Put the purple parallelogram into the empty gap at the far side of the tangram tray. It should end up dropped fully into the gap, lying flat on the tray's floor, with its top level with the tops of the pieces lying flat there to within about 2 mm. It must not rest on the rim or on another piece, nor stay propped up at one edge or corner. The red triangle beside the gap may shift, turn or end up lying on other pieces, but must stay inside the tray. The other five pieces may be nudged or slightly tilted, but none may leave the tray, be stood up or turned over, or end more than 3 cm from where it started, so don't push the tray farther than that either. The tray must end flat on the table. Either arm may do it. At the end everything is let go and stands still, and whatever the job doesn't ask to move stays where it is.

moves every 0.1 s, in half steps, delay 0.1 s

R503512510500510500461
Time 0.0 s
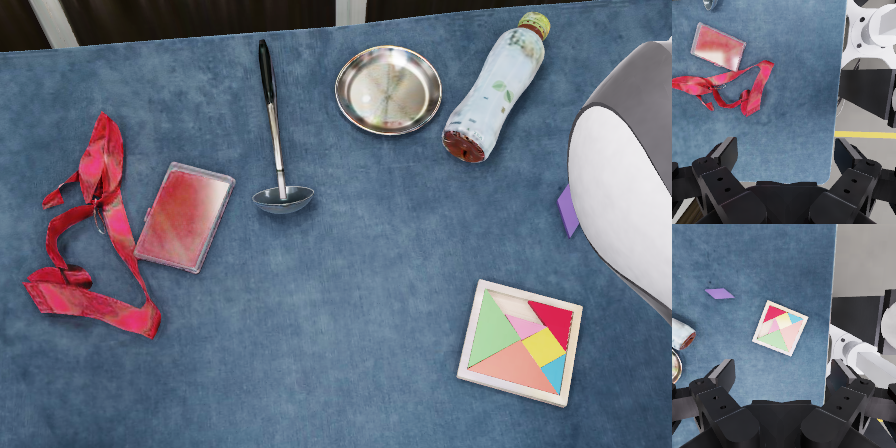C565 R554631311502600499511499401085e566545195 L429627301500600503511503401085e443546180

R508522521500518500461
R511540537500526500464
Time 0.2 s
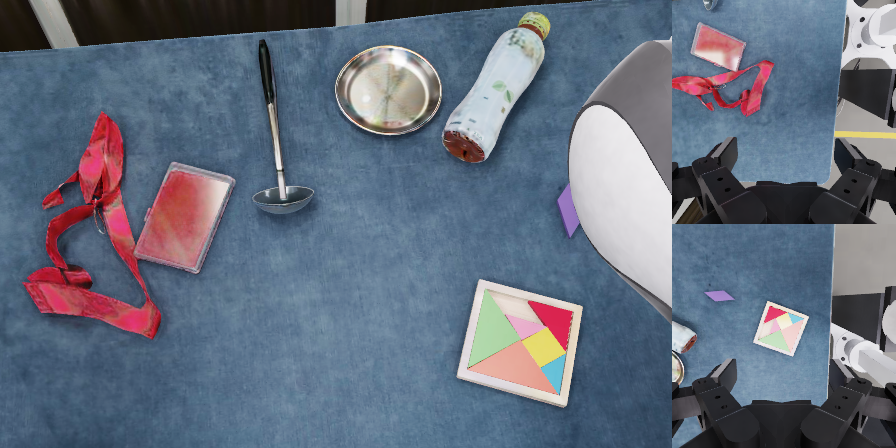C565 R555633313502600499504499400073e565544197 L429627301500600503511503401085e443546180

R512546543500534500473
R512546545500536500482
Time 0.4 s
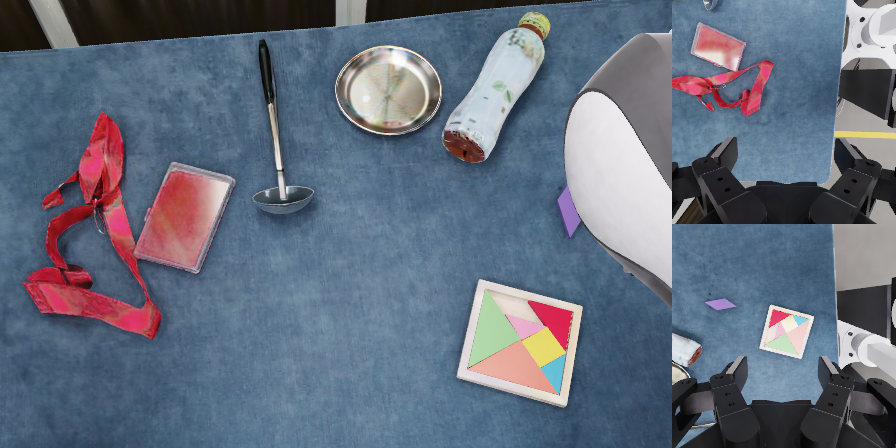C565 R556638317502600499492499400054e564542203 L429627301500600503511503401085e443546180

R514544544500534500492
R512546543502534500500
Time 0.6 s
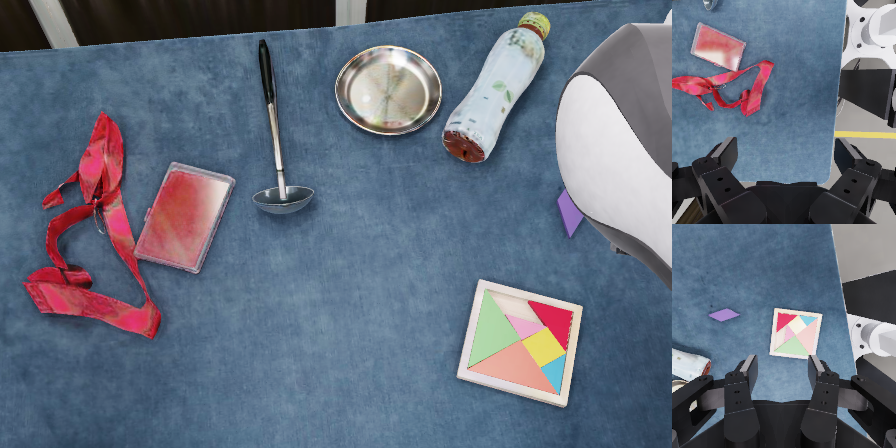C565 R557643321501600499478499402046e562540209 L429627301500600503511503401085e443546180

R512548543502534500500
R510548543500536500500
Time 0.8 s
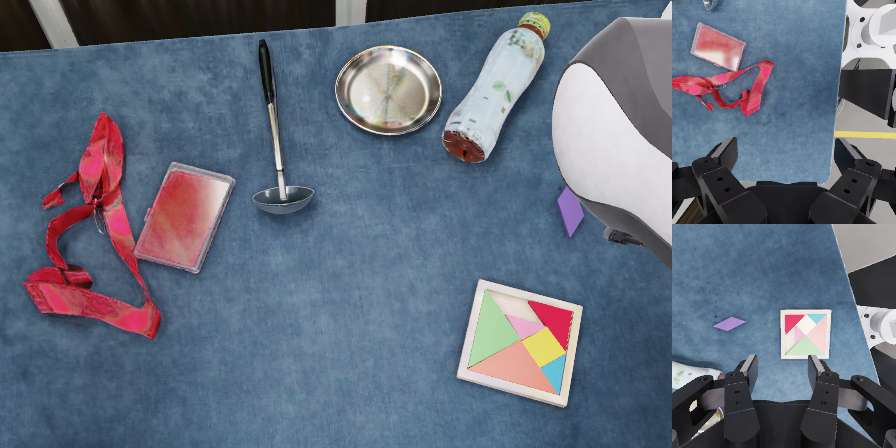C565 R559648326501600499466500406046e561539216 L429627301500600503511503401085e443546180

R512548543500536500500
R512548543500534500500
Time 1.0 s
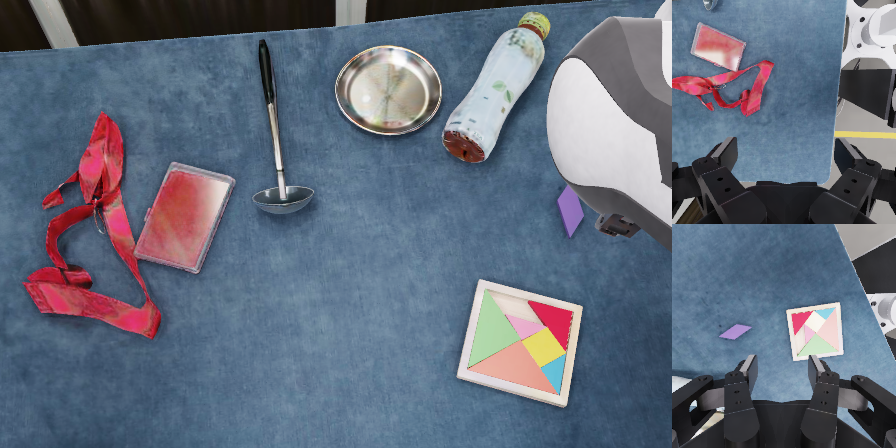C565 R560653330501600499453499412046e561538223 L429627301500600503511503401085e443546180

R512550539502534500500
R510550539500536500500
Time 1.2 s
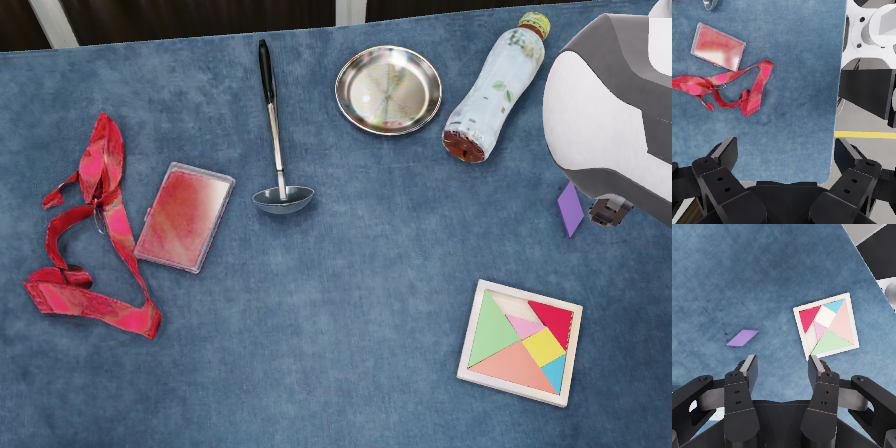C565 R561658334501600499442500418046e561537231 L429627301500600503511503401085e443546180

R510550539500536500500
R510550539500534500500
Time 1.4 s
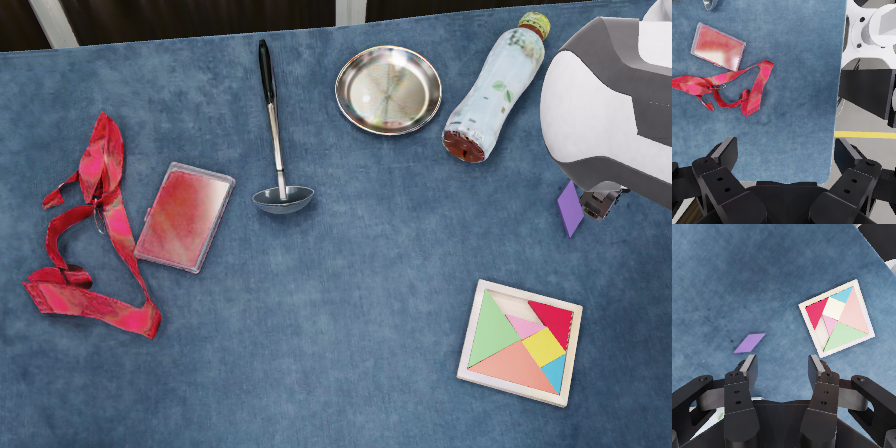C565 R562663338500600499431499427046e562538238 L429627301500600503511503401085e443546180

R512552539502534498500
R511554535500534498500
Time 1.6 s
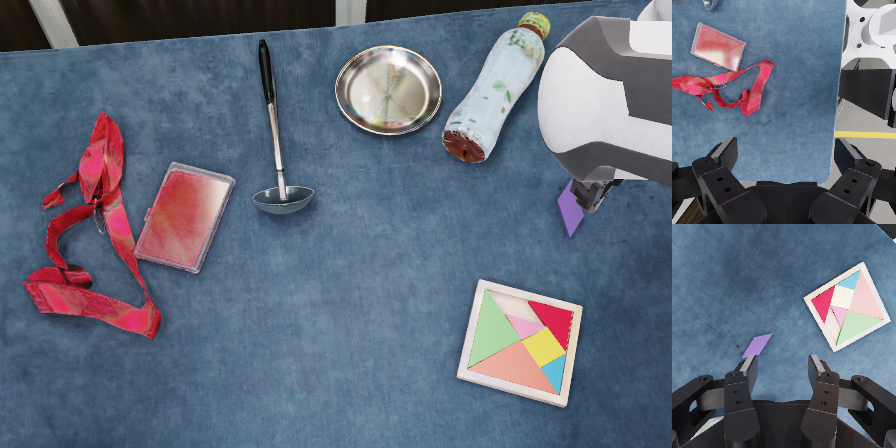C565 R564669341500600499422500437046e562539245 L429627301500600503511503401085e443546180

R511556535500534500500
R511554535500534500500
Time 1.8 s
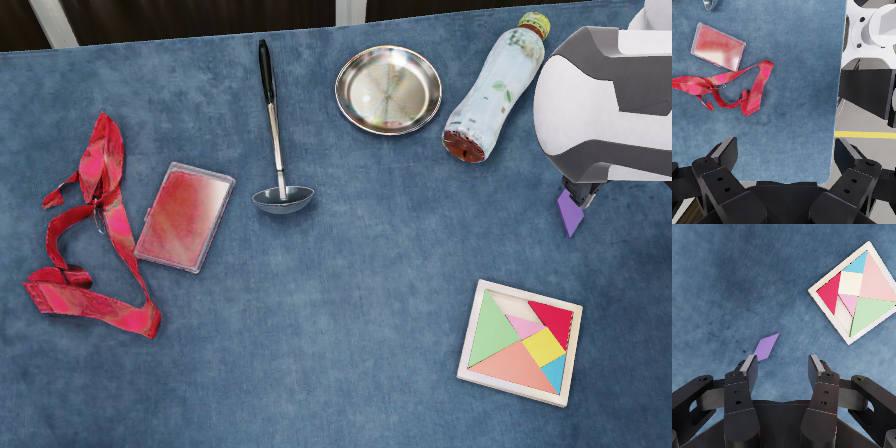C565 R565674345500600499415500448046e563540252 L429627301500600503511503401085e443546180

R511554533502536500500
R509558529502536498500
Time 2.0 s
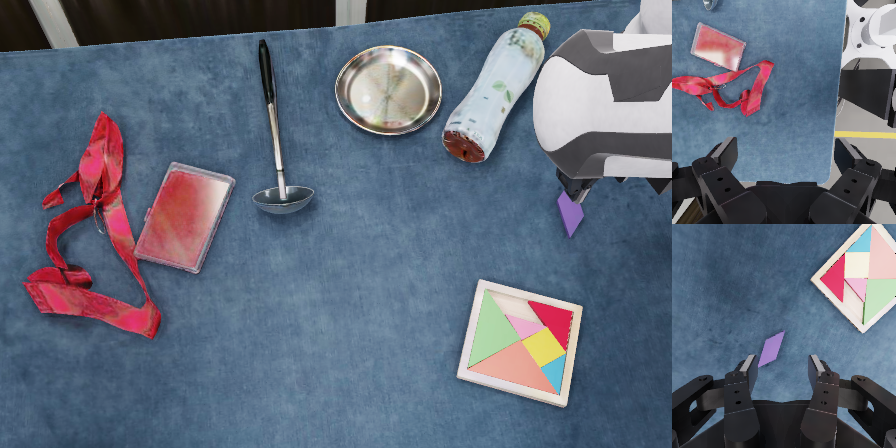C565 R566680348500600499408500460046e564543258 L429627301500600503511503401085e443546180

R509560527500534498500
R504536516500518500500
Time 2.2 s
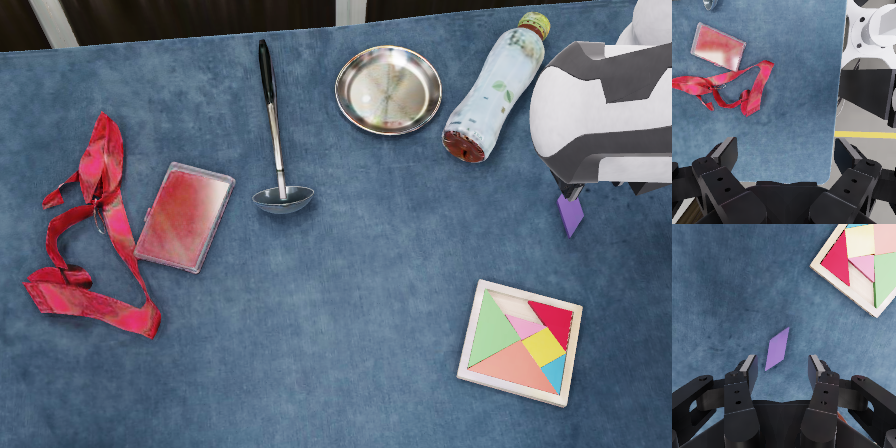C565 R567686350500600500404500472046e565545264 L429627301500600503511503401085e443546180

R503530514500512500500
R503528510502516500500
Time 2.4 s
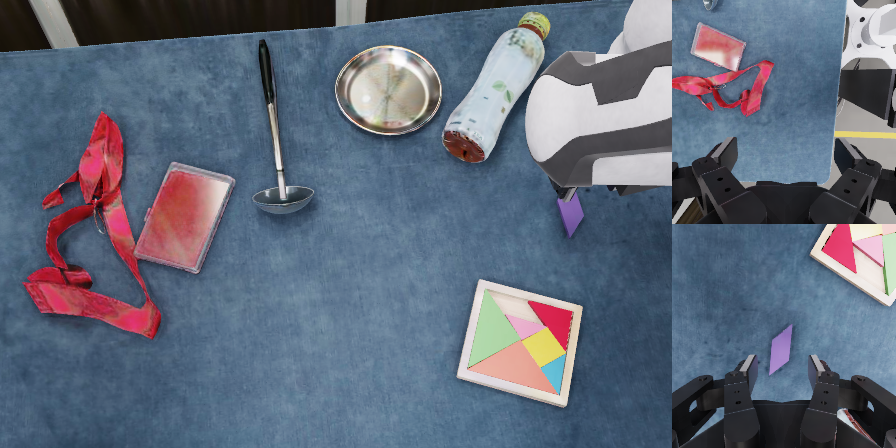C565 R567689352500600500403500476046e566547268 L429627301500600503511503401085e443546180

R503540512500516500500
R501528510500508500500
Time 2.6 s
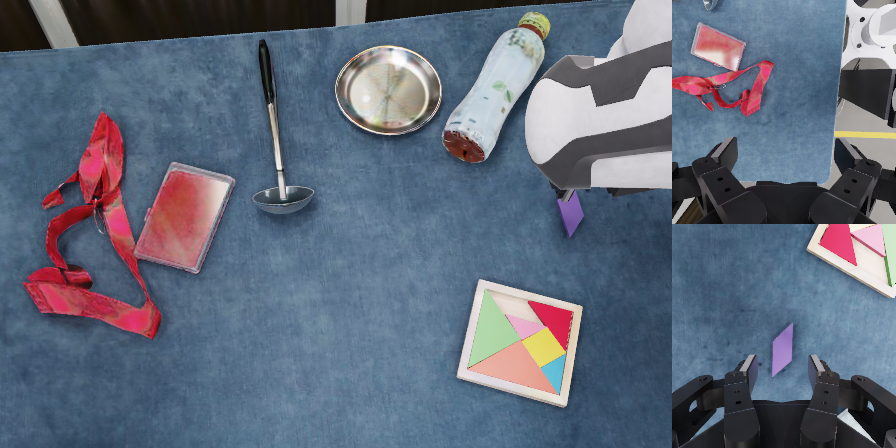C565 R567693353500600500402500482046e566548270 L429627301500600503511503401085e443546180

R501516506
R502514502
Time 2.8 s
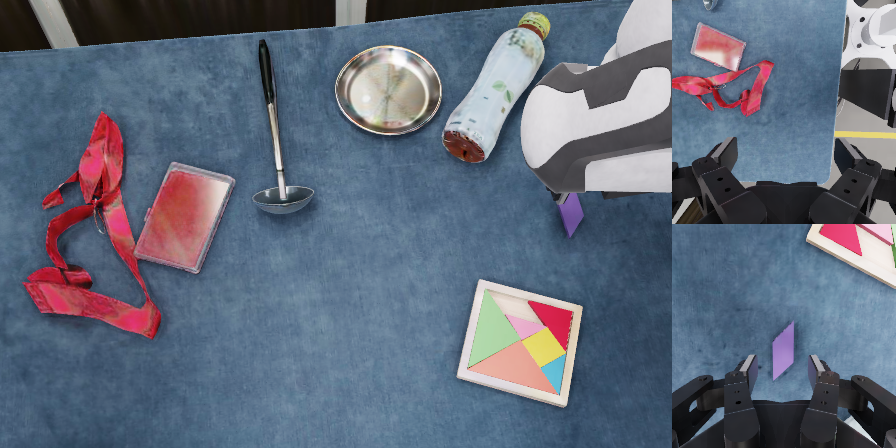C565 R567694353500600500401500483046e566549273 L429627301500600503511503401085e443546180

R502522502
R502522504
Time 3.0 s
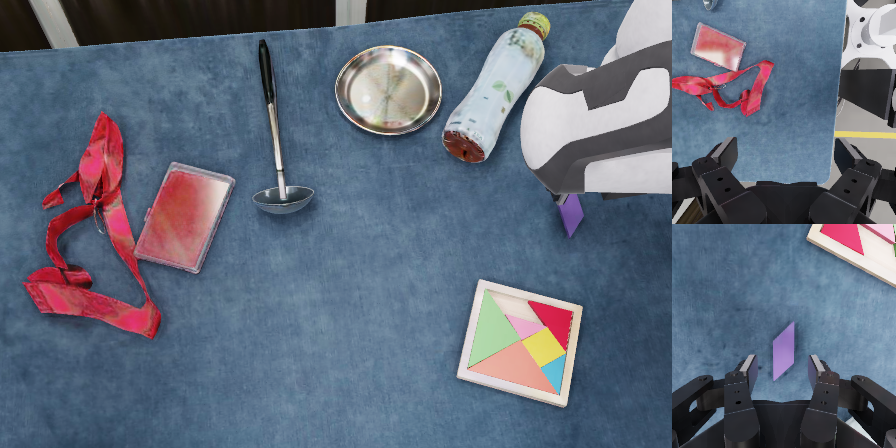C565 R568696353500600500401500483046e566550274 L429627301500600503511503401085e443546180

R502516504
R502514504
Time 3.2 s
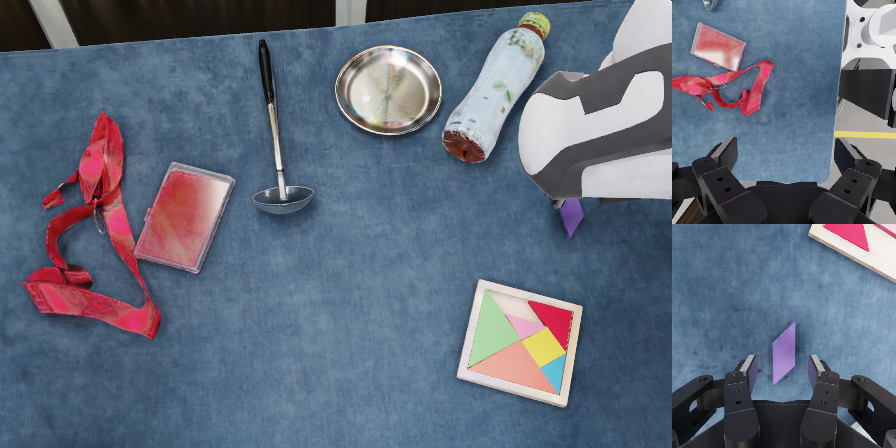C565 R568698354500600500401500483046e566551275 L429627301500600503511503401085e443546180

R502516504
R502516504
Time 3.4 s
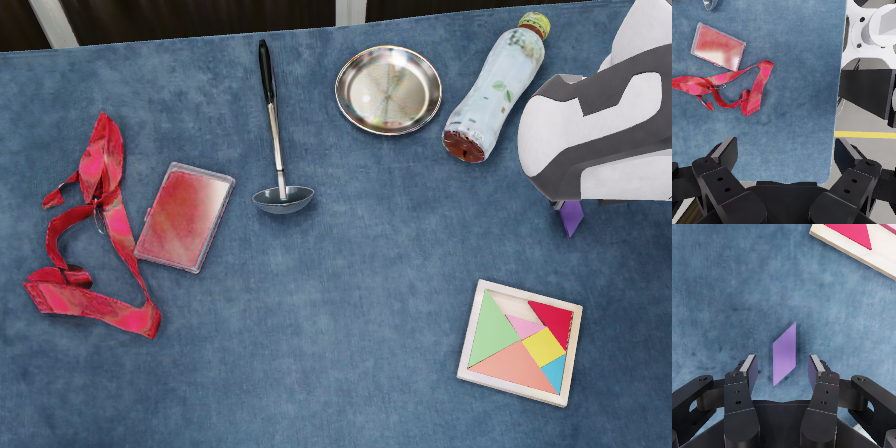C565 R568699354500600500401500483046e566552276 L429627301500600503511503401085e443546180

R500508502
hold
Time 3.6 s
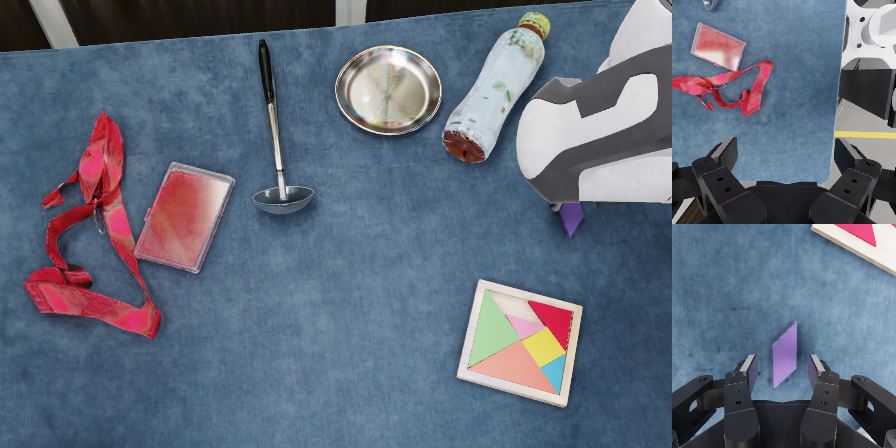C565 R568700354500600500401500483046e566552277 L429627301500600503511503401085e443546180

hold
hold
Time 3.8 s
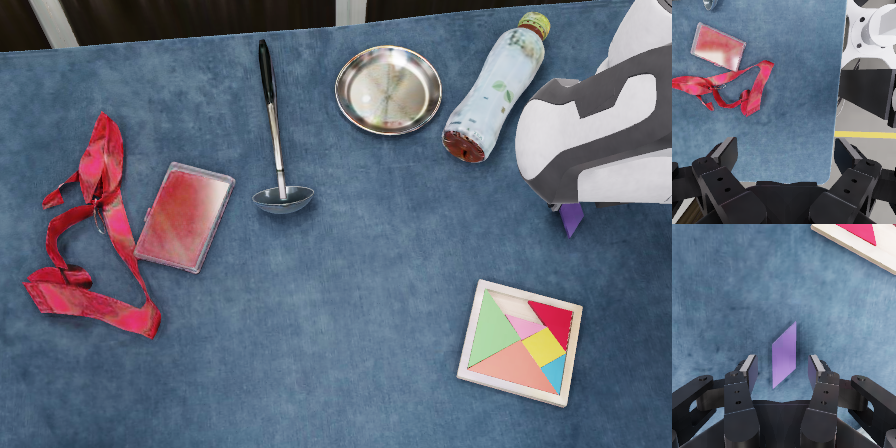C565 R568700354500600500401500483046e566553277 L429627301500600503511503401085e443546180

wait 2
R500506500
R498512500
R496518500
R498514500
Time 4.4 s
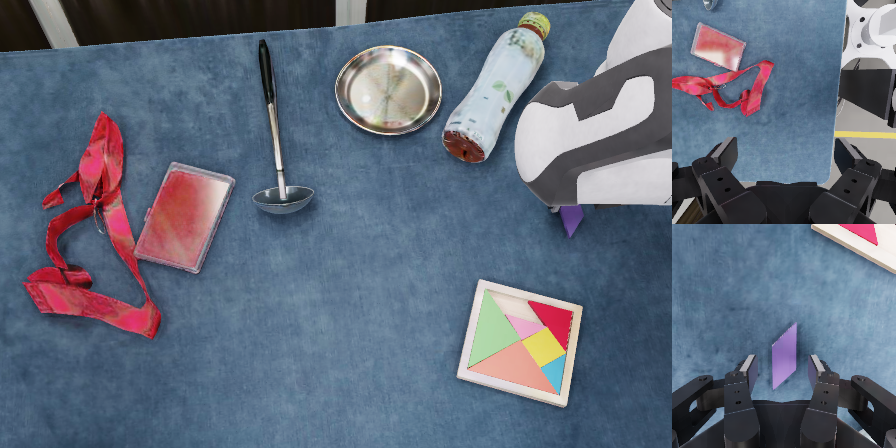C565 R567702354500600500401500483046e566553278 L429627301500600503511503401085e443546180

R500512502
R502512502
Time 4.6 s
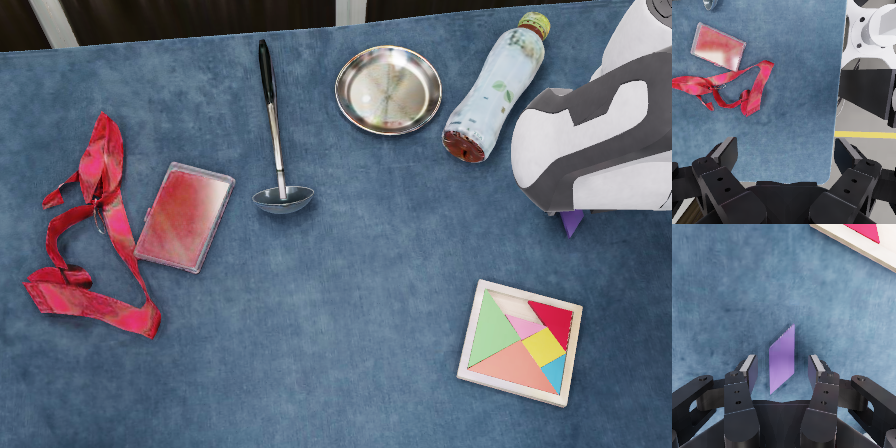C565 R567703354500600500401500483046e566554279 L429627301500600503511503401085e443546180

R500514502
R500514502
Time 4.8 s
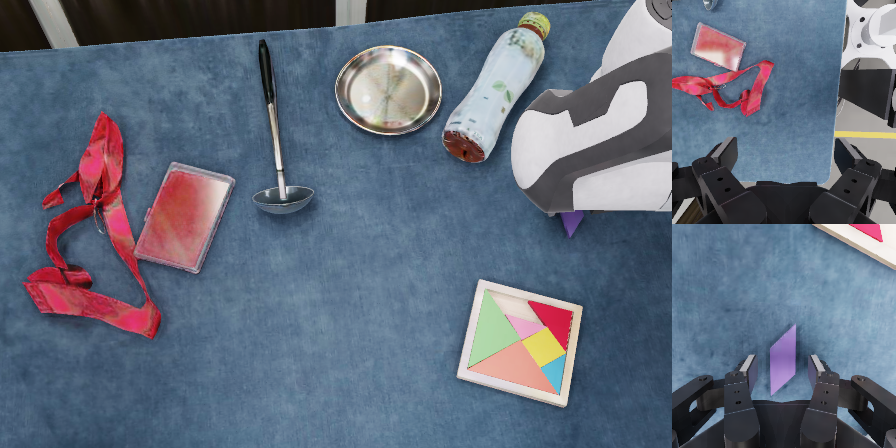C565 R567704354500600500401500483046e566554280 L429627301500600503511503401085e443546180

R500512502
R500512502
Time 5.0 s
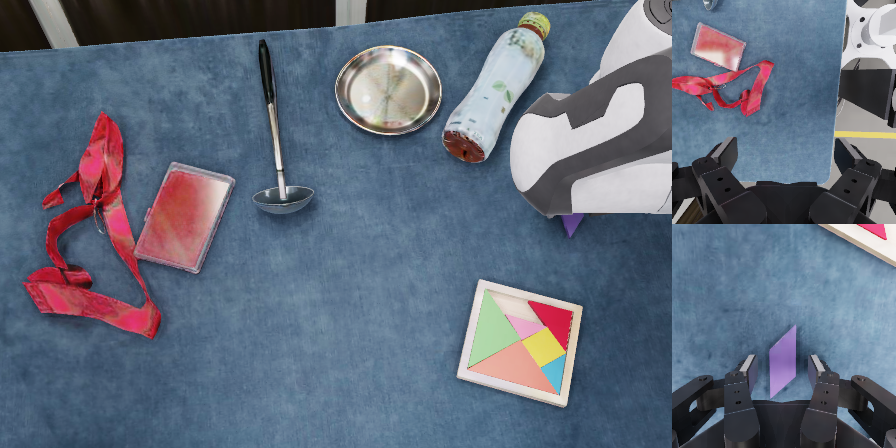C565 R567705354500600500401500483046e566555280 L429627301500600503511503401085e443546180

R500512502
R500508502
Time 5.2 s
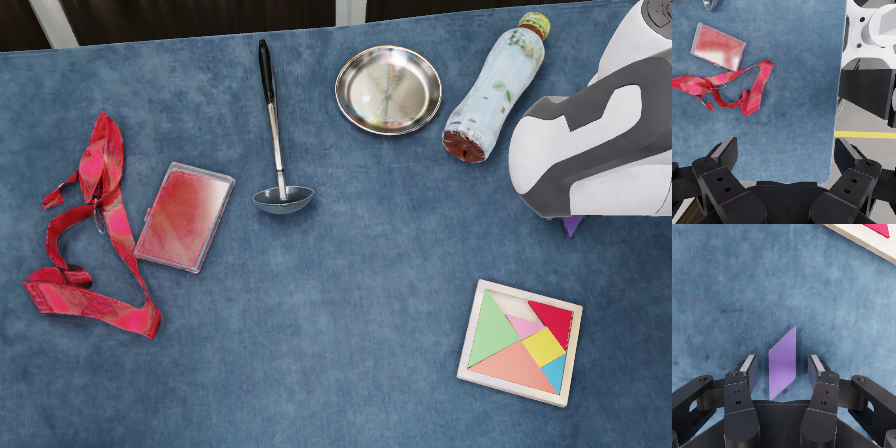C565 R567706354500600500401500483046e566555281 L429627301500600503511503401085e443546180

R500500500
hold
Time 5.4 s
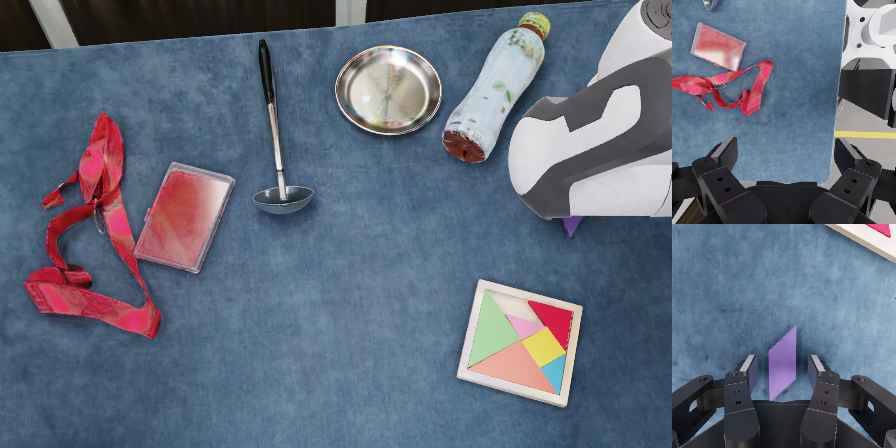C565 R567706354500600500401500483046e566555281 L429627301500600503511503401085e443546180

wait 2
R500494500
R500490502
R500490500500500500460
R500496498500500500460
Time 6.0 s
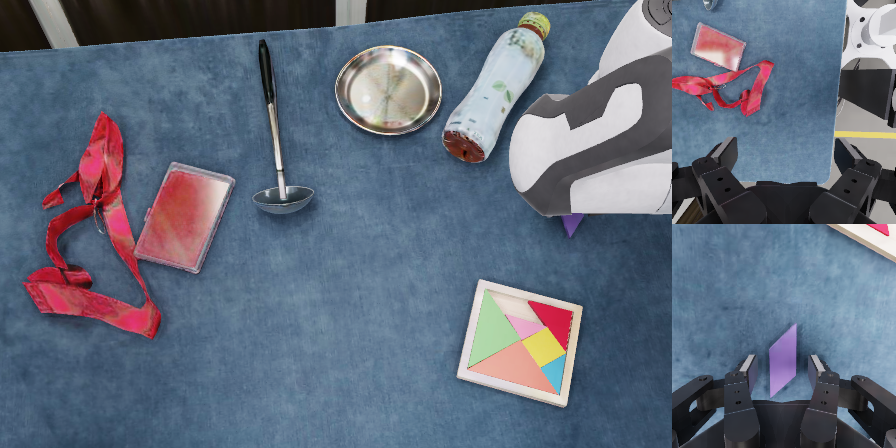C565 R567704354500600500401500483043e566555280 L429627301500600503511503401085e443546180

R500502498500500500460
R500502498500500500466
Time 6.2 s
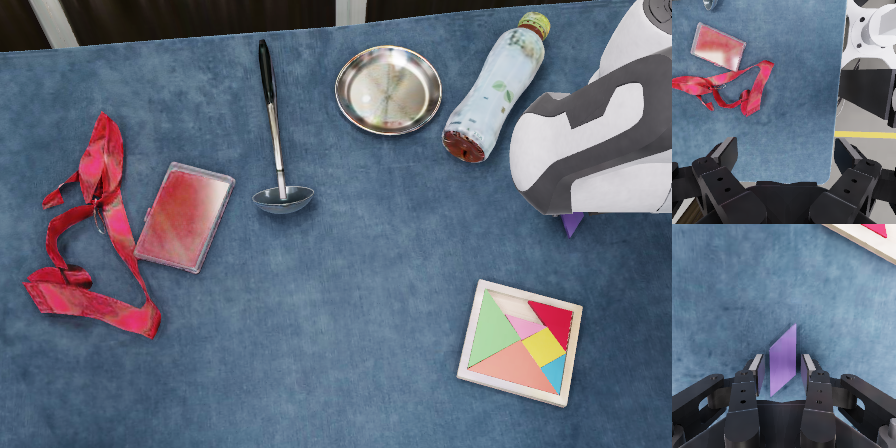C565 R567705354500600500401500483025e566555280 L429627301500600503511503401085e443546180

R500502500500500500475
R500502500500500500478
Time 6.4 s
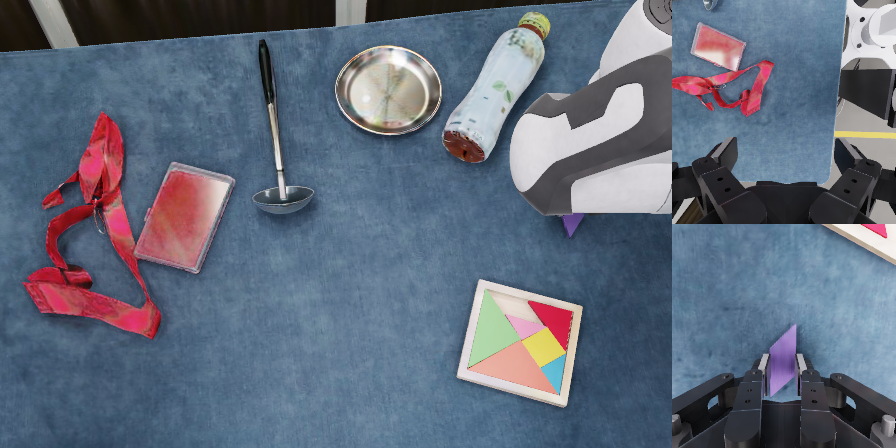C565 R567704354500600500401500483022e566555280 L429627301500600503511503401085e443546180

R500502500500500500478
R500502500500500500478
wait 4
R498492498
R496482496
R489470485500490500490
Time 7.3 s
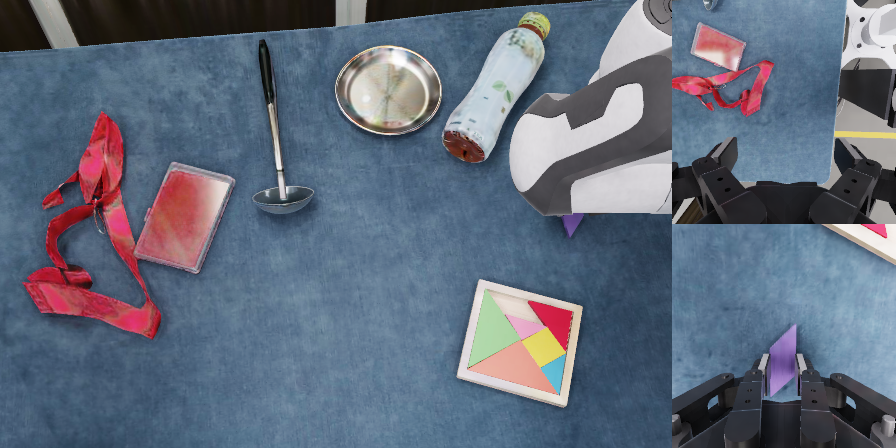C565 R567704354500600501401500483022e566554279 L429627301500600503511503401085e443546180

R484464474502480500490
R479470468504472500490
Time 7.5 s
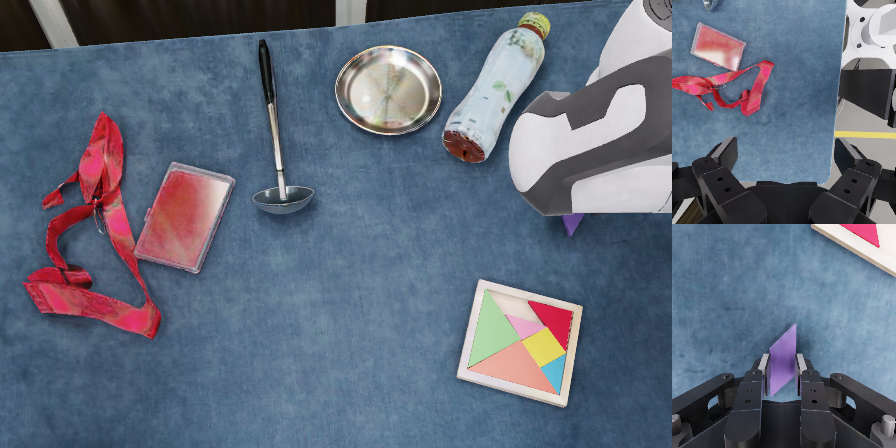C565 R565700352500600501403500476022e565552276 L429627301500600503511503401085e443546180

R479476466506468501490
R479484466506466501490
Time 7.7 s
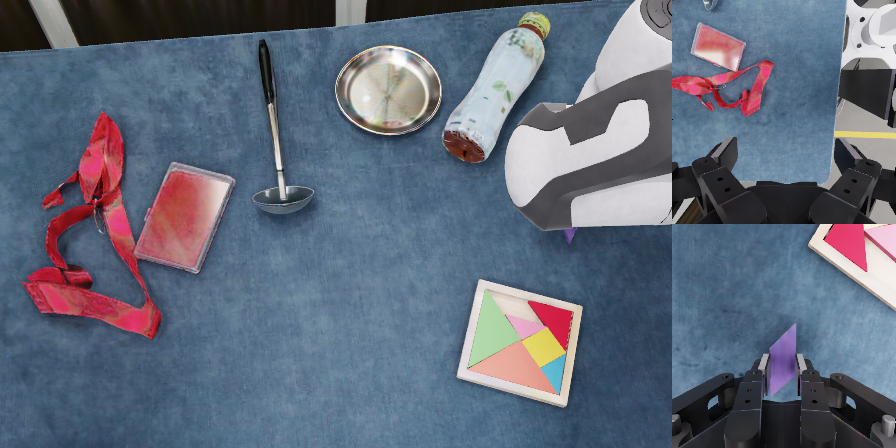C565 R563698349500600503407501464022e565549272 L429627301500600503511503401085e443546180

R479484466504466500490
R479486466504466500490
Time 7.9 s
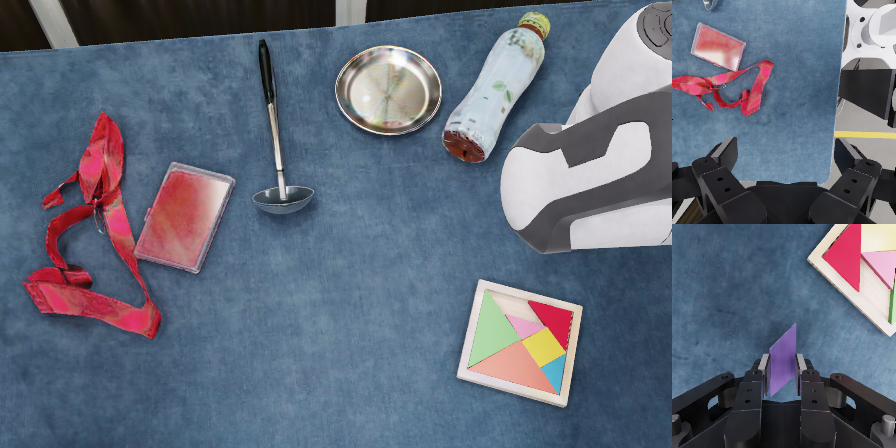C565 R560697345499600505412502452022e565548269 L429627301500600503511503401085e443546180

R479488468506466501490
R479490466506466501490
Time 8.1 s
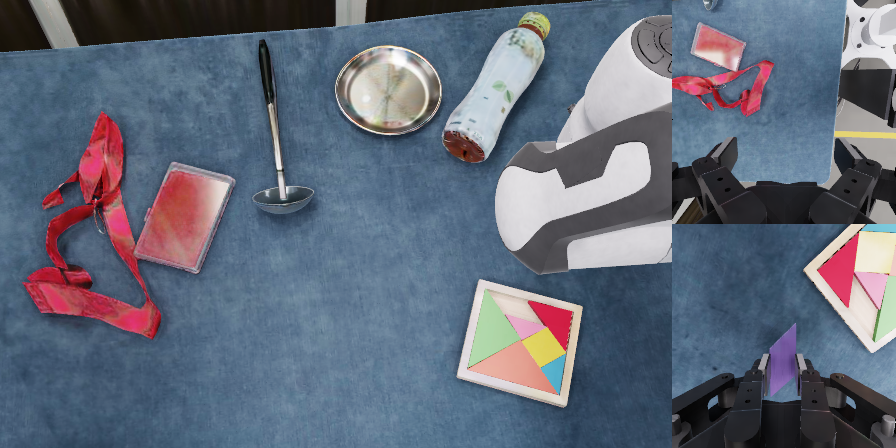C565 R558696342499600506419503441022e564546267 L429627301500600503511503401085e443546180

R477492464506466501490
R477492466506466501490
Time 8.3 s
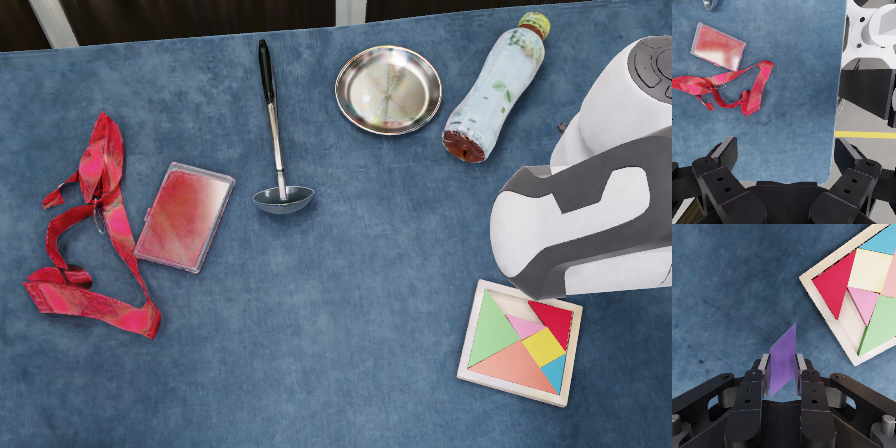C565 R555696338498600508427504431022e564545264 L429627301500600503511503401085e443546180

R477494466506466501490
R479498464504466500490
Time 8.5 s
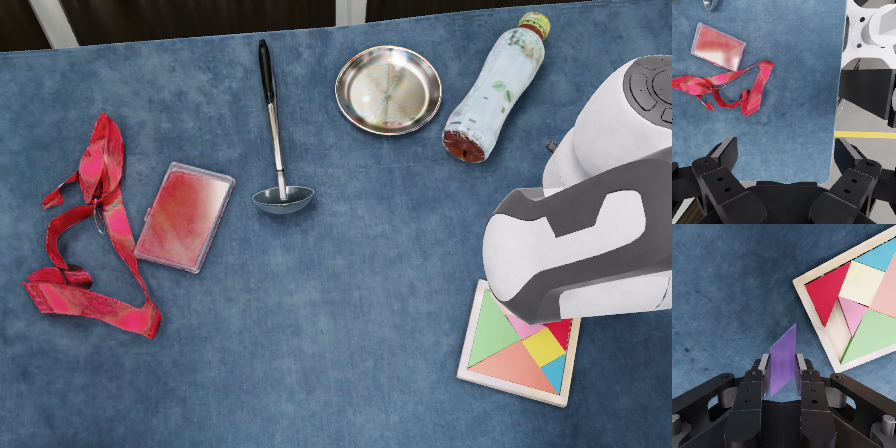C565 R553695335497599510437505423022e564544262 L429627301500600503511503401085e443546180

R479498466504466500490
R488496479504482502490
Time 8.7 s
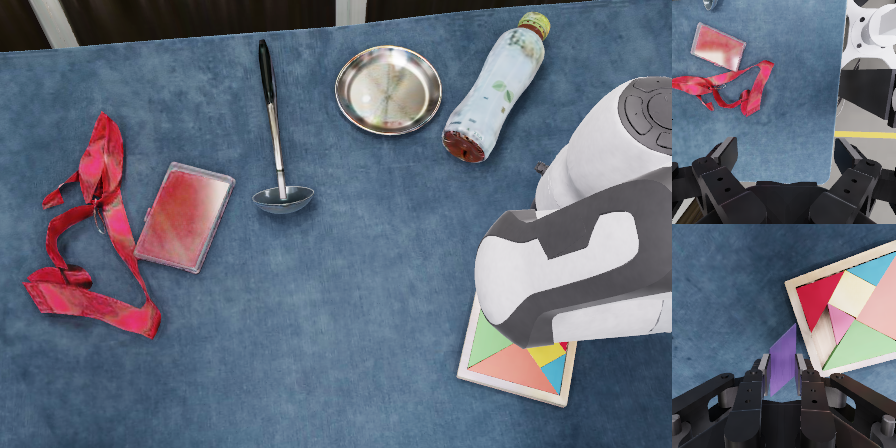C565 R550696331495599511447506415022e563543261 L429627301500600503511503401085e443546180

R490498483504486502490
R490500483504478500490
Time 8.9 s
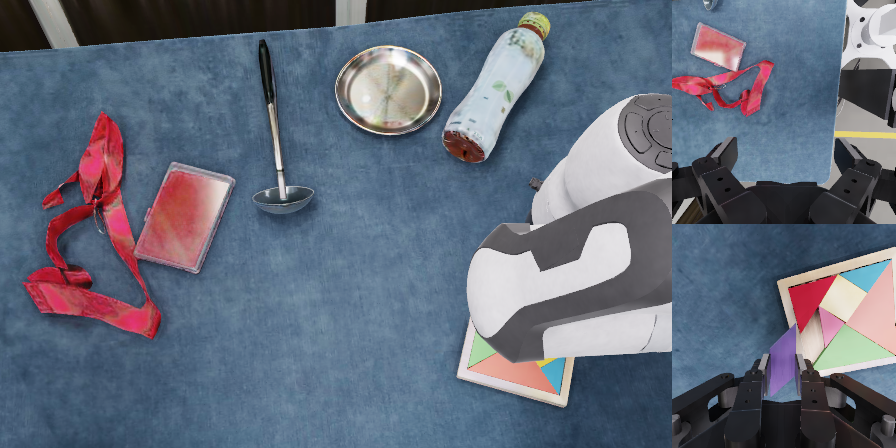C565 R549696330494599512451507413022e563543260 L429627301500600503511503401085e443546180

R486502479502480500490
R493500485502488500490
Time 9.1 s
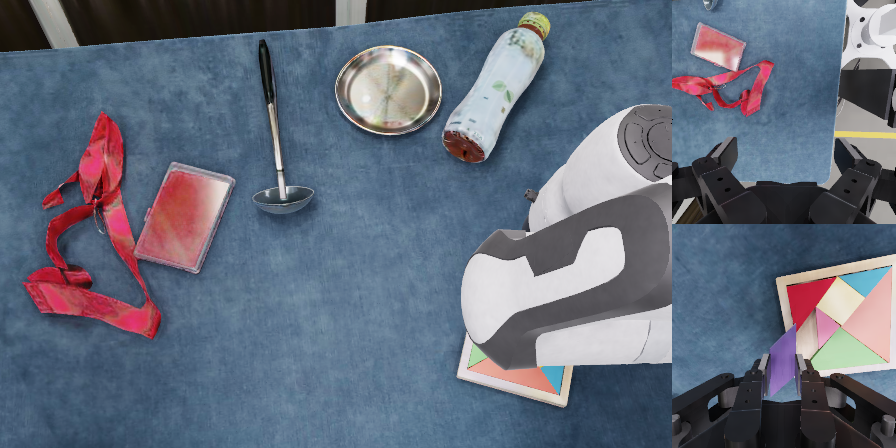C565 R548696327493599512458508409022e563543260 L429627301500600503511503401085e443546180

R497500492502490498490
R497502492502488498490
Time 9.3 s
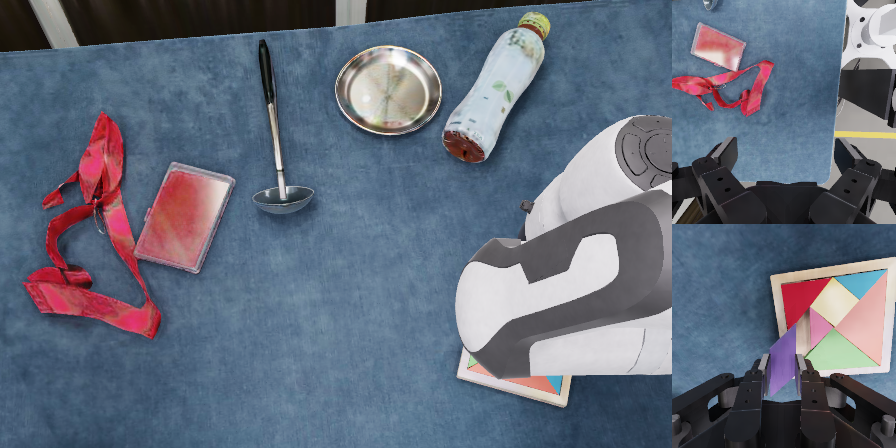C565 R547696327492599513462509408022e563543260 L429627301500600503511503401085e443546180

R495506487502486500490
R495506489502486500490
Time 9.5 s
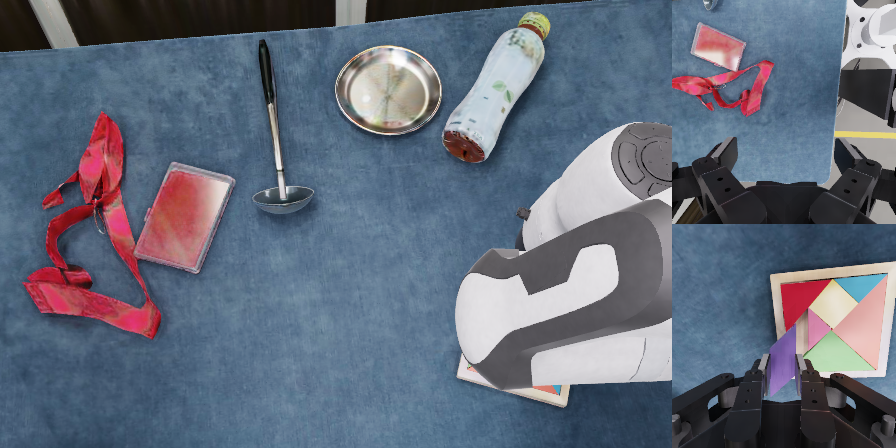C565 R546697325492599513466510406022e563543260 L429627301500600503511503401085e443546180

R497508492502488500490
R495506493502492500490
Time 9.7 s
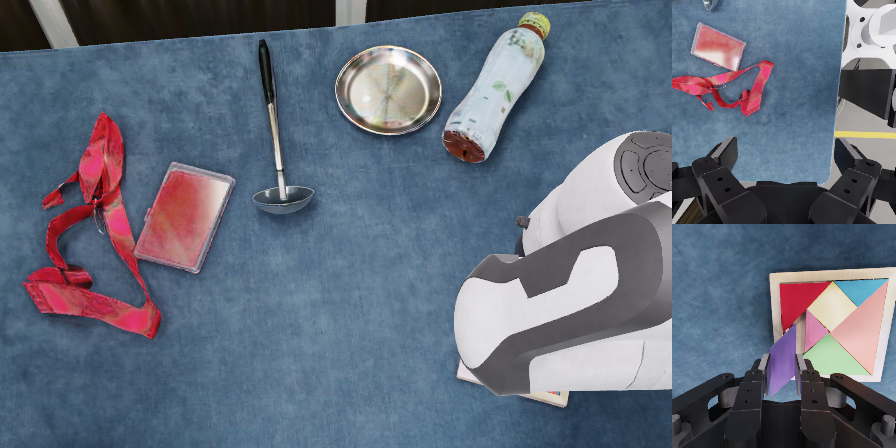C565 R546698324491599513471510405022e564543261 L429627301500600503511503401085e443546180

R498502498
hold
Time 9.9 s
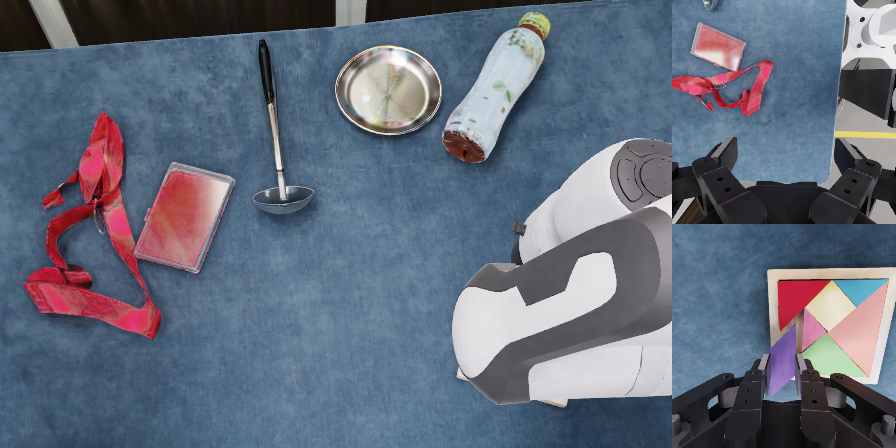C565 R545698324491599514472511405022e564544261 L429627301500600503511503401085e443546180

hold
hold
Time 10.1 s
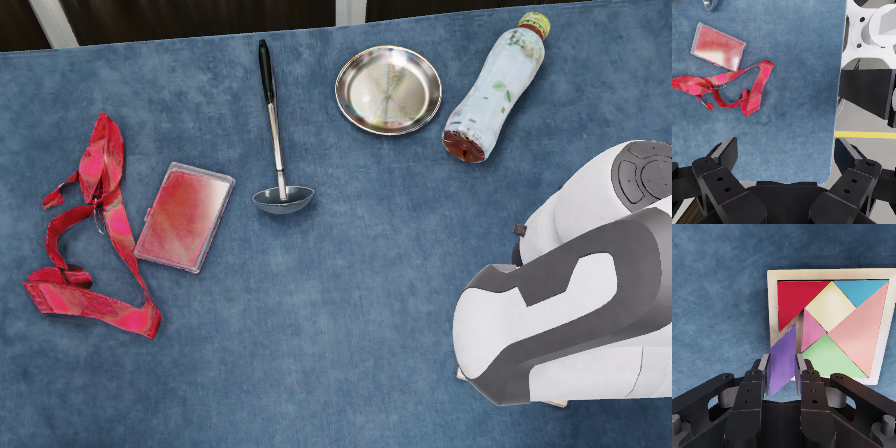C565 R546698324491599514472511405022e564544261 L429627301500600503511503401085e443546180

hold
R500506496
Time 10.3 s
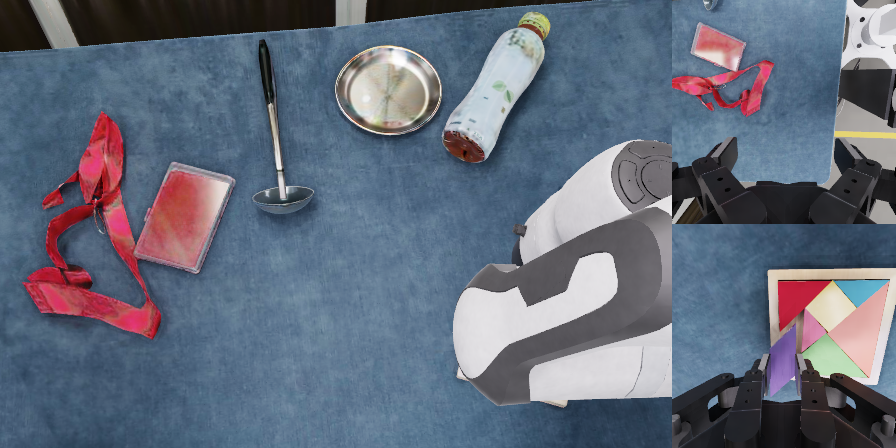C565 R546698324491599514472511405022e564544261 L429627301500600503511503401085e443546180

R501514494500498500490
R503520494
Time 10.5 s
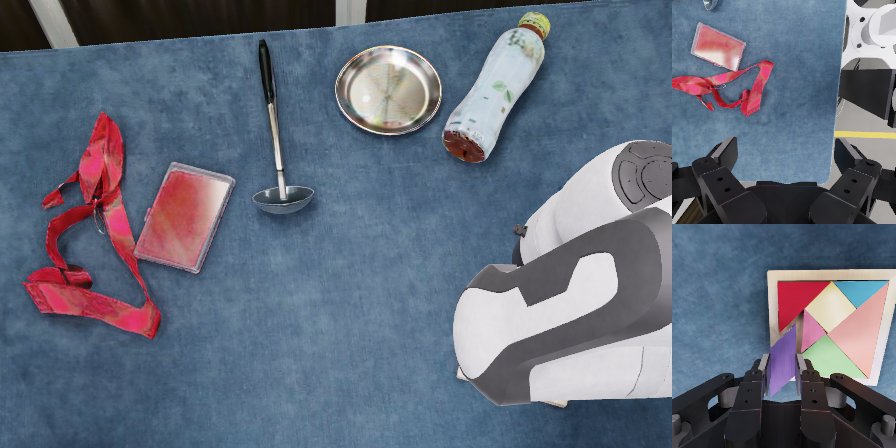C565 R546699324491599513472510404022e564544262 L429627301500600503511503401085e443546180

R504518496
R509510495
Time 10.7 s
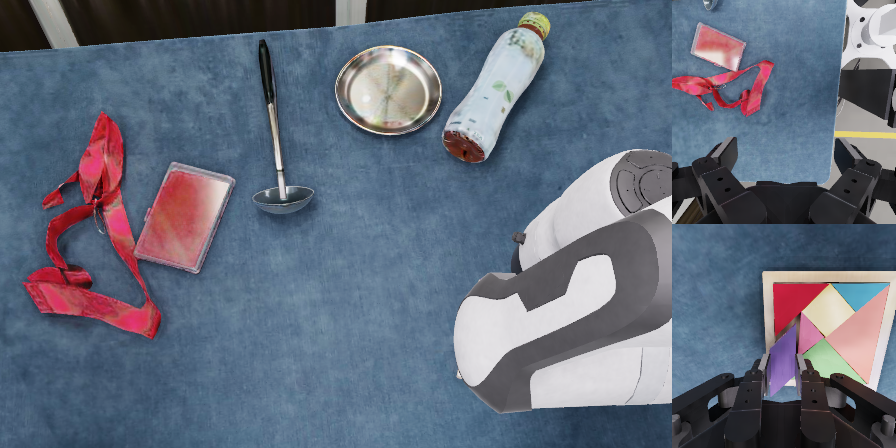C565 R546701323491599513473510404022e564545264 L429627301500600503511503401085e443546180

R509504493
R511502491
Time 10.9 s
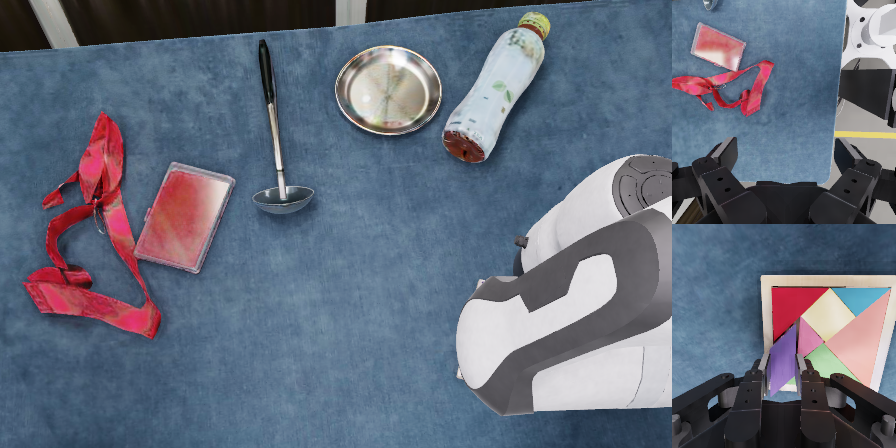C565 R547702322491599513473510404022e565545265 L429627301500600503511503401085e443546180

R511500491
R507500491
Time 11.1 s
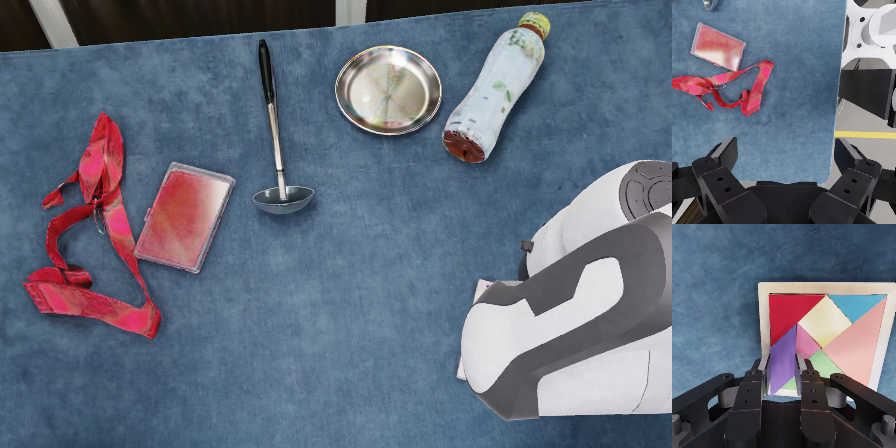C565 R548702322491599513473510404022e565545265 L429627301500600503511503401085e443546180

R507500491
R505500494494500495490
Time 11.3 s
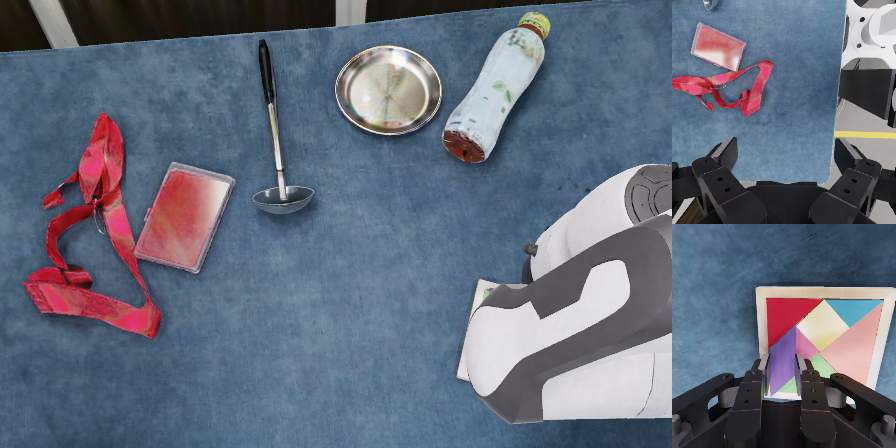C565 R549702321491599514473511404022e566545264 L429627301500600503511503401085e443546180

R504500498491500493490
R498500502487500491490
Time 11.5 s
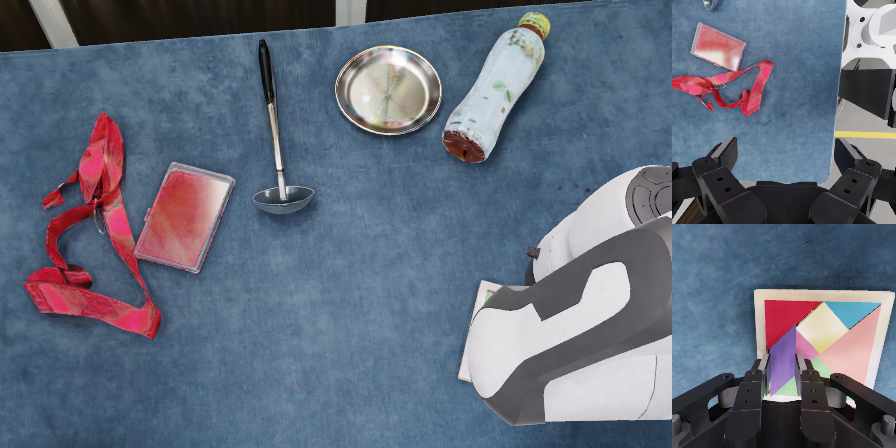C565 R549702320493599510473508404022e564545264 L429627301500600503511503401085e443546180

R500502500487500491490
R504504500487500491490
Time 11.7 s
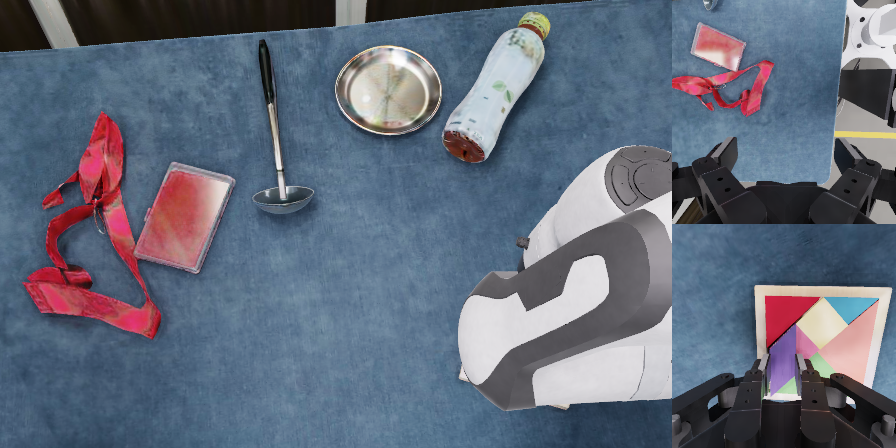C565 R549702320496600505474504404022e561545263 L429627301500600503511503401085e443546180

R504506500487500491490
R504508500492500495490
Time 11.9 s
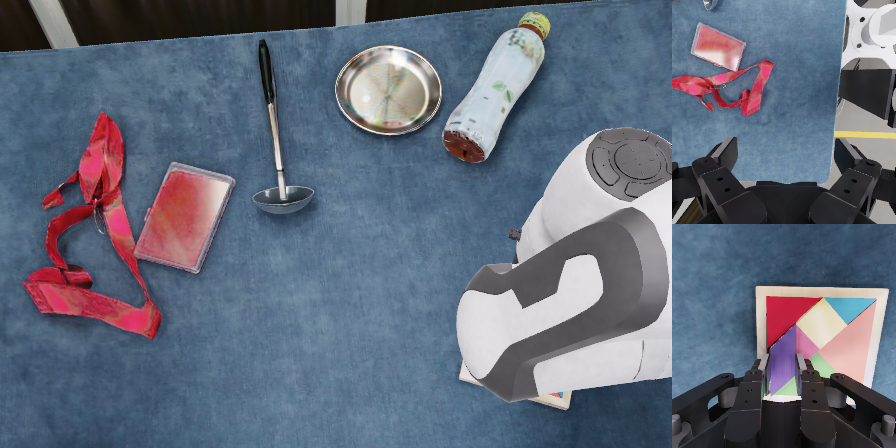C565 R549702320499600501474500404022e560545264 L429627301500600503511503401085e443546180

R502508502
hold
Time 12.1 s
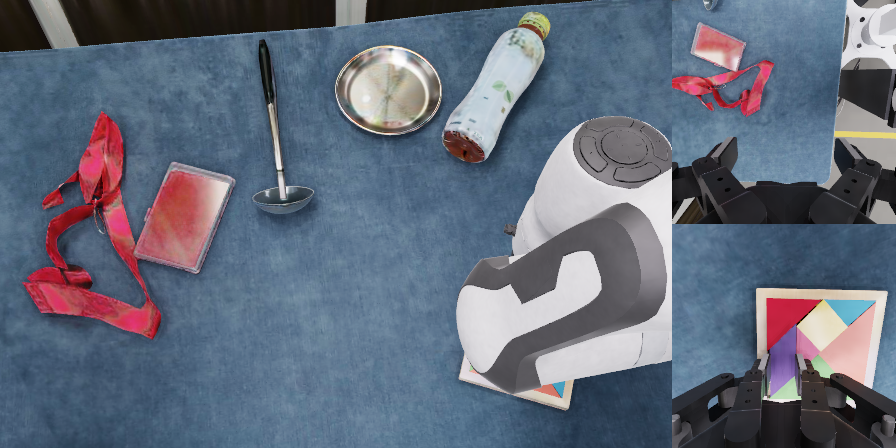C565 R549703321500600500474500404022e559545264 L429627301500600503511503401085e443546180

hold
hold
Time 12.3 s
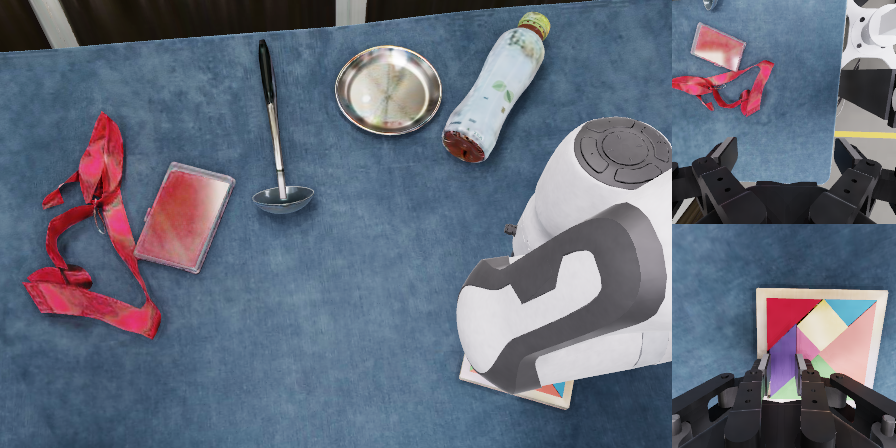C565 R549703321500600500474500404022e559545264 L429627301500600503511503401085e443546180

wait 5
R500502498500500500514
R500500498500500500510
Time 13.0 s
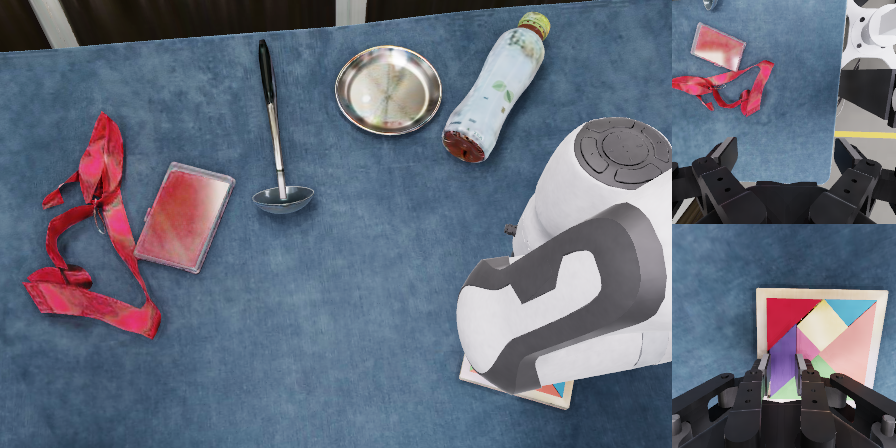C565 R549703321500600500474500404022e559545264 L429627301500600503511503401085e443546180

R500498498500500500518
R500494500500500500512
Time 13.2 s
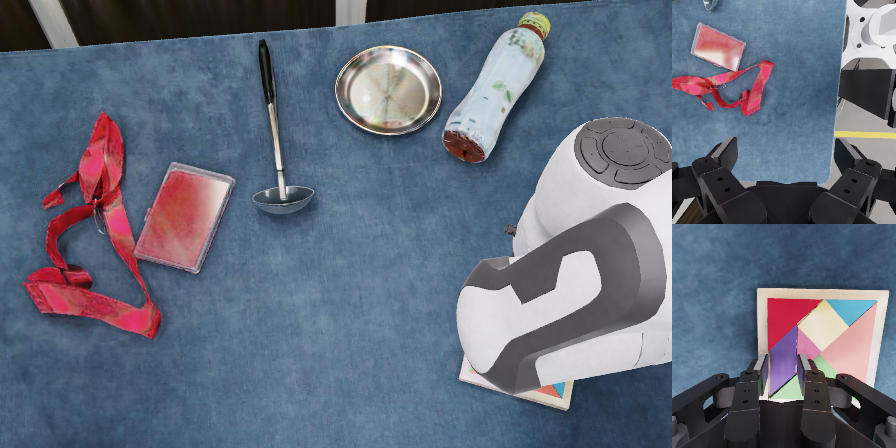C565 R549703320500600500474500404032e559545264 L429627301500600503511503401085e443546180

R500474500500500500514
R500456500500500500509
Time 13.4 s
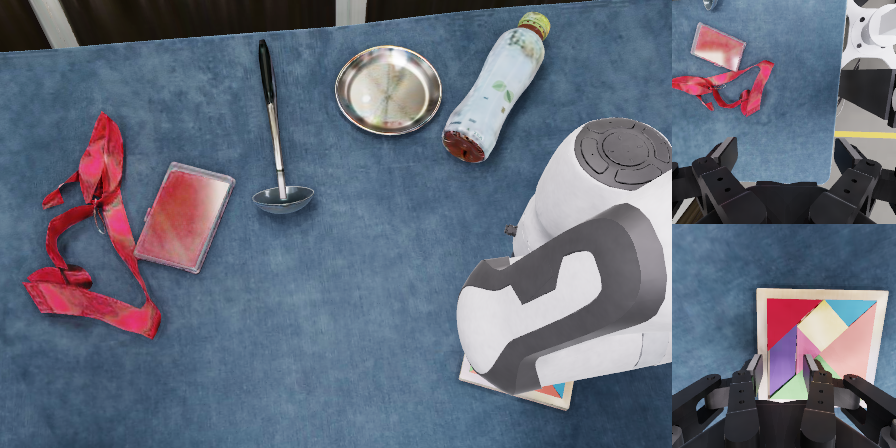C565 R549702321500600500474500404040e559544262 L429627301500600503511503401085e443546180

R500430498500500500506
R500416496
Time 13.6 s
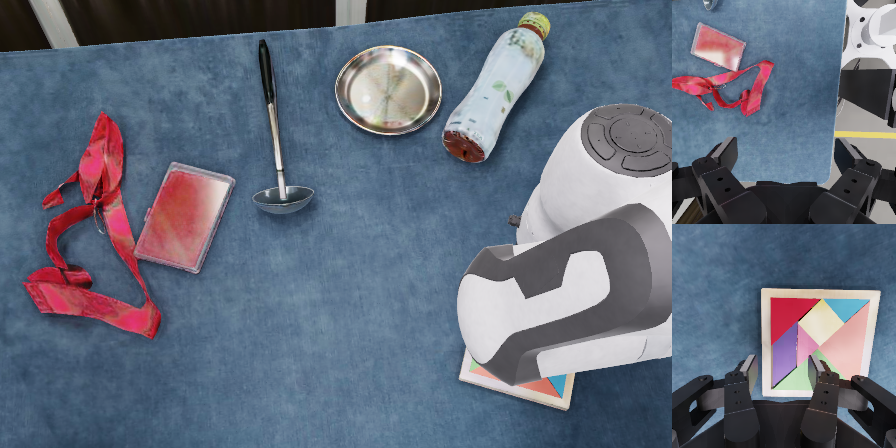C565 R549695321500600500474500404046e560541255 L429627301500600503511503401085e443546180

R500414496
R500418496
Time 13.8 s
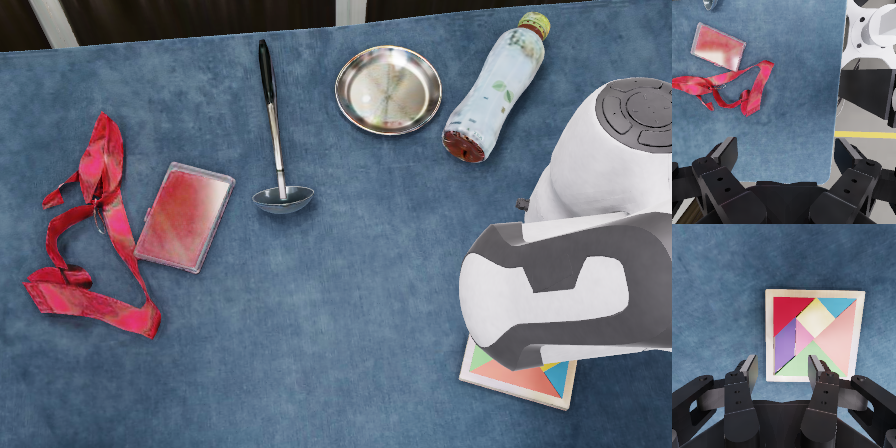C565 R549686321500600500474500404046e560539245 L429627301500600503511503401085e443546180

R498458496
R498488496
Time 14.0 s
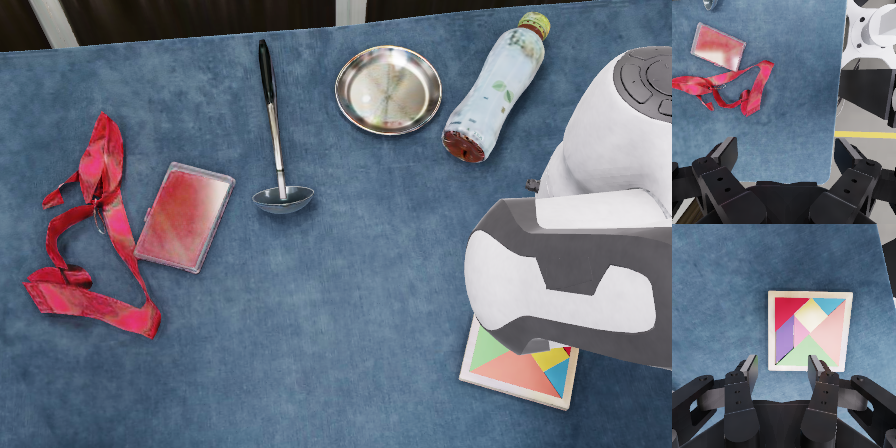C565 R549680321500600500474500404046e560538238 L429627301500600503511503401085e443546180

R498508498
hold
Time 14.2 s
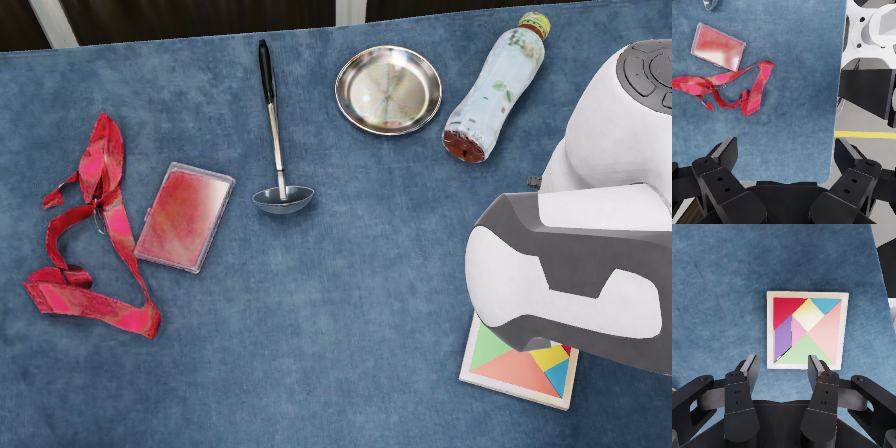C565 R549681320500600500474500404046e560538238 L429627301500600503511503401085e443546180

hold
hold
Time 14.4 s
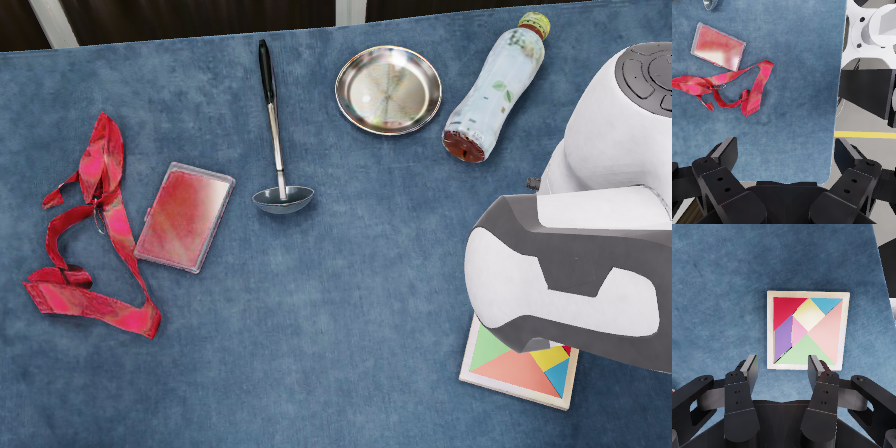C565 R549681321500600500474500404046e560538238 L429627301500600503511503401085e443546180

hold
hold
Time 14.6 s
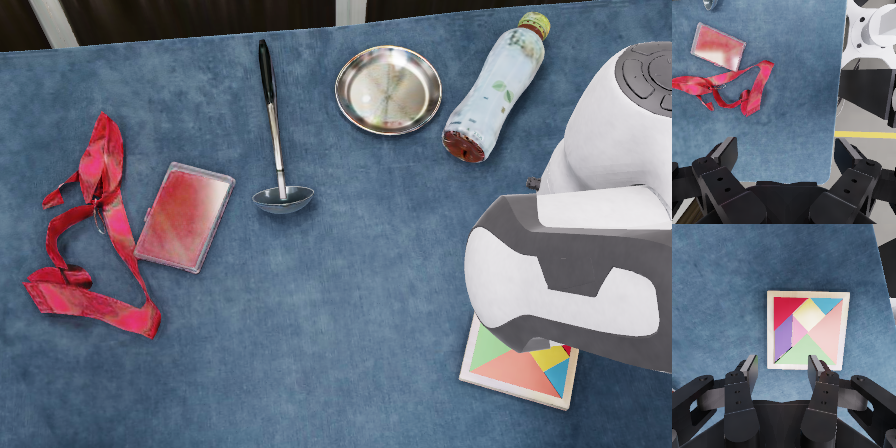C565 R549681321500600500474500404046e560538238 L429627301500600503511503401085e443546180

hold
hold
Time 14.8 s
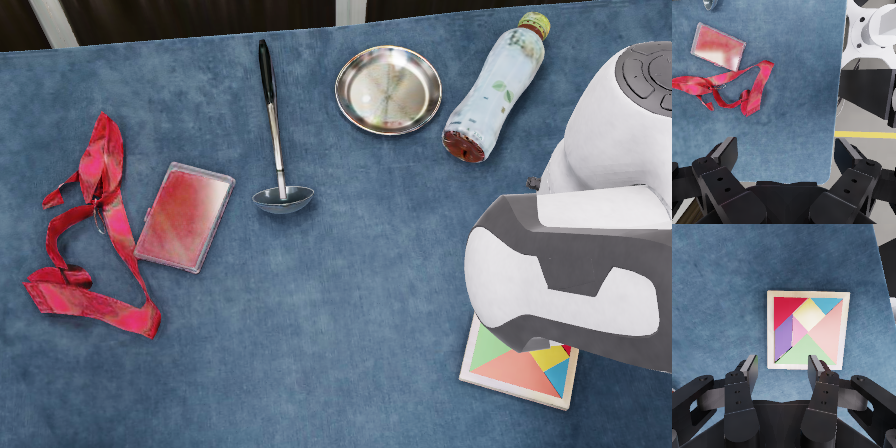C565 R549681321500600500474500404046e560538238 L429627301500600503511503401085e443546180

hold
hold
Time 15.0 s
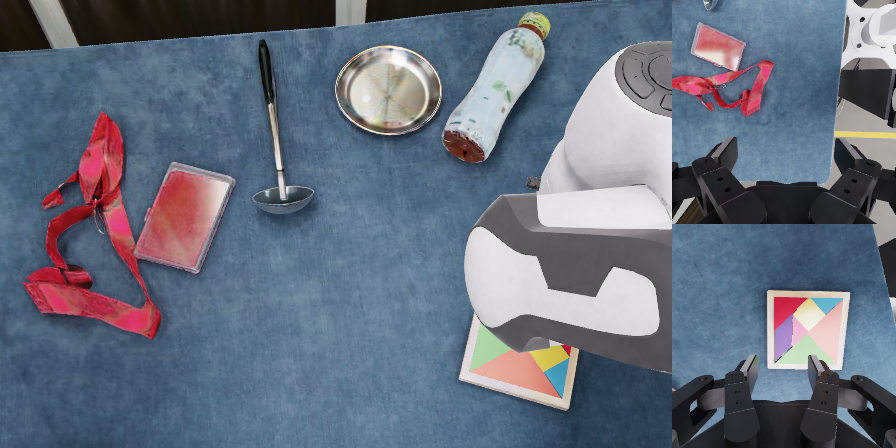C565 R549681321500600500474500404046e560538238 L429627301500600503511503401085e443546180

hold
hold
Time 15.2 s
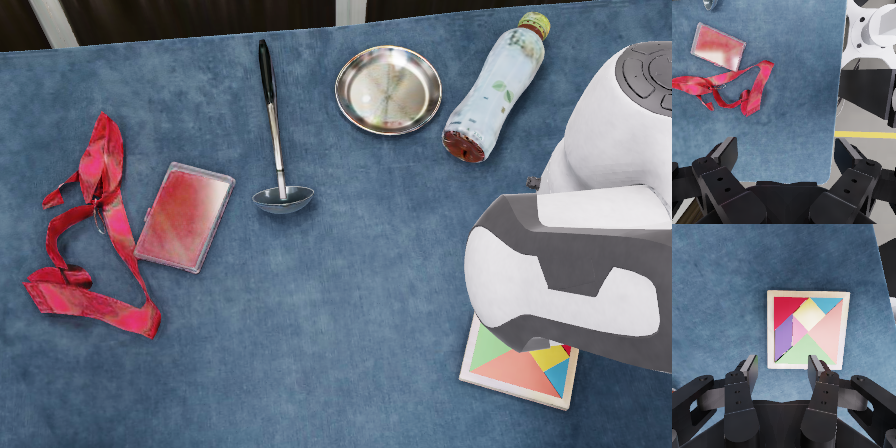C565 R549681321500600500474500404046e560538238 L429627301500600503511503401085e443546180

hold
hold
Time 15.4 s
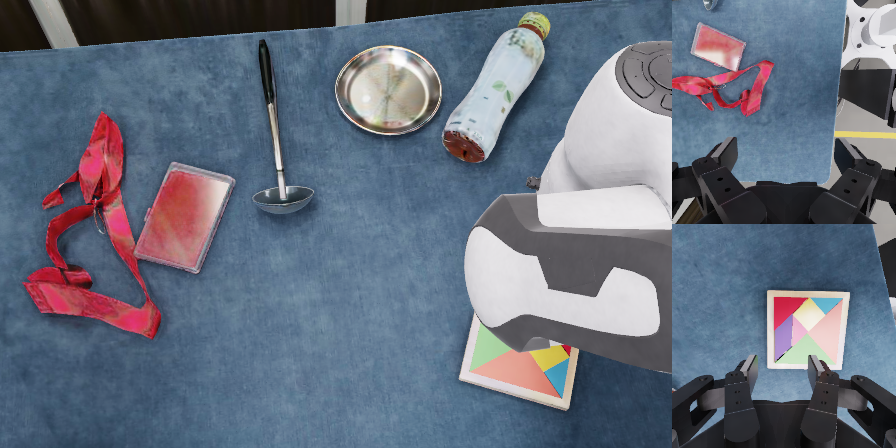C565 R549681321500600500474500404046e560538238 L429627301500600503511503401085e443546180

done
